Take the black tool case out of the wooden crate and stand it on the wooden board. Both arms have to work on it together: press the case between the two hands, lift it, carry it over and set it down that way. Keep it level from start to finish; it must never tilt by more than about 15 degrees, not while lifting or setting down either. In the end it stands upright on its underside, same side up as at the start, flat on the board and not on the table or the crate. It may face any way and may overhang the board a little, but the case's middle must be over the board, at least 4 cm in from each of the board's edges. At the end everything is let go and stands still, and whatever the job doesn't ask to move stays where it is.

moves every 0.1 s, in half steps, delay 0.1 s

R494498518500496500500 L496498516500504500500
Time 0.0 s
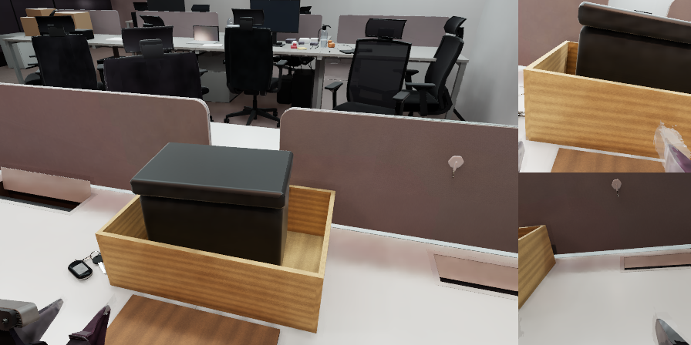C529 R573604298515501599598512485088 L431604337524499597595482476088

R486494536500492500500 L489496532500506502500
R479480555505490497500 L489482546506512500500
R475464564511488495500 L490468552511516501500
R474452570515488494500 L489458556515518501500
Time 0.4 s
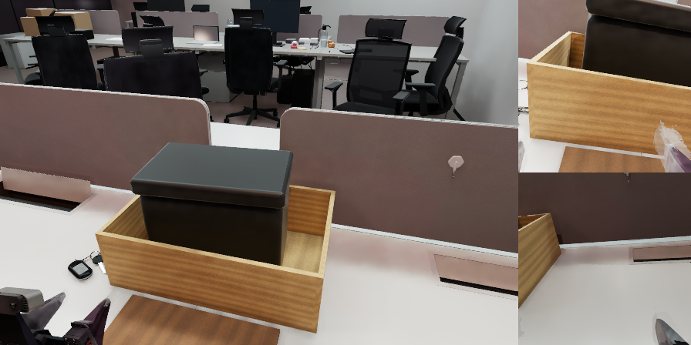C529 R570607306510506599599513489088 L428607344526504596595482475088

R474448570515486494500 L490454558515520502500
R479456557514488497500 L493462545513516503500
R477462557512488497500 L493466545511516503500
R470466563510486498500 L488472552509516504500
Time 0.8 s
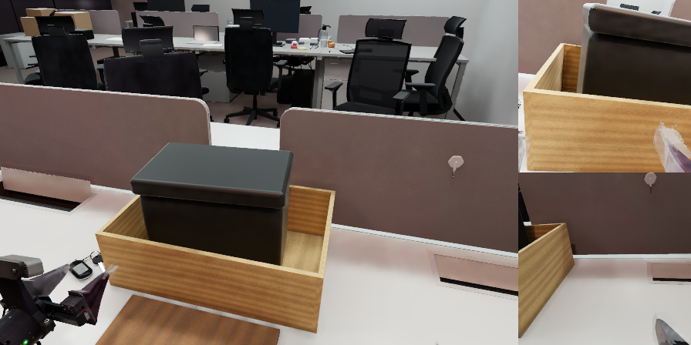C529 R566603318503503600599511497088 L425602354534501594592483466088

R471466565509484496500 L486472553509514504500
R469468565509484496500 L488474552509514504500
R468470570507484496500 L487476555507516504500
R466470570507484496500 L485478557507516504500
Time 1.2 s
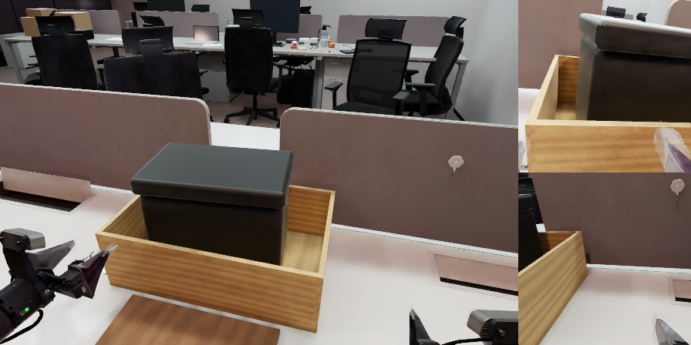C529 R561599331495501600599510505088 L421599365542499591590485459088

R478478543506488499500 L492484535505512503500
R478482543506488499500 L494488534505510503500
R473482558505486497500 L491486546505512503500
R466480572505484497500 L485486557505514503500
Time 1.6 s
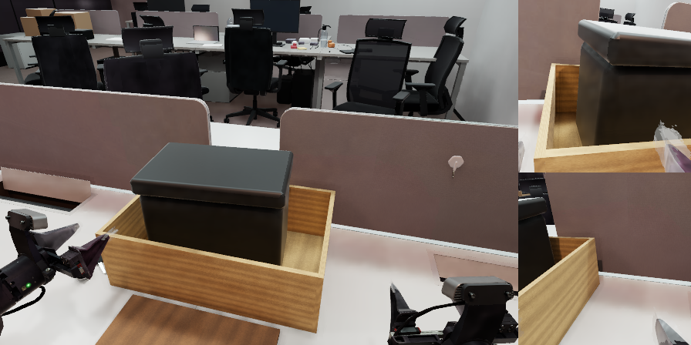C529 R558597342487500599599509513088 L419598374548498588587486452088

R475482547505488497500 L493488537505512503500
R474484546505488497500 L495492536505512503500
R471486559505486497500 L493492547505514503500
R466488570505484497500 L487492557505514503500
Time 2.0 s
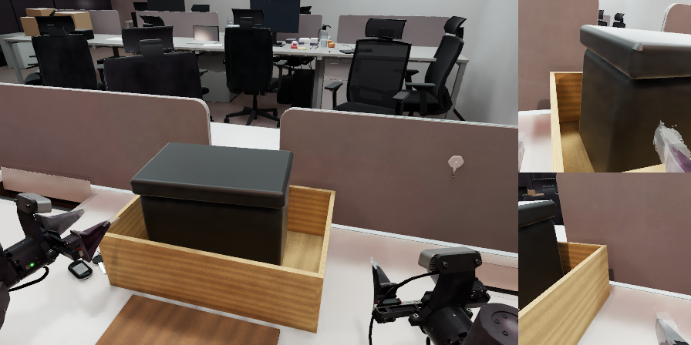C529 R553596353480499598598507520088 L417597384554497584583488446088

R474490546504488499500 L493492537503510503500
R474490546504488499500 L495494536503510503500
R469492557503486497500 L495496545503512503500
R464494569501482498500 L491498556500514502500
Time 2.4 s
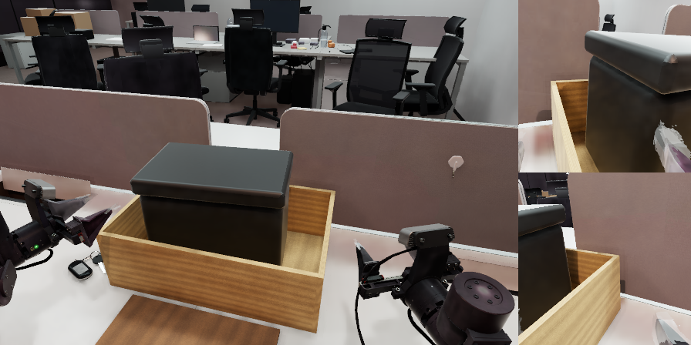C529 R549595364474498596596506527088 L415596393559496580580490441088

R475496541501488498500 L496498532500510502500
R475494541501488498500 L498498532500510502500
R470492555503486497500 L498496542503512503500
R466494562503484497500 L496498550503512503500
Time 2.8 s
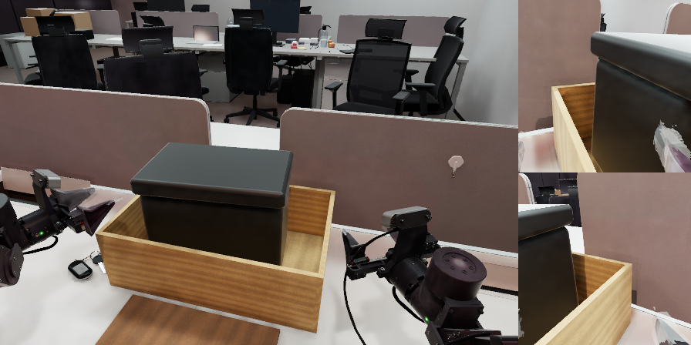C529 R545596375467498594594505534088 L413596401564496576576492436088

R466496562501484498500 L502498549501514504500
R464494564501484498500 L508496548503514503500
R470494553501486498500 L509498537500512502500
R473496542501488498500 L512498530500512502500
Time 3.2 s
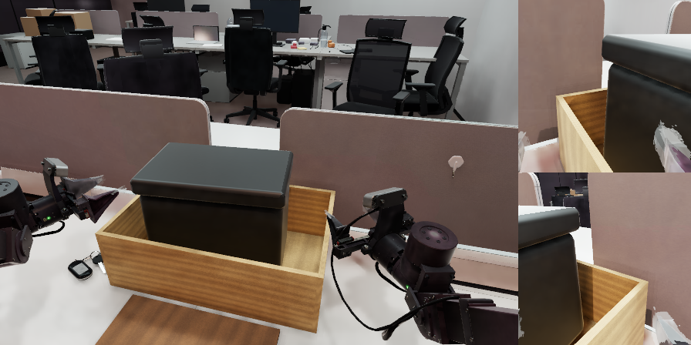C529 R540596388459498591591504541088 L413596411569496572572494430088

R476494537501490498500 L513496526500510502500
R477492532503490497500 L512496522502508501500
R480494528501490498500 L511498518502506501500
R485492514501494498500 L507496511
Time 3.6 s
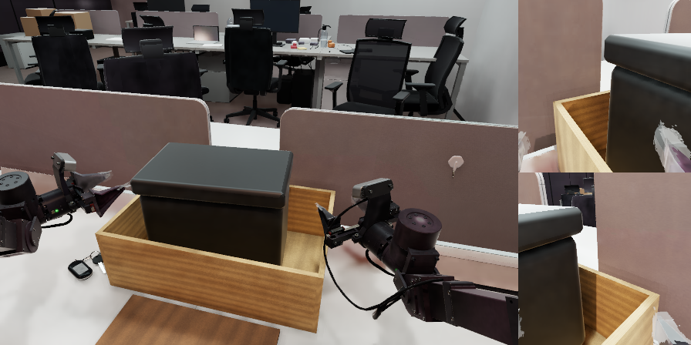C529 R537597395454498589589503546088 L415596417573496568568494427088

R488492511 L504496507500504502500
R486490512504496499500 L504494507
R487490514502494500500 L506496509500506502500
R487492514502494500500 L506496509
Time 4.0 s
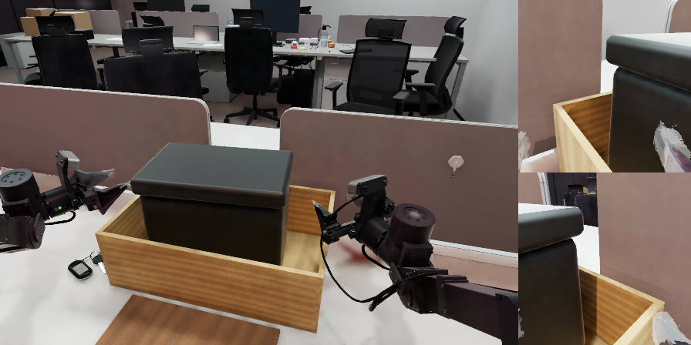C529 R535597398452498588588502548088 L415596419574496567567495426088

R488490511502494500500 L506496509
R488492511 L506496509502504501500
R489492507 L505496505
R490492502 L504496501
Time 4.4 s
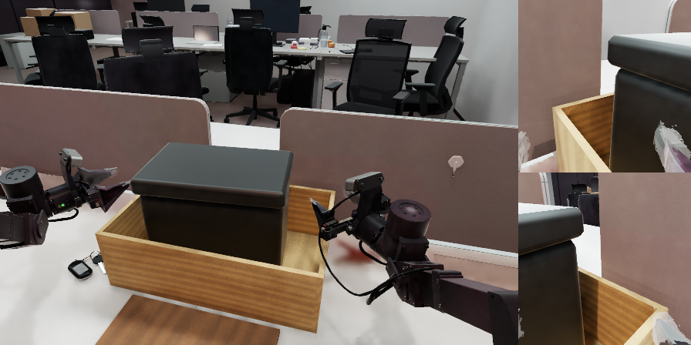C529 R535597401451498587587502549088 L416596421575496566566495425088

R492490500 L501494498
R494490500 L501494498
R494490500 L501494498
R494492500 L501494498
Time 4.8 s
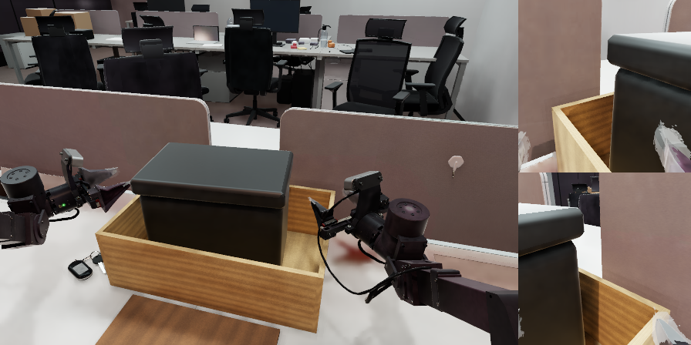C529 R534597401450498587587502550088 L416597421576496565565495424088

R496494499 L502496500
R498496499
hold
hold
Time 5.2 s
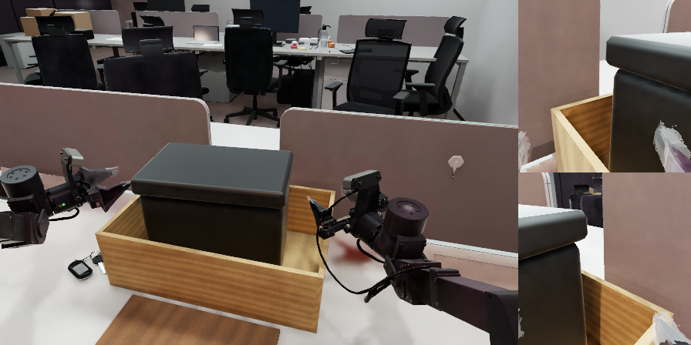C529 R533596401450498586586502550088 L416596421576496565565496424088

hold
R491496504 L511496501
R484494510 L519494503
R466494523 L539490507
R456502530 L550486510
R450508533498500499500 L554486511
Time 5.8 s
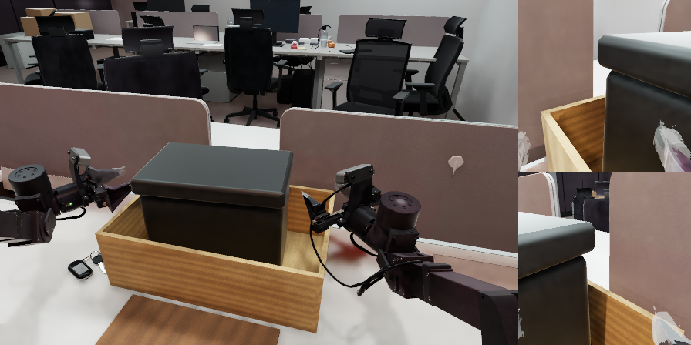C529 R529594403449496586586501551088 L421596421577496564564495423088

R452508532 L552492512
R475508523 L531494509
R483508516 L518494506
R483506515 L522494505
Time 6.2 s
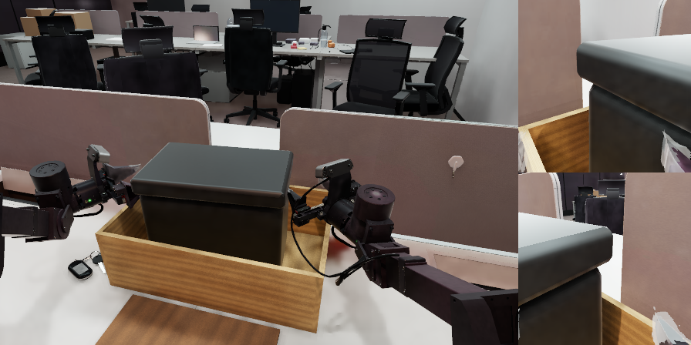C529 R522594408448497586586501552088 L429595423577496564564495423088

R482498509 L521482503
R482488502 L521472501
R484478500 L520460499
R483464498 L520446497
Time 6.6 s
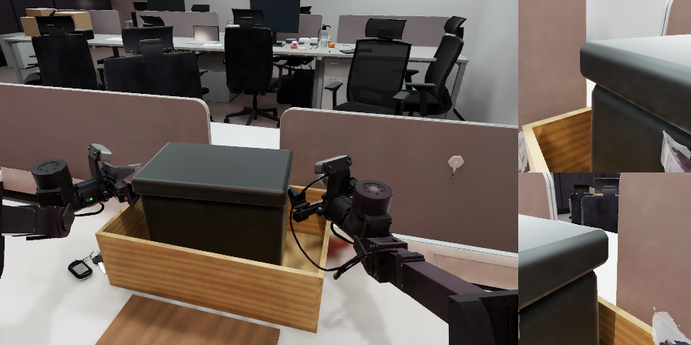C529 R522593410450498587587501550088 L429595424575498566566494425088

R483460496 L519446495
R482460494 L515456494
R482460492505496503500 L515456494506502500500
R484462492507496504500 L515456494511502501500
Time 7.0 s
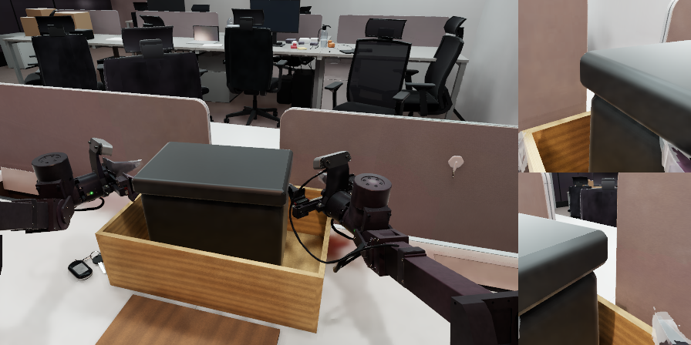C529 R522592411450502587587502550088 L430593425575500567566492426088

R484462492509496504500 L515456494513504501500
R482460492509496504500 L515456492513504501500
R484460492509496504500 L515456492513504501500
R484462492509496504500 L515456492513504501500
R484462492509496504500 L515458494512504499500
R484464492509496504500 L515460494512504499500
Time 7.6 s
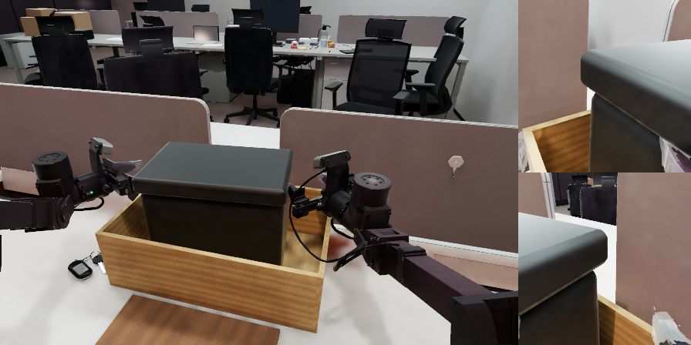C529 R522593411450503587587502549088 L430593425574501567567492426088

R486466493509496504500 L515462492510504500500
R484466492509496502500 L514466490510506500500
R484466492511494501500 L512472491508506500500
R481466490511492501500 L508478492506506500500
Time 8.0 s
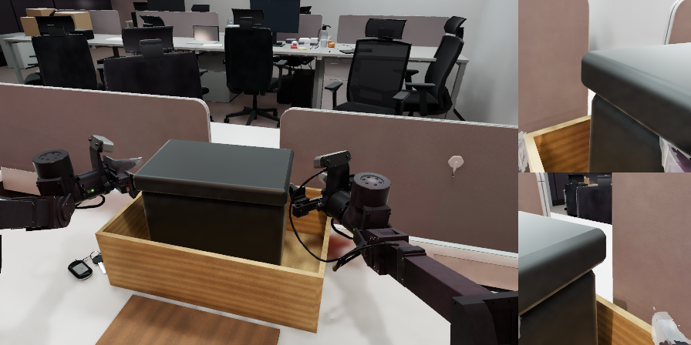C529 R523593411452504588588503547087 L431591425574499567567493426088

R477464489511490501500 L506488492
R476464487511490503500 L505494495
R474464488511490503500 L503496495
R474462488511490503500 L503498497
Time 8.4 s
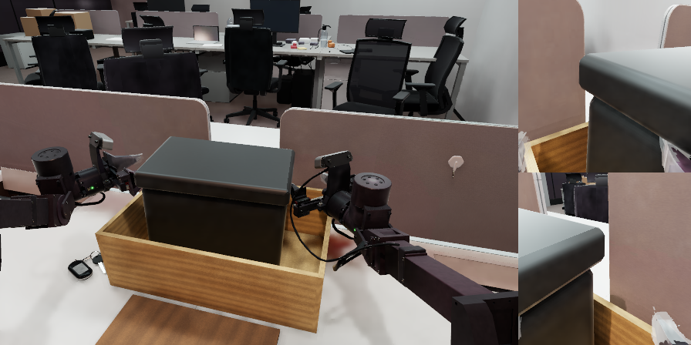C529 R523593412453504588588503547087 L431589425575498566566495425088

R474462488511490503500 L503498497
R469454485515486502500 L509500494
R464448480517482504500 L516500490502506500500
R464436470522476505500 L531504484502510500500
R463422460526472506500 L546512478500514502500
R472422447526472506500 L557518473499516502500
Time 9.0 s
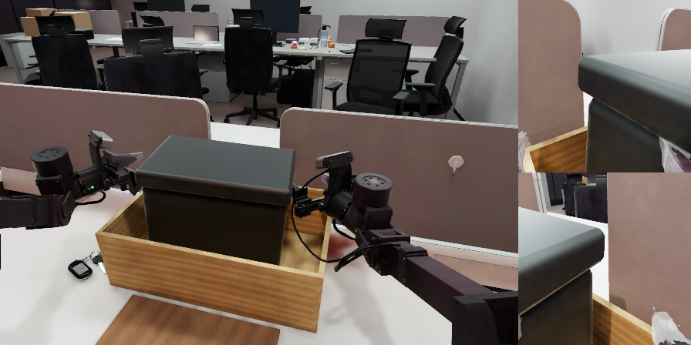C529 R524593411452503588588503547087 L432587424575496566566497425088

R481420439528474505500 L565526471496516501500
R487418433528478505500 L569530471496518501500
R491416430528482505500 L571530470494518501500
R488410427528484505500 L567526471494518501500
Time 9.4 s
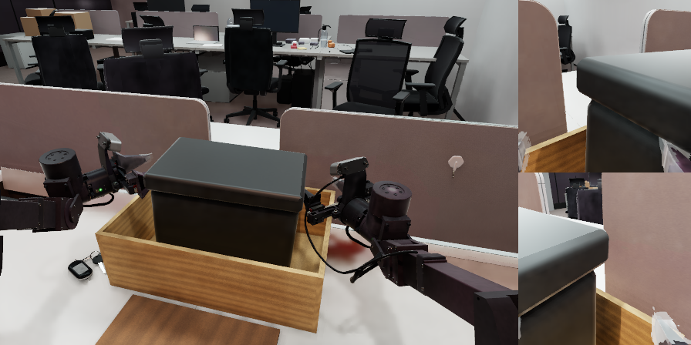C529 R530593405452502588588503548087 L439588420578496562562497422087

R483406430530484505500 L561520471497518503500
R470406444530482505500 L546518476497514503500
R465398451532482504500 L540514480497514503500
R463394451534484504500 L536512481496512501500
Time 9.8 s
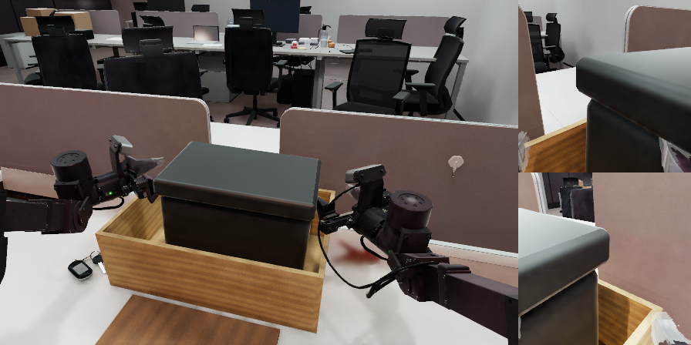C529 R535593399455502589589504545087 L445588418581496559558497419087

R463388451534484506500 L538512480496514501500
R463388458536484505500 L536512481496512501500
R461380460538484505500 L533508482496512501500
R459370461538484505500 L531502482496514501500
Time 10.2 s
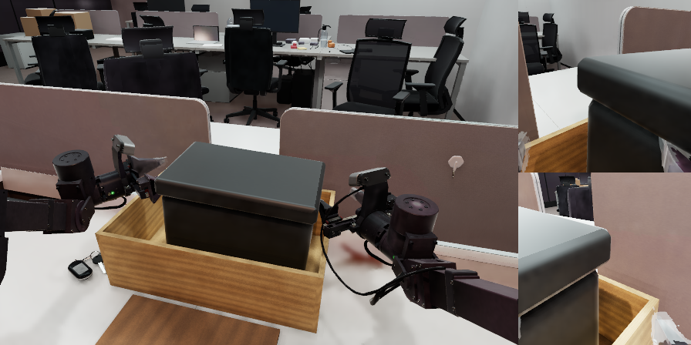C529 R537593395457503590590504543087 L447588417582496557557497418087

R458366463538482505500 L529500485496512501500
R458366463538482505500 L527504485494512501500
R456368464538482505500 L528506487496512501500
R456368464538480505500 L528508487496512501500
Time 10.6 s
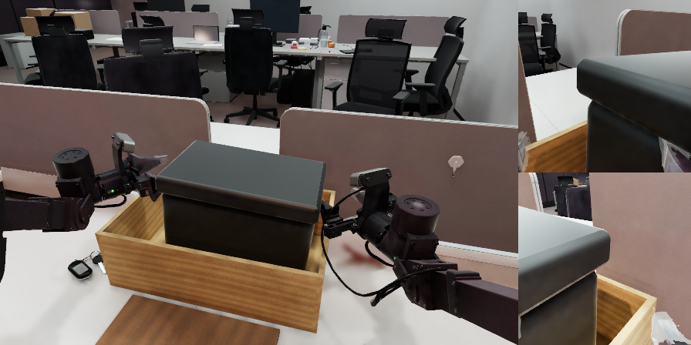C529 R537593395457503590590504543087 L447587417582496557557497418087

R456366465538480505500 L526506487496512501500
R456368465538480505500 L526508487496510501500
R454370466538480505500 L525510485496510501500
R454372466538480505500 L526512487494510501500
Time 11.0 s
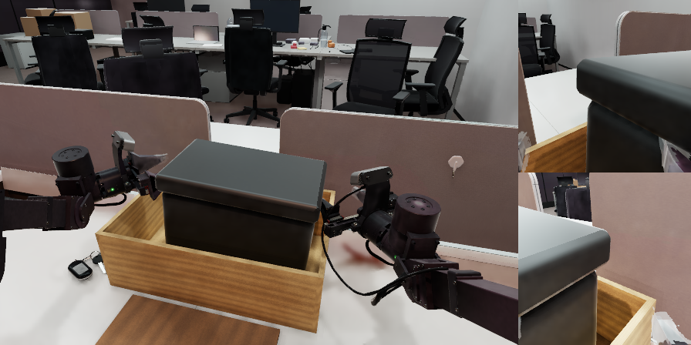C529 R537592395457503590590504543087 L447586417582496557556497417087

R454374466538480505500 L526512487494510501500
R454376466538480505500 L526514487494510501500
R455376468536480505500 L526512487496510501500
R455380468536480505500 L526512487496510501500
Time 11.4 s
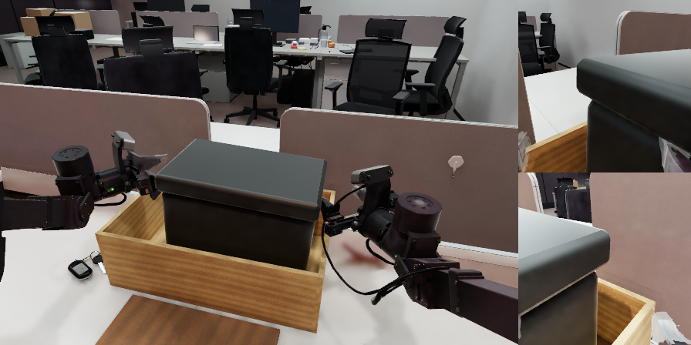C529 R537591395457502590590504543087 L447586416582496557556496418087

R455382468536480505500 L526512487496510501500
R455384468536480505500 L526512487496510501500
R455384468536480505500 L526512487496510501500
R455382470536480505500 L524512488496510501500
R455382470538480505500 L524512488496508501500
R457374469538480503500 L523506486496508501500
R459364469540480502500 L523498486496506501500
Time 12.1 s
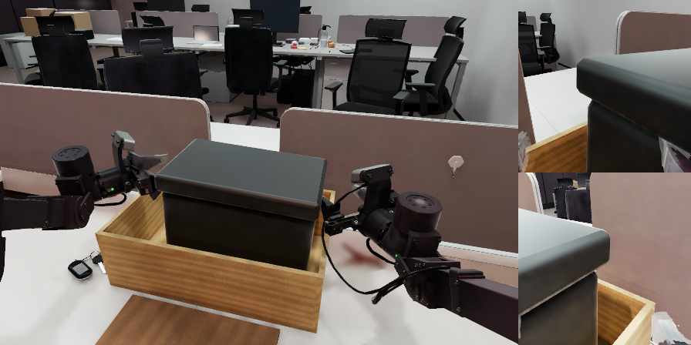C529 R537590394457502590590504542087 L447586416582496557556497418087

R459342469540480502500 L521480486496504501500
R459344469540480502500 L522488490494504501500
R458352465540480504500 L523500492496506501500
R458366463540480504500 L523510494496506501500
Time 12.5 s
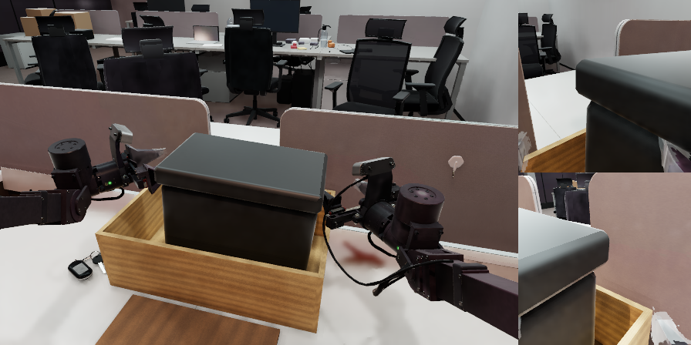C529 R537587395458502591591503542087 L447581415582496557557497418087

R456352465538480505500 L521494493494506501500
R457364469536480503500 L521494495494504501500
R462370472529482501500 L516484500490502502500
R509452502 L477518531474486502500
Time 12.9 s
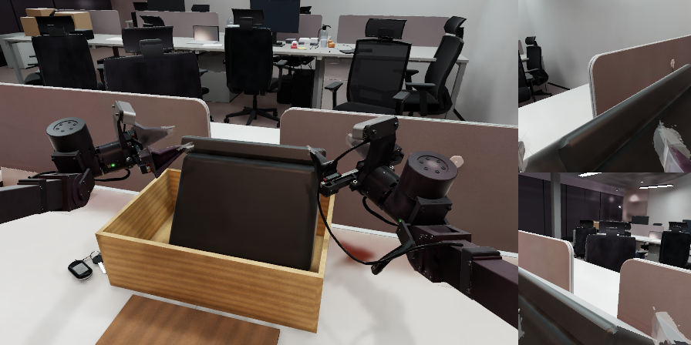C529 R527554387446476580584492554087 L457563408588489546547510412088

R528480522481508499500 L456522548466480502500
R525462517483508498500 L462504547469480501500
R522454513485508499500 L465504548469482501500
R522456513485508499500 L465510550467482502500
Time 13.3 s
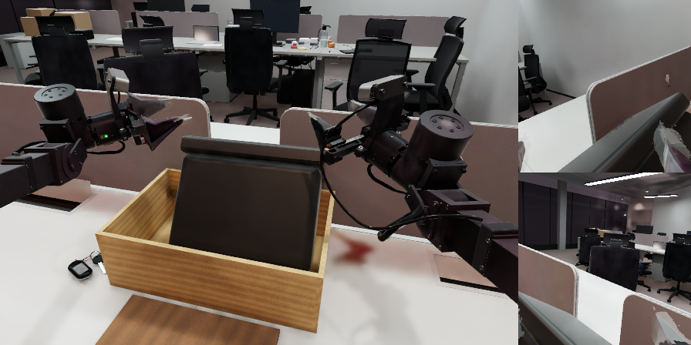C529 R529543388446478582584493553087 L456549408588489546548510413088

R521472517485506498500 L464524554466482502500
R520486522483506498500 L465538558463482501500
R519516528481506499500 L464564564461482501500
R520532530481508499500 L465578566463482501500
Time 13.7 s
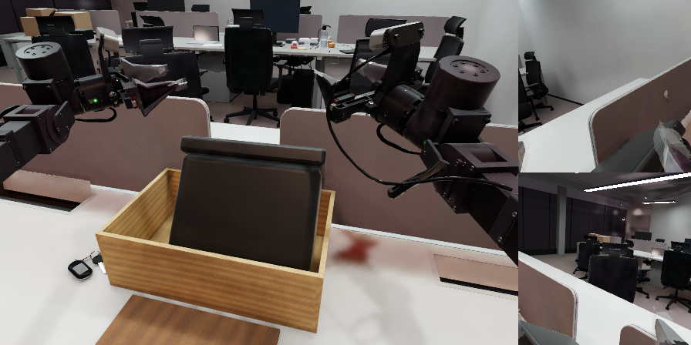C529 R529527386447476581584493553087 L456534406588488546547510413088

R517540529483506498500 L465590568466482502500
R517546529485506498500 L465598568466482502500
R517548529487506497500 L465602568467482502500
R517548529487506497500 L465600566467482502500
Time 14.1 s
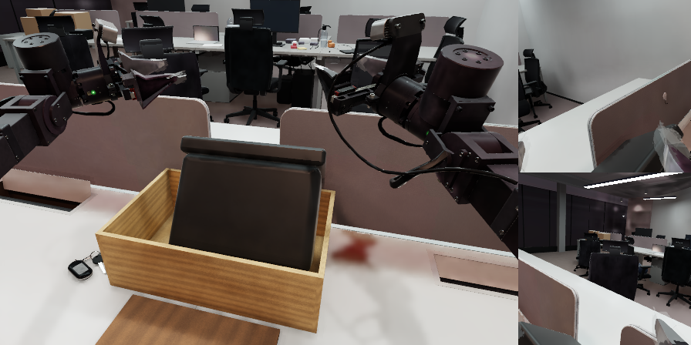C529 R529525386447478582584494553087 L456532406588489546547509412088

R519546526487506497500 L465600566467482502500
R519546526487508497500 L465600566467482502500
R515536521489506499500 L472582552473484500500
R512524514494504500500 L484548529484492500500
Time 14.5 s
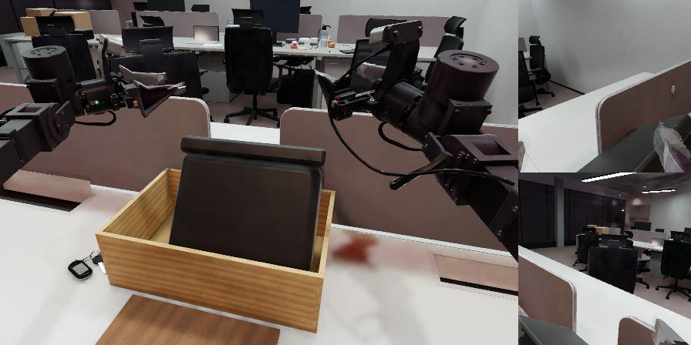C529 R530529388448482583585495552087 L453540412585494552552501415088

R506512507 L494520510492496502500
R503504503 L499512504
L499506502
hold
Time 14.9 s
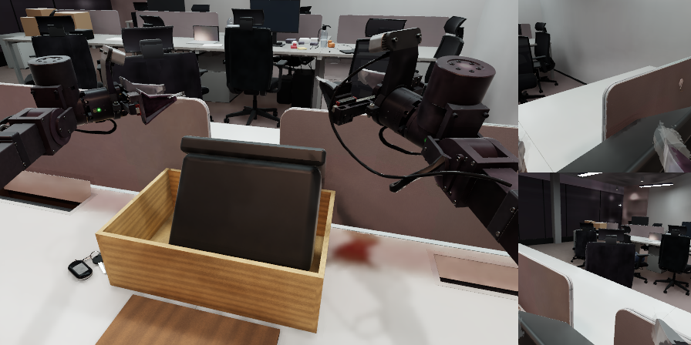C529 R531531389449484584586496551087 L452544414584497554554497416088

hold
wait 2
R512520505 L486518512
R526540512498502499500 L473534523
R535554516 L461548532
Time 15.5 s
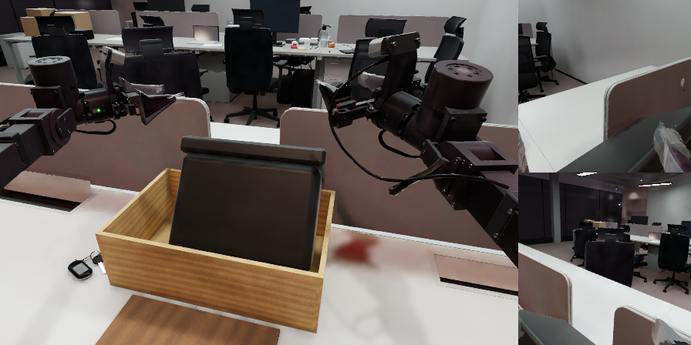C529 R532535391449485585586497551087 L450546415583497555555497417088

R538550513500502500500 L461552532500500498500
R531540509500500500500 L467544525
R529540509 L473542523
R530546513500498500500 L473544523502500500500
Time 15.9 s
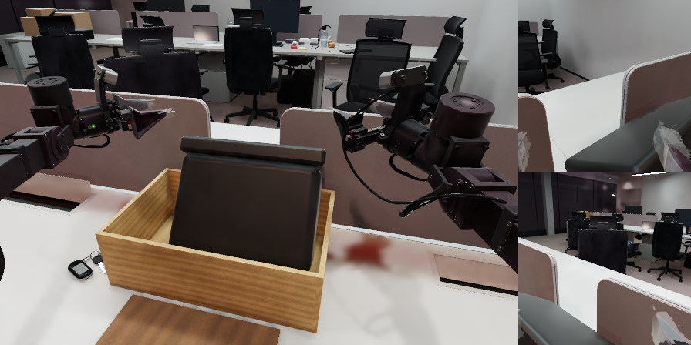C529 R541547394451488587587497549087 L442556422583497556556497417088

R533560518496500501500 L474550527
R522544513 L482534517
R517542512498498500500 L491534515
R520546516500498500500 L498538515502500500500
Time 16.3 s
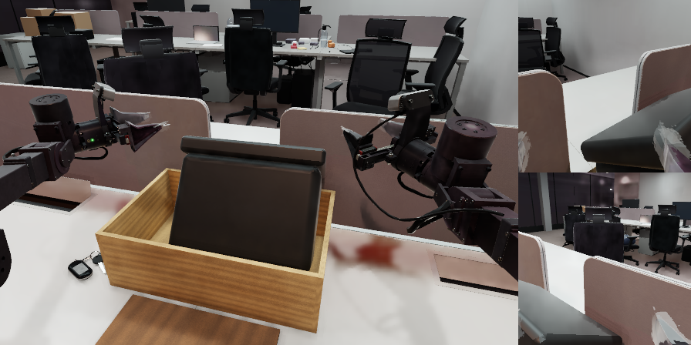C529 R546556397452490587588499548087 L438564426582497557557497418088

R528564522498500499500 L499552521
R523552517 L498542517
R515546517498500500500 L502538516
R509548518500498500500 L504542517502498500500
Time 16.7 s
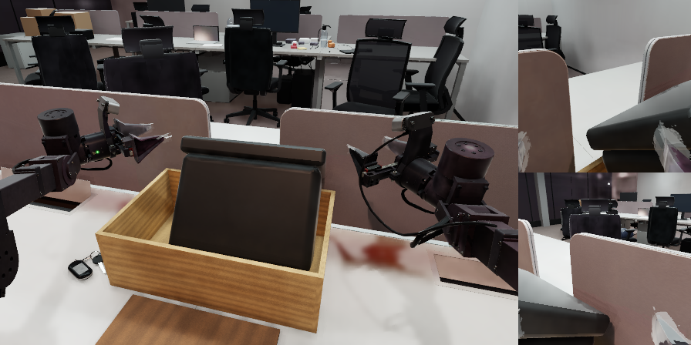C529 R551567401453493588588500547087 L438572430582497557557497418088

R512564524498500499500 L506554523
R513564526496500499500 L507554521
R508550523 L506542517500498498500
R504536517500500500500 L505530513
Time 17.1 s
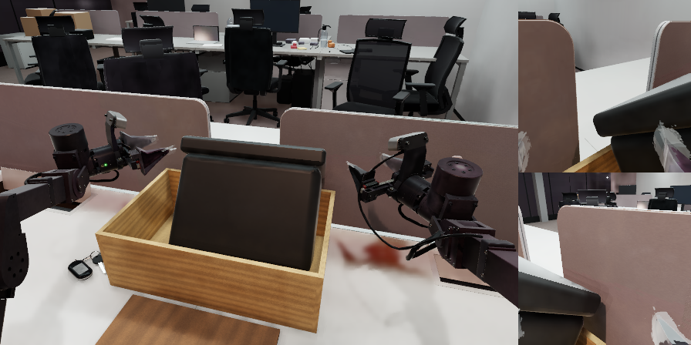C529 R553580406454496589589502546087 L438582433581497558558496419088

R501522512 L505524511
R501508506 L503516505
R501506506502500500500 L503512505
R501506506 L503510505
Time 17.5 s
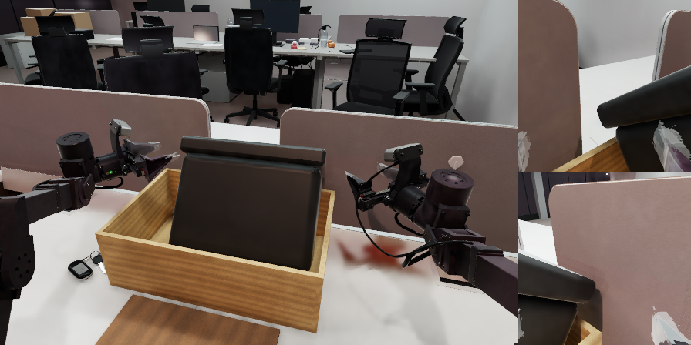C529 R553585408454497589589502546087 L439586435581497559559496419088

R502508508 L503512505
R501510506 L503510503
R503508505501502498500 L503506503
R503506505 L501508506
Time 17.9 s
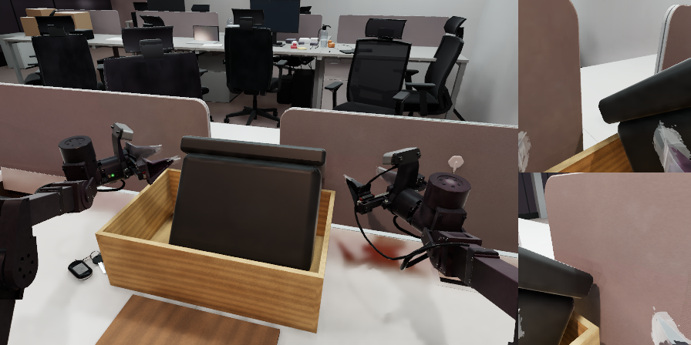C529 R554589409454498589589502546087 L439589436581497559559496419088

R501506506 L503508505502498500500
R501502504 L502504501
hold
R500492500
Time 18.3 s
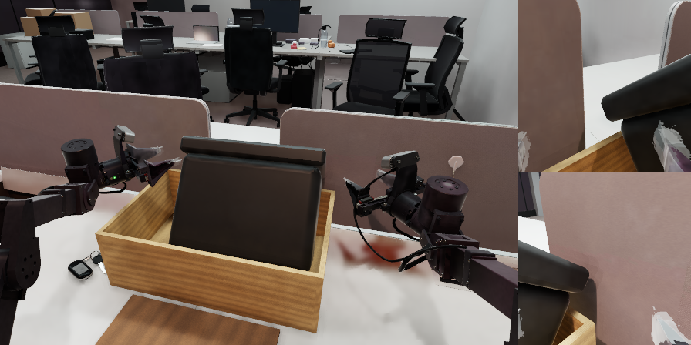C529 R554590410455499589589502545087 L439590437580497560560496420088

R500492500
R500494498
R500496498
hold
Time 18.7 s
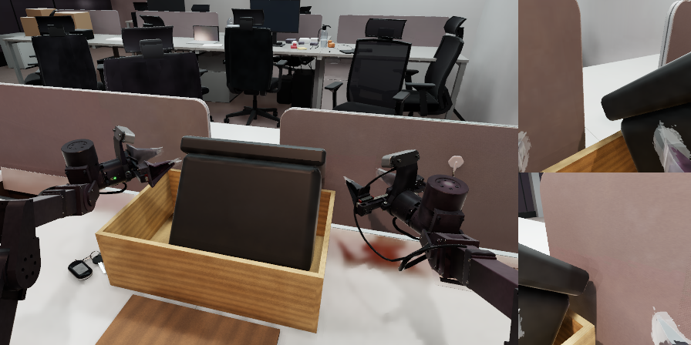C529 R554590410455498589589501545087 L439591437580497560560497420088

hold
hold
hold
hold
hold
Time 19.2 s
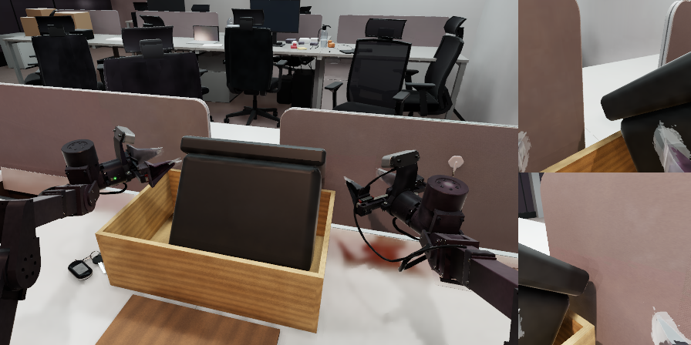C529 R554590410455498589589501545087 L439591437580496560560497420088

hold
R495500503 L506500500
R487502507 L513500503
R475506515 L526504504
R464516519 L534508506
R454522524 L541512506
R454522524 L545518507
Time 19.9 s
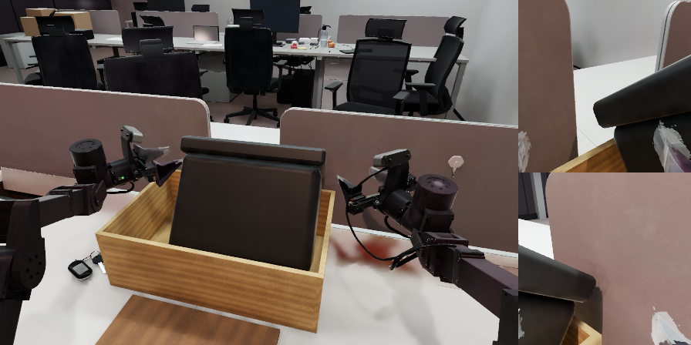C529 R549590412454496589589500546087 L445590437580496560559496420088

R456518523 L541520508
R460516522 L539524509
R471514517 L527518508499500502500
R481512513 L524516504
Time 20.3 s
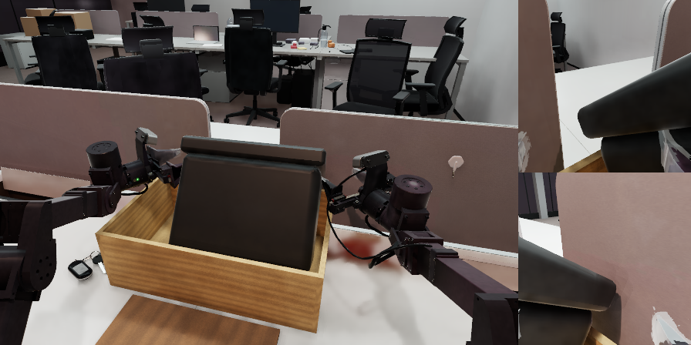C529 R542592416454496589589500546087 L451592438580496560560496420088

R482502509 L523504502
R481490507 L521492503
R483476506 L521478503
R483464506 L519468503500506500500
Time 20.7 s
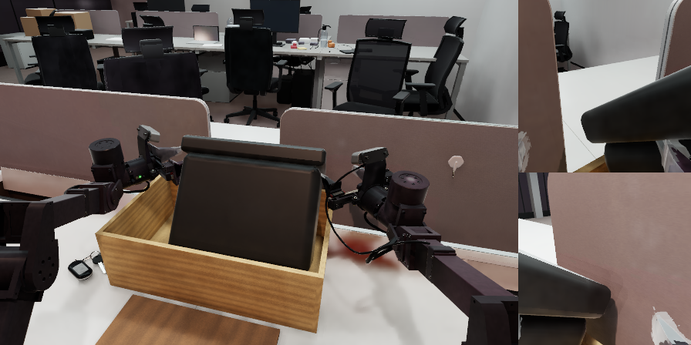C529 R542591418456498590590500544087 L452591440579497561561496421088

R485464506 L517464502
R487458505 L518456498506506499500
R486458503507504504500 L517458496508504498500
R488458503509506504500 L517458496512502499500
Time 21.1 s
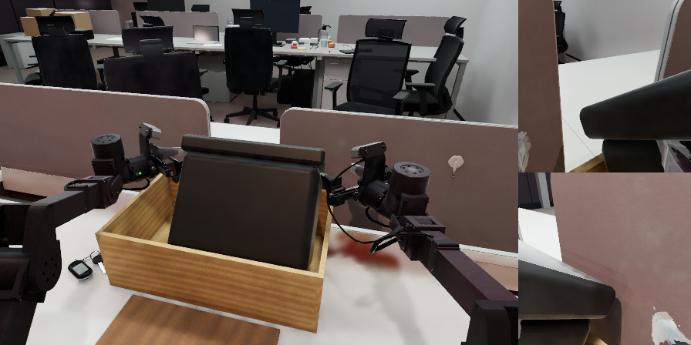C529 R542591418452503588588502548088 L452591441580501560560492420088

R488458503511508503500 L519458495514502499500
R488458503511508503500 L517458496514502499500
R488458503511508503500 L517456496514502499500
R488458503511508503500 L517456496514502499500
R488458503511508503500 L517456496514502499500
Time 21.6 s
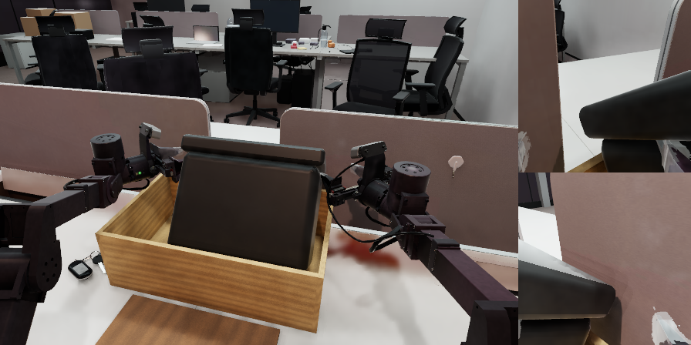C529 R542591418452504588588502548088 L452591441580502560560492420088

R488458503511508503500 L517458496514502499500
R479452497514504505500 L524456490516506498500
R469446491516500504500 L533452482516510498500
R451434477520492505500 L541448467520518499500
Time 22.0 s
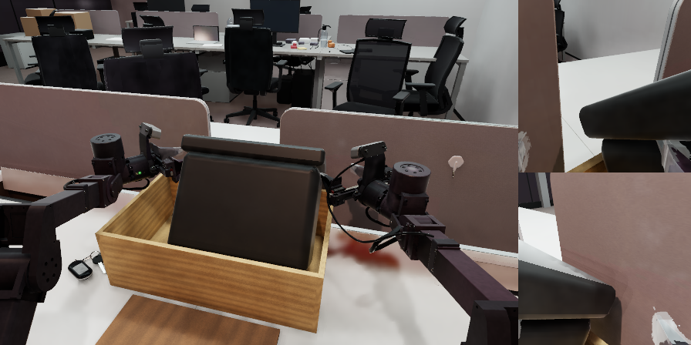C529 R542591418452503588588502548088 L452591441580502560560492420088

R433424463524484506500 L550444453525526500500
R427420454524480506500 L550442442523530501500
R421418446524478506500 L552442434522532499500
R422416441524480506500 L548438428520530499500
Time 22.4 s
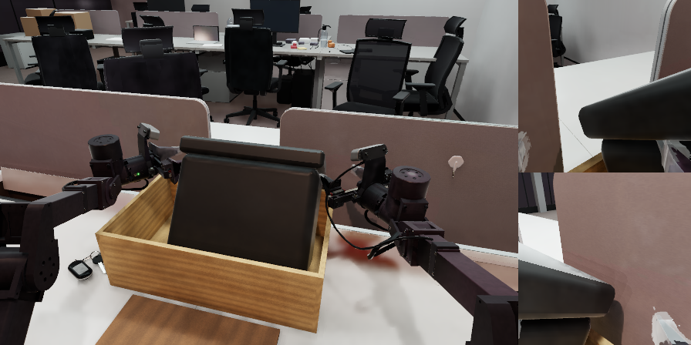C529 R541590416454501589589502546087 L452590439581499558558495419088

R423414441524480506500 L544436427520526497500
R423414441524480506500 L541436426518524498500
R425414438524482506500 L541434424520524499500
R424416436522482507500 L538438422518524500500
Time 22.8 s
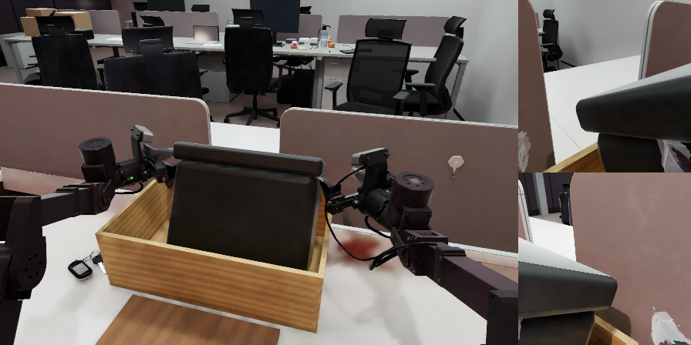C529 R540589409454499589589502546087 L450589433582498557557496418088

R426418434522482507500 L538442422518524500500
R426422434522480507500 L538446422518524500500
R426426436522480507500 L536450423518524500500
R429428437522480505500 L537454425518524500500
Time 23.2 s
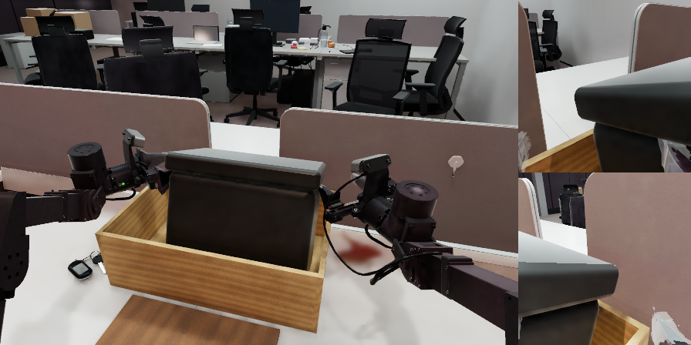C529 R538589402454499589589502546087 L449589425582497557557496418088

R429430439524482504500 L537456427516524500500
R435428452524482504500 L541454440517524502500
R436428456524482504500 L542454444517524502500
R437428456524482504500 L543456442519524501500
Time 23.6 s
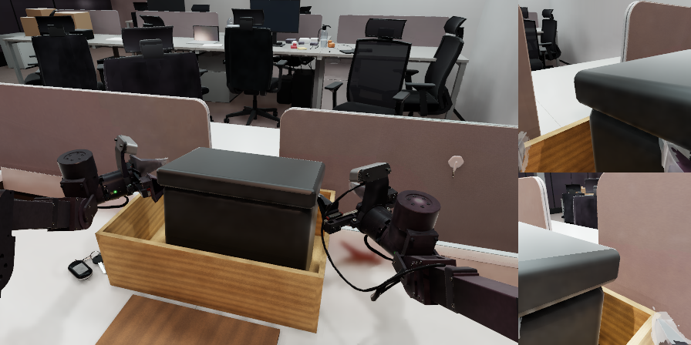C529 R536590396454499589589502546087 L447590420582498557557495418088

R438428458524482504500 L544454444519524501500
R439426462524484506500 L544452446519526501500
R441426461524484506500 L545452448519526501500
R441426461522482507500 L542454446519526501500
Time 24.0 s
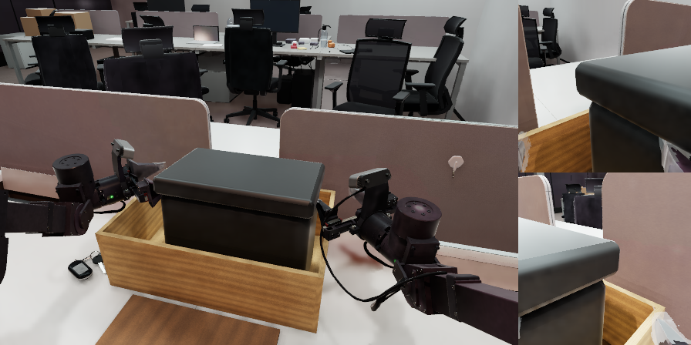C529 R535591393454499589589502546087 L446591417582498558558495418087

R442426467522482505500 L545452450519526501500
R442426467524482504500 L545452450519526501500
R442426465524482506500 L543454450519526501500
R442424467524482506500 L544452454519526501500
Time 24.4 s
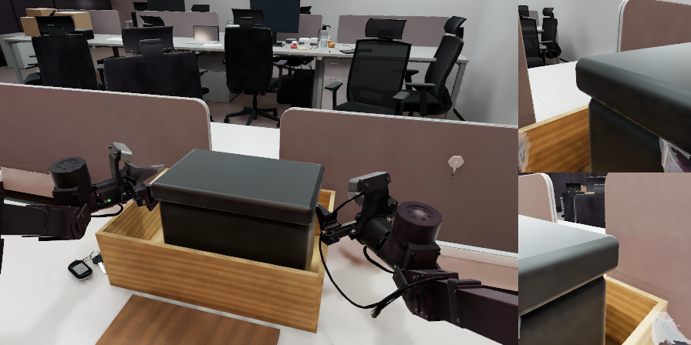C529 R534592390454499589589502546087 L445592414582498558558495418087

R444422473524482506500 L547450455519526501500
R444422475524482504500 L548450459518526500500
R445422477524482504500 L548448459518526500500
R445422477524482506500 L548448461519526501500
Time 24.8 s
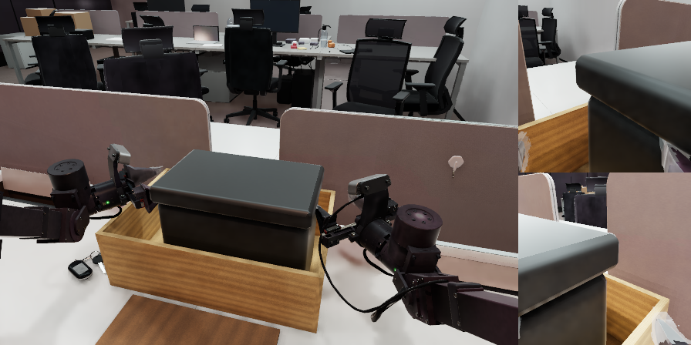C529 R534592390454499589589502546087 L445592413582498558557495418087

R445422477524482506500 L548448461519526501500
R445420477524482506500 L548448461519526501500
R445420477524482506500 L548448461519526501500
R445420477524482506500 L548448461519526501500
R445420477524482506500 L548448461519526501500
R445436479519482503500 L546460462515526502500
R445452479515482502500 L547472464513526503500
R459478485510488500500 L536492472509520504500
R473500492504492499500 L525510484505514503500
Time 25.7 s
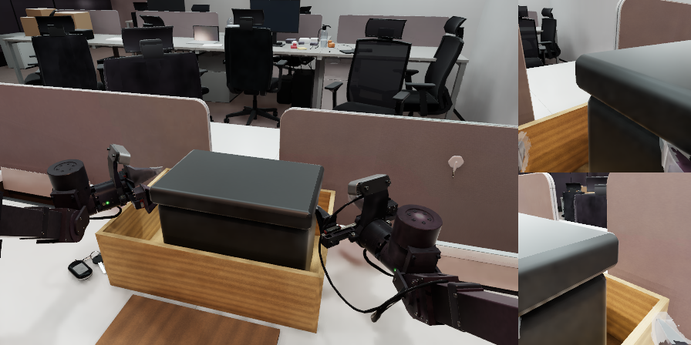C529 R534592389454499589589502546087 L445592413582498557557496418087

R472496495504492499500 L525504484504512501500
R492504492504496499500 L506510490504508501500
R512514489502500501500 L486520495500502500500
R526518479500502502500 L471520493
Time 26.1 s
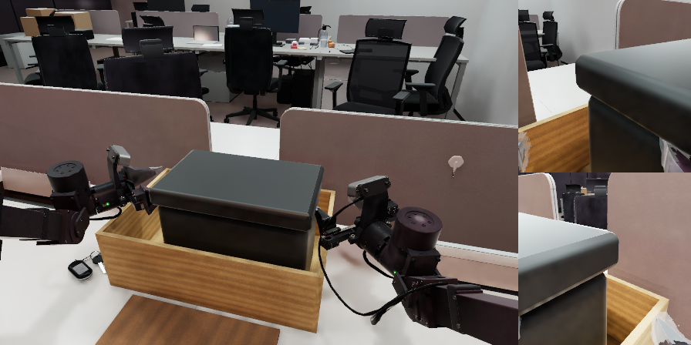C529 R534593389454498589589500546087 L445592413582497557557498418088

R537514474 L463522491498502499500
R530498480 L466518494
R522490482502502501500 L474516496
R515494484 L476514496
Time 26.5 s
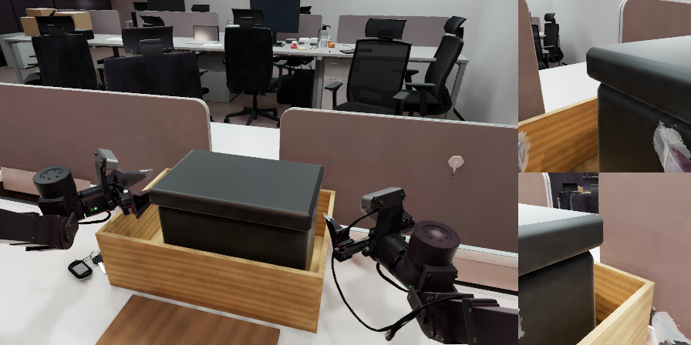C529 R540596385456498590590501544087 L438594412582496558558498418088

R517496485 L478514495
R517496487500502502500 L481514497
R514496488 L483512498
R512496489 L487514497
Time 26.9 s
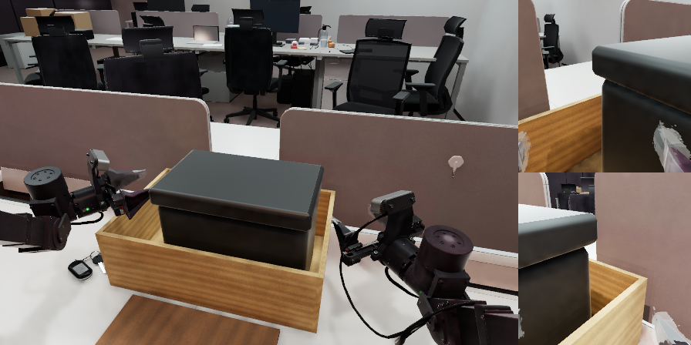C529 R543595382456498590590501544087 L435593411582496557557498418088

R512496491 L485514498
R510498491500502502500 L485514498
R506496492 L489514499
R503496497 L494514500
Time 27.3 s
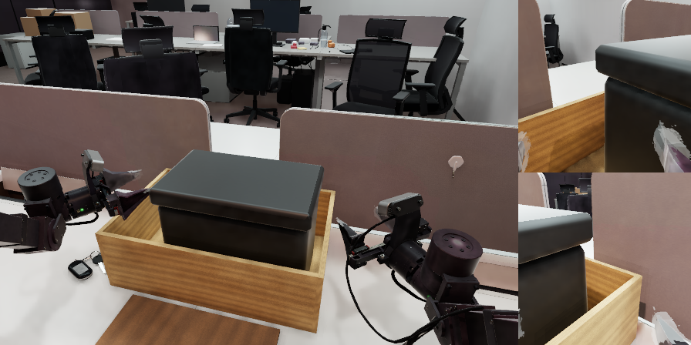C529 R545595380457498590590501543087 L433593410582496557557498418088

R502496500 L498514500
L500514500
L500508500
L500504500
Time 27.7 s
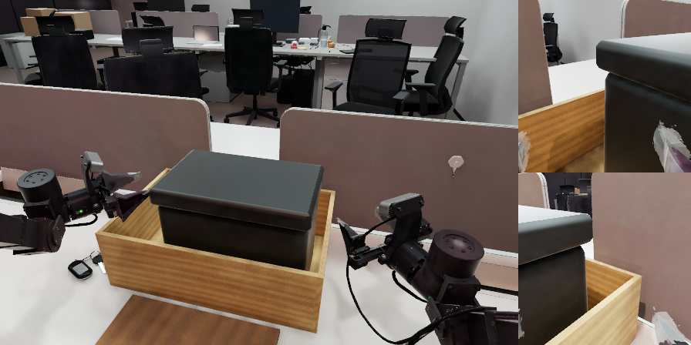C529 R545595380457498590590501543087 L432595410582496557557498418088

hold
hold
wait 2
R491500506 L509500504
R484500512 L518498506
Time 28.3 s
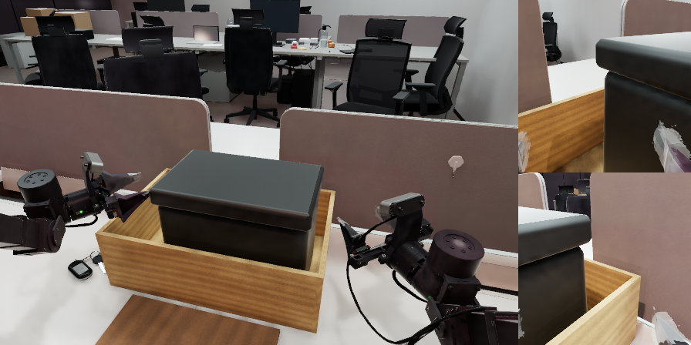C529 R545595380458497591591501542087 L432595410582496557557497418088

R469498526 L534496512
R460506537498502499500 L549492517
R454512540 L557494521500500500500
R454514540 L555496521
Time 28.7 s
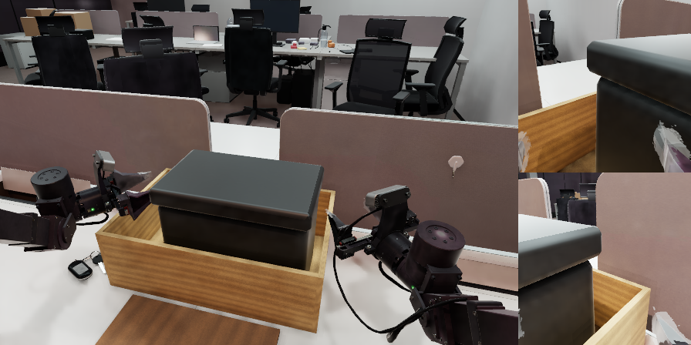C529 R539593385458496590591501542087 L439595412583497556555496417088

R467512533 L541498517
R476512527 L530496513
R489498515 L518484508
R487486507 L517472504
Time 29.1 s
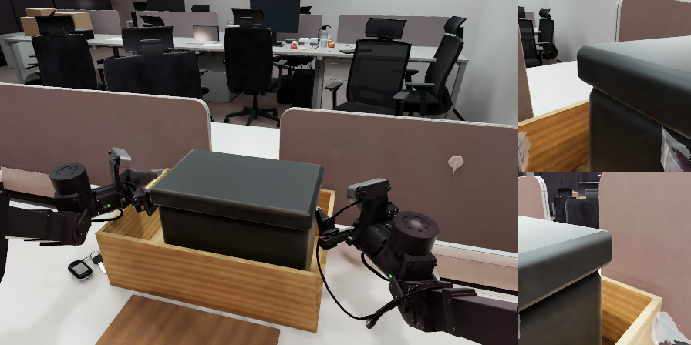C529 R535593390459496591591501541087 L445595415583497556556495417088

R488474503 L516458500
R487458499 L516444498
R487454499 L511444495506504500500
R487448497506498500500 L511444495508504500500
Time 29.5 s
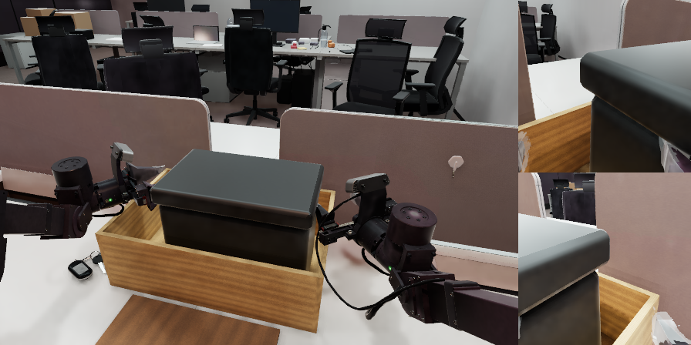C529 R535592391460502592592502540087 L445593416582500557557492418088

R487448497511498501500 L511444493512502499500
R487450497513498503500 L511444493516502500500
R485450498515496502500 L511444493516502500500
R485448498515496502500 L511444493516502500500
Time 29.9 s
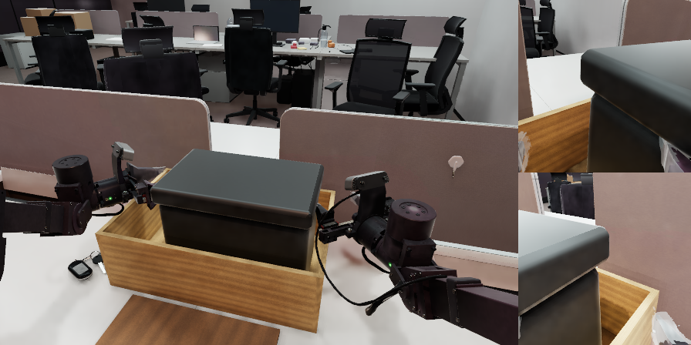C529 R535593391461505592592503539087 L445593416582501557557490418088

R487448497515496502500 L511444493516502500500
R487450497515496502500 L511444493518502500500
R487452497515496502500 L511448493516502500500
R487454497515496502500 L512450491516504500500
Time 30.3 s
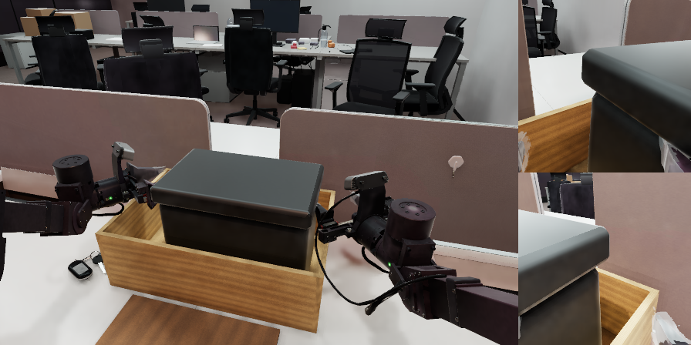C529 R535593391461505592592503539087 L445593417581502558558490419088

R489456497513496503500 L512454489514506499500
R487458497513494503500 L510466489512506499500
R487458497513494503500 L508484492506506499500
R489462497513496503500 L509498494
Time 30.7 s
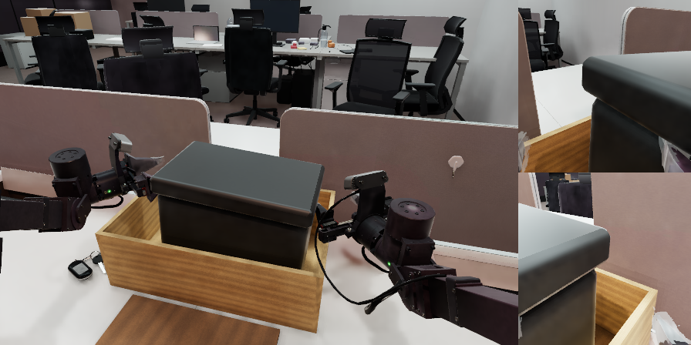C529 R535591391461504592592502538087 L445587416581497558558496419088

R488472495511496501500 L511502493498506500500
R488476495509496502500 L511502493498506500500
R488476495509496502500 L511504493498506500500
R488480495507496502500 L511506493498506500500
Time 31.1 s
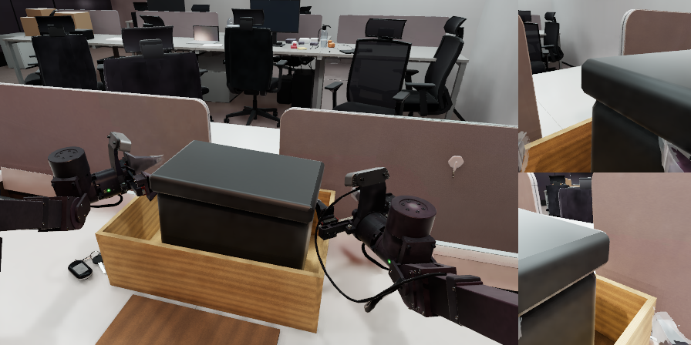C529 R535590392461503592592502538087 L445586416581497558558496419088

R488482495507496502500 L511506493498506500500
R488482495504496501500 L511504493498506500500
R488482495504496501500 L509504494
R486474495505492503500 L514496490498508500500
R482464494505490503500 L518488489498510500500
R476442494507486502500 L525468485496512501500
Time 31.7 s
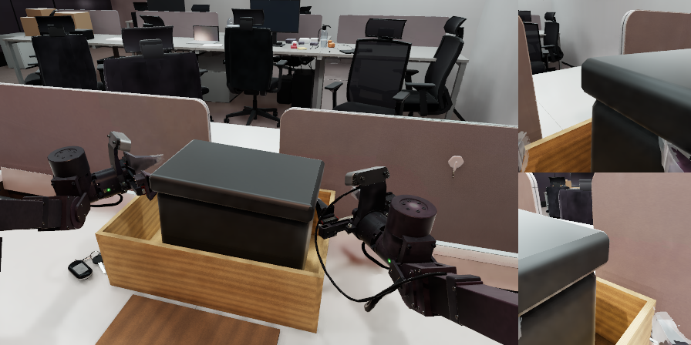C529 R535589392462502592592501538087 L445586417581497558558496419088

R471424493507482502500 L533450482496516501500
R469404491507480502500 L536432479498518500500
R466390488507478502500 L541422475500520500500
R467382483507478502500 L541418475498520500500
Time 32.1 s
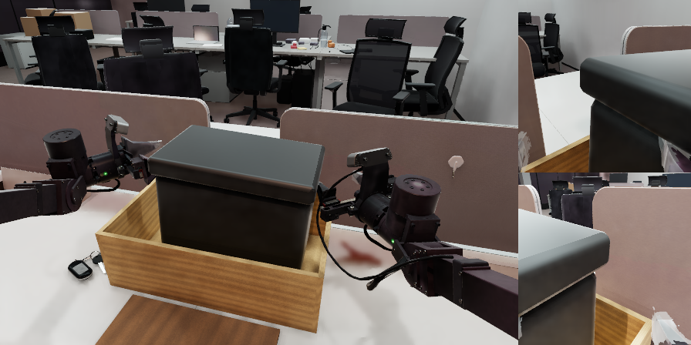C529 R535580394460501592592501540087 L445575418581497558558496419087

R468380479505480503500 L539416476496518501500
R466386478502482501500 L539418476494518501500
R466396480500482502500 L537418476494516501500
R466416480500484502500 L537430476494516501500
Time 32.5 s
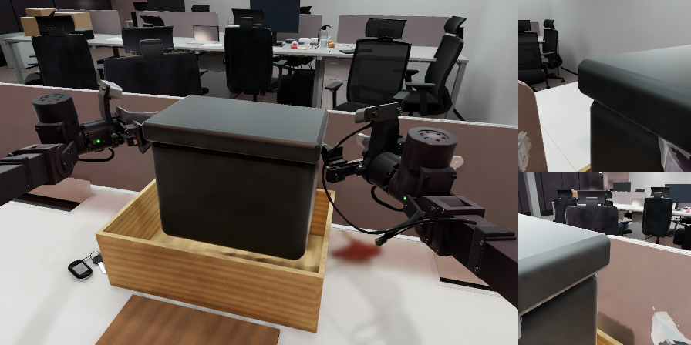C529 R535560395458498591591500542087 L446558418582496557557497418087

R465434484498484500500 L538446478494516501500
R464464488494484501500 L535474485494516501500
R465488492492484500500 L536496489492516500500
R464510495492484500500 L535514491490516500500
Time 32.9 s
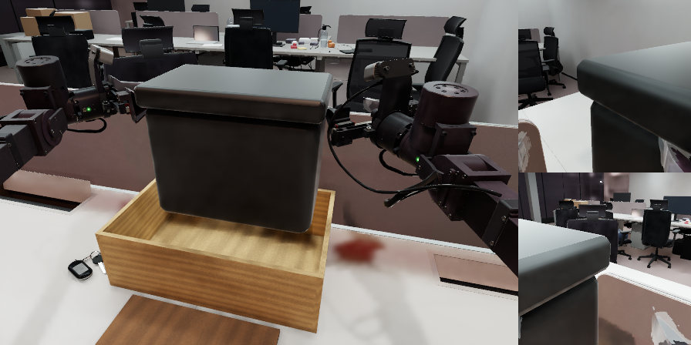C529 R536543394458495591591500542087 L446543417582495557557499418087

R464520495492484500500 L535518491492516500500
R464518495494484500500 L534516487494516501500
R463512493496484501500 L533514485496516501500
R465506490498484500500 L535512485496516501500
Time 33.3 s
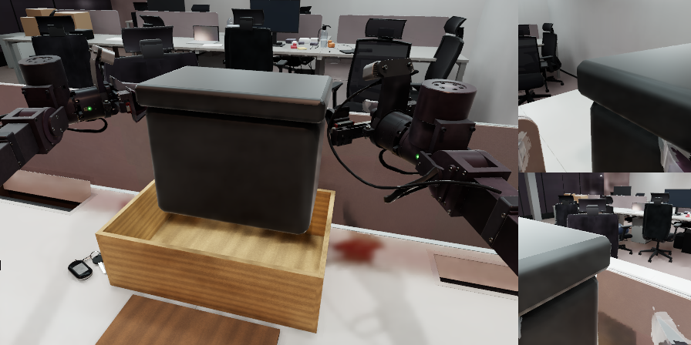C529 R536545394458498591591501542087 L446544417582497557557497418087

R465504490500484500500 L535512485496516501500
R464504488500484500500 L533512485496516501500
R464502488500484500500 L535512485496516501500
R465502490500484500500 L535512485496516501500
R463504491500484500500 L533514485496516501500
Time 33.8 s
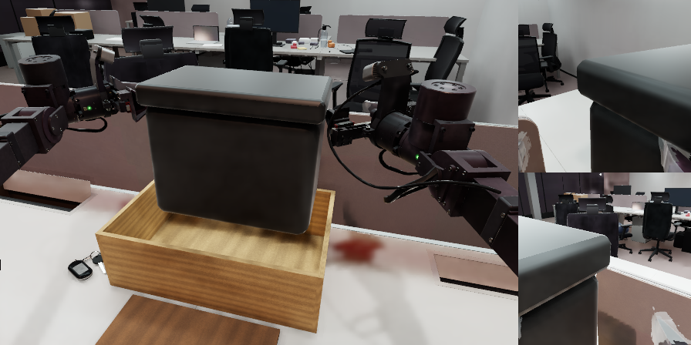C529 R536546394458498591591501542087 L446544417582497557557497418087

R464502488500484500500 L533514485496516501500
R460502481500482500500 L531514476496514501500
R456504472500482500500 L529514466496514501500
R449504451500480500500 L519514442496514501500
R442498432502478501500 L507502422498512500500
R435484419505476503500 L500494407502510501500
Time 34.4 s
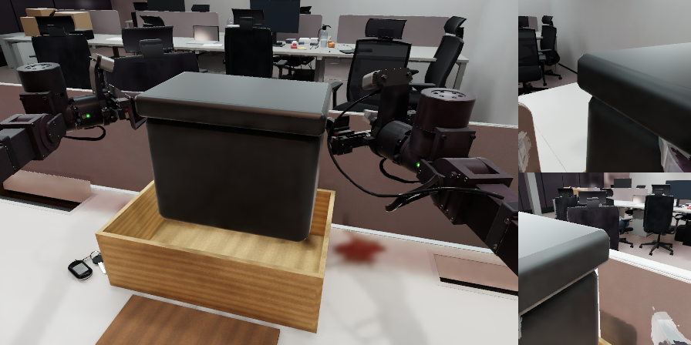C529 R535550390457503590590503543087 L445548412582499558558492419087

R433476414509478502500 L495494404502510501500
R439478422507478502500 L500502416500512502500
R443486428504480501500 L501510419498514500500
R445496427502480501500 L500516418496512501500
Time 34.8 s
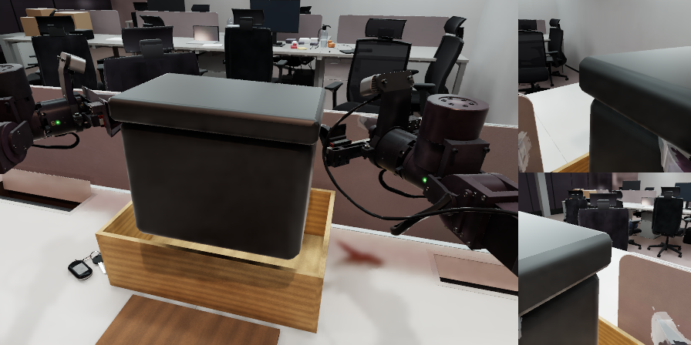C529 R530547378453500589589502547087 L439545398579498561561495421087

R444502423502482501500 L497516412496512501500
R452500446502484501500 L505510437498512500500
R452498448502484501500 L505512437496514501500
R452500438502484501500 L501520428494514500500
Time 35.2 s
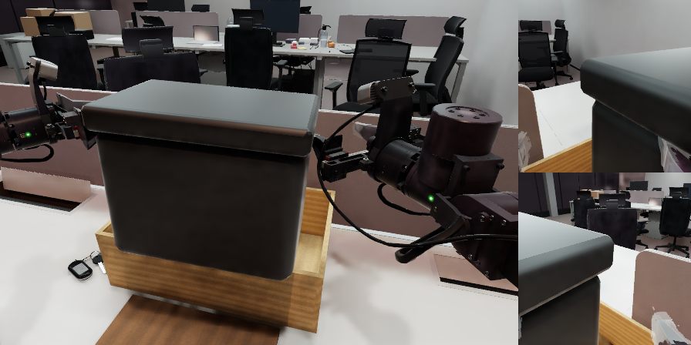C529 R526547369451500587587502549087 L435545388577498563563495423087

R449502426502482500500 L495522415492512500500
R453498444502482500500 L503516435494514500500
R457498445502484500500 L503518435492514500500
R454504437502484500500 L497526429489514499500
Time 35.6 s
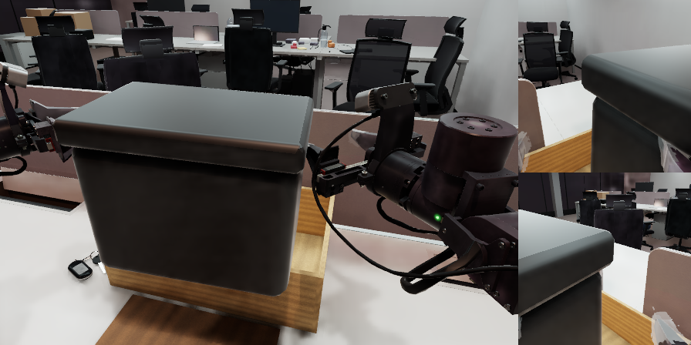C529 R522546359449499586586502551087 L431544376575498566566496425087

R450512432500484500500 L490526420487512499500
R453520433500484500500 L488532420489510497500
R455528433500484500500 L489544422486510495500
R460526446500486500500 L495546439486512495500
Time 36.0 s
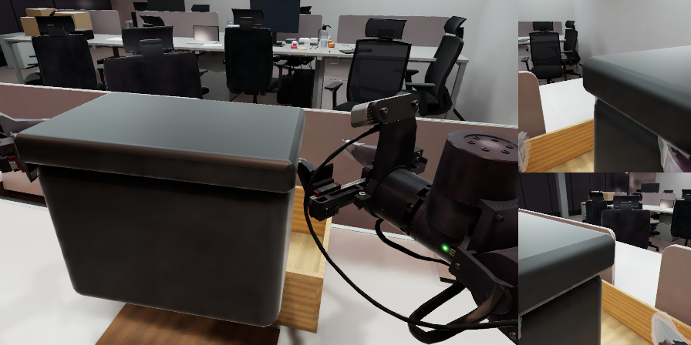C529 R518547348446499584584502554087 L426545363573498568568496427087

R462540456502486500500 L496558451486512495500
R466554461502488500500 L495574456489510497500
R469552468502488500500 L499572463488512495500
R474562480500488498500 L505576478488512495500
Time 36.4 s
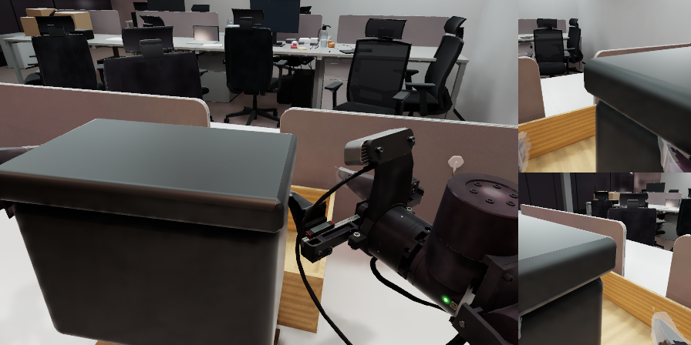C529 R515554340445500583583502555087 L423553354572498570570495428087

R478564485504488499500 L507584486488512495500
R478558487506490500500 L508588490486512495500
R478562487504488501500 L508590492486512495500
R479564489505488503500 L508592492489512497500
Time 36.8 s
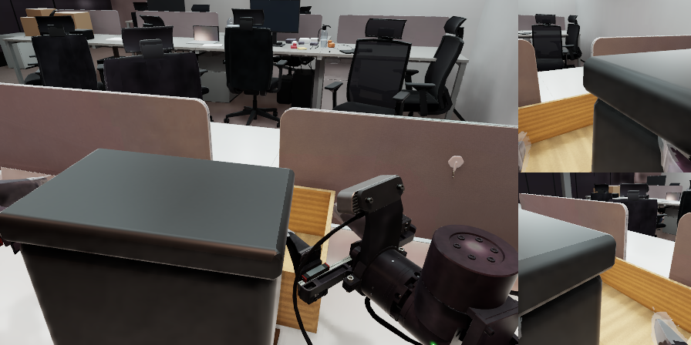C529 R514567338445501583583502555087 L423564352572498570569494428087

R477562489505488503500 L511592493491512496500
R477566491504488501500 L511596493489512497500
R479572491502488501500 L513598493489512497500
R479560491504488501500 L513590493488512495500
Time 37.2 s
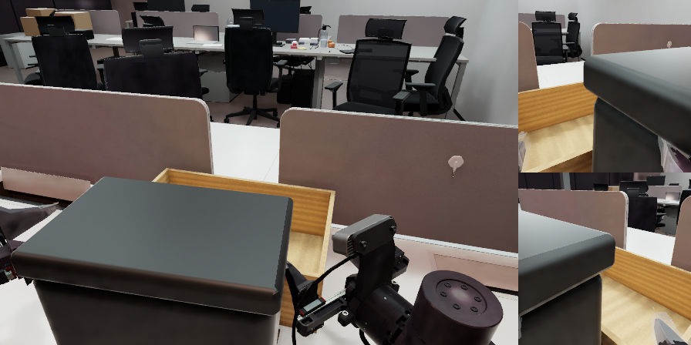C529 R514579337445500584584501555087 L423577351572498570570494428087

R479558491504488501500 L514588490488512495500
R479556489505486503500 L514588490488512495500
R481536488505486503500 L514570490486512495500
R480524486504486501500 L516556490486512495500
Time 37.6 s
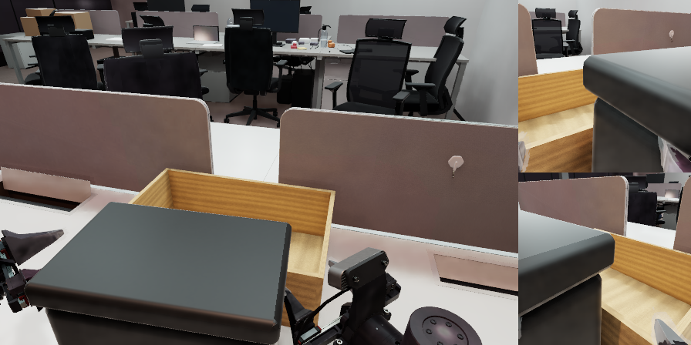C529 R515591338446501584584502554086 L423589351572498570570495428087

R478516487505486503500 L516550488488512495500
R481522488502486501500 L514554488486512493500
R481530488500488498500 L514552490486512493500
R485540489495490495500 L512546491484510492500
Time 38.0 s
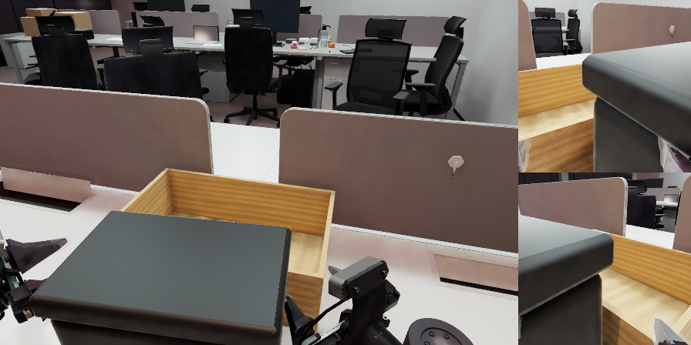C529 R515592338446497584584501554086 L423592351572498570570496428087

R487548491490492494500 L510546491484508492500
R490554492488494493500 L508548492481508490500
R492560494485494491500 L508550492479506491500
R493560496485494489500 L508550492477506491500
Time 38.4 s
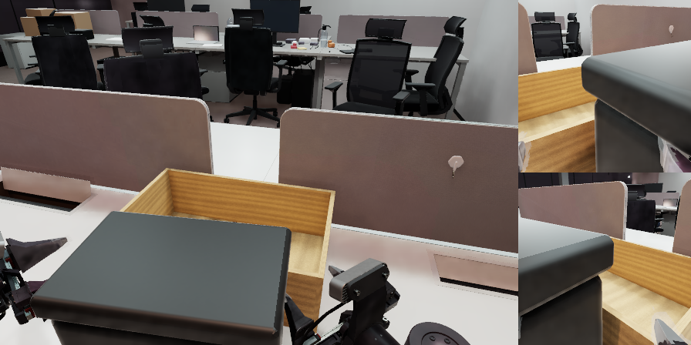C529 R515592338446495584584500554086 L423592351572497569569499428087

R495566495483496488500 L507552494477506489500
R497572497481498488500 L505554495477506489500
R499578496478498487500 L505554495477504489500
R501580498476500487500 L503556495477504489500
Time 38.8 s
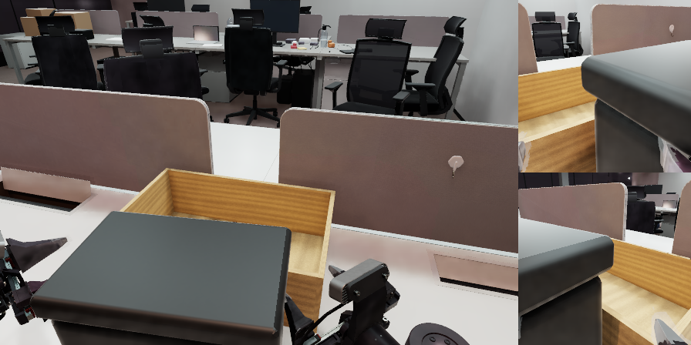C529 R515592338446495584584500554086 L423592351572497570570499428087

R501580498476500487500 L503554495477504489500
R501580498476500487500 L503554495477504489500
R501580498476500487500 L503554495477504489500
R501580498476500487500 L503554495477504489500
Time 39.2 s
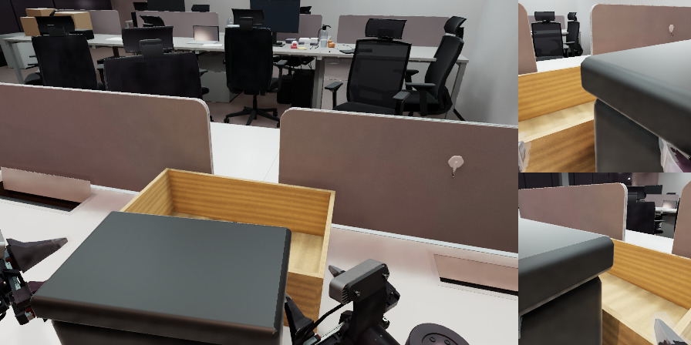C529 R515592338446495584584500554086 L423592351572497569569499428087

R501580498476500487500 L503554495476504487500
R501580498476500487500 L503554495476504487500
R501580498476500487500 L503554495477502489500
R501580498476500487500 L503554495477502489500
R501580498476500487500 L503554495474502488500
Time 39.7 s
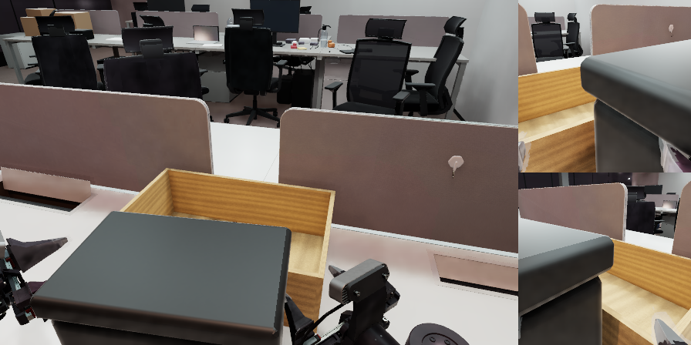C529 R515592338446495584584500554086 L423592351572497569569500428087

R510590500473504484500 L496556499474500488500
R519600501471508482500 L490560502474496488500
R539614499464514478500 L472562503474490488500
R561628495456522474500 L455566503472482488500
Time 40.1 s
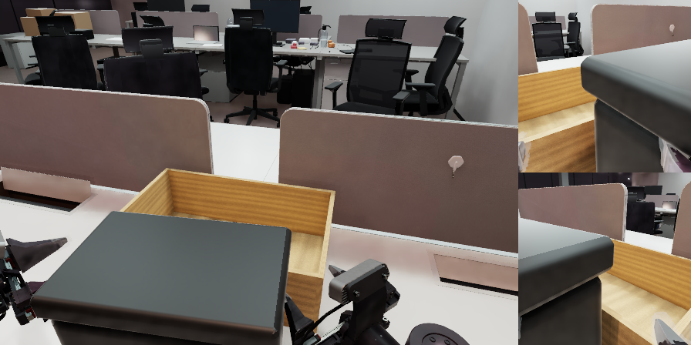C529 R515592337446495584584499554087 L423592351572497570570500428087

R572614492457524476500 L441554504473476490500
R576604491458524480500 L430540507475472492500
R570576491463522484500 L432522507480474493500
R564554490467518490500 L437514503482476492500
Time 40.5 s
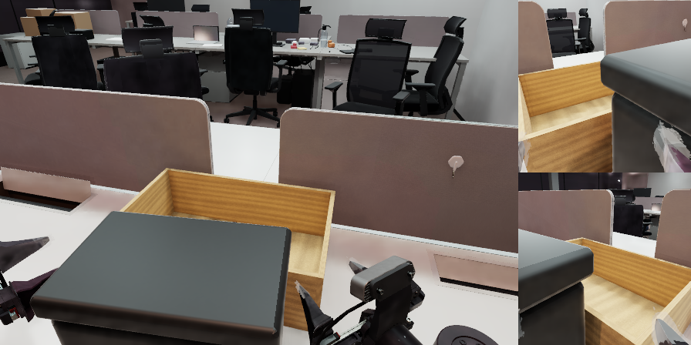C529 R522586335451493587587498549087 L416590350567500574574503433088

R550558496467516490500 L450516504481478490500
R542572504465514490500 L458526504481482488500
R532606513460514487500 L465542509478484485500
R529622518457514486500 L469552510477486483500
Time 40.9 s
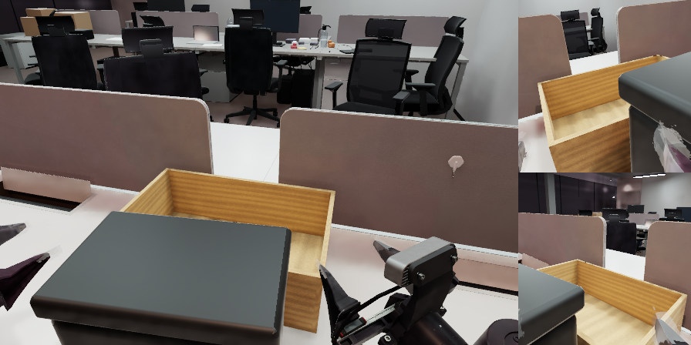C529 R527574331453486587588498547087 L412583349563501578578509438088

R525630518457514484500 L474558511477488481500
R525630518457514484500 L474558511479488481500
R526630520457514484500 L474556511479488481500
R526630520455514484500 L474556511479486483500
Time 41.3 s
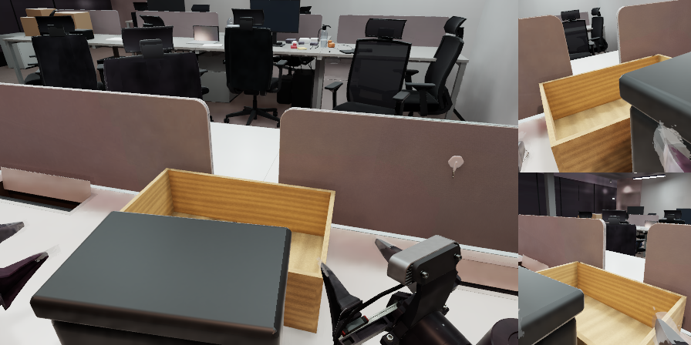C529 R527576332454488588588499547087 L411585349562501578578507438088

R520608514462510487500 L480542509482490484500
R512578507473506490500 L487530505485492489500
R505554503480502493500 L494518501490496492500
R504536501484502496500 L498512500495498495500
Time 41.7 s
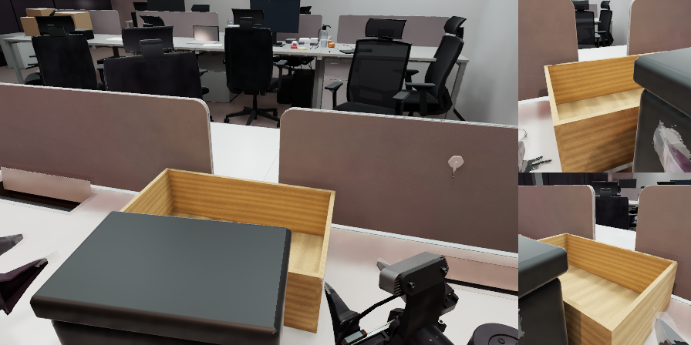C529 R530586333457500590590500543087 L408589350559504581581498441088

R502522500489500497500 L498504500
R502510500
hold
hold
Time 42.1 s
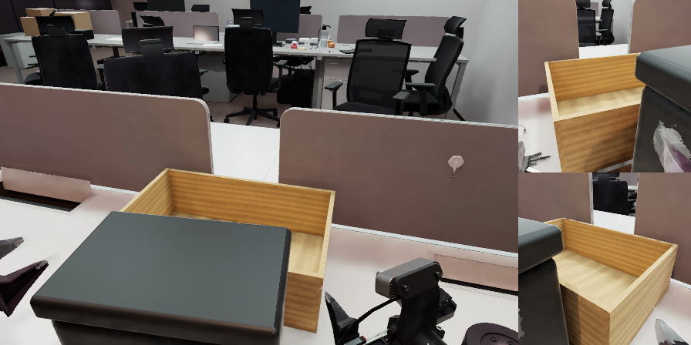C529 R530590333458506591591501542087 L408590350558504581581497442088

hold
hold
hold
hold
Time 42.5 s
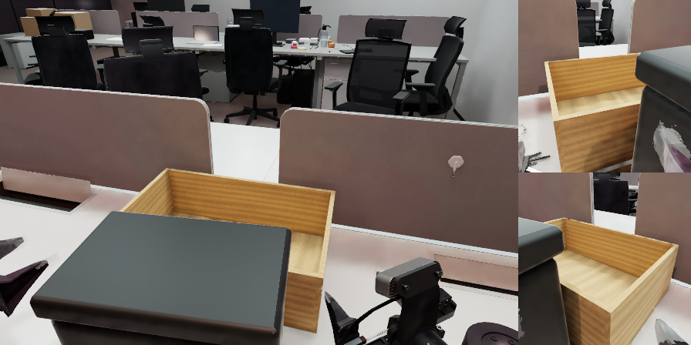C529 R530590333458506590591501542087 L408590350558504581581497442088

hold
hold
hold
hold
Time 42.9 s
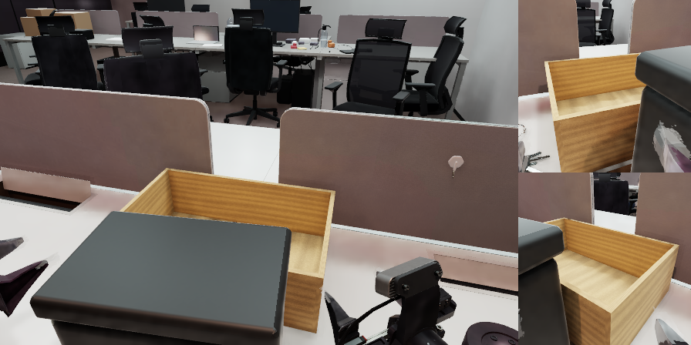C529 R530589333458506590591501542087 L408590350558504581581497442088

hold
hold
hold
hold
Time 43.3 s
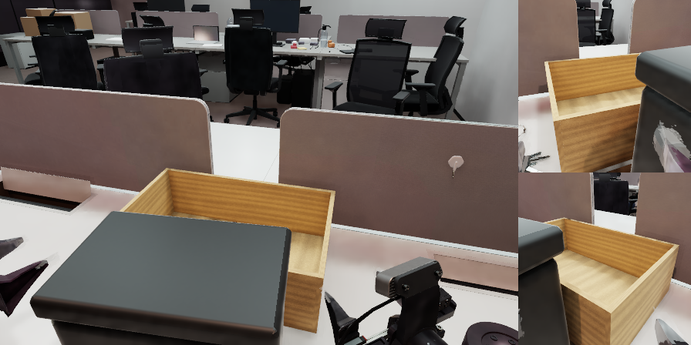C529 R530589333458506590591501543087 L408590350558504581581497442088

hold
hold
hold
hold
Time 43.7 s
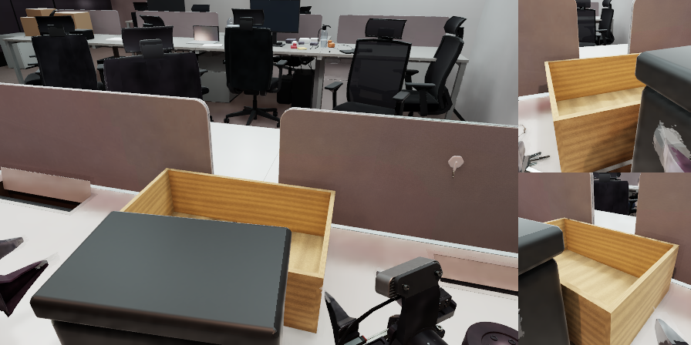C529 R530589333458506590591501543087 L408590350558504581581497442088

done
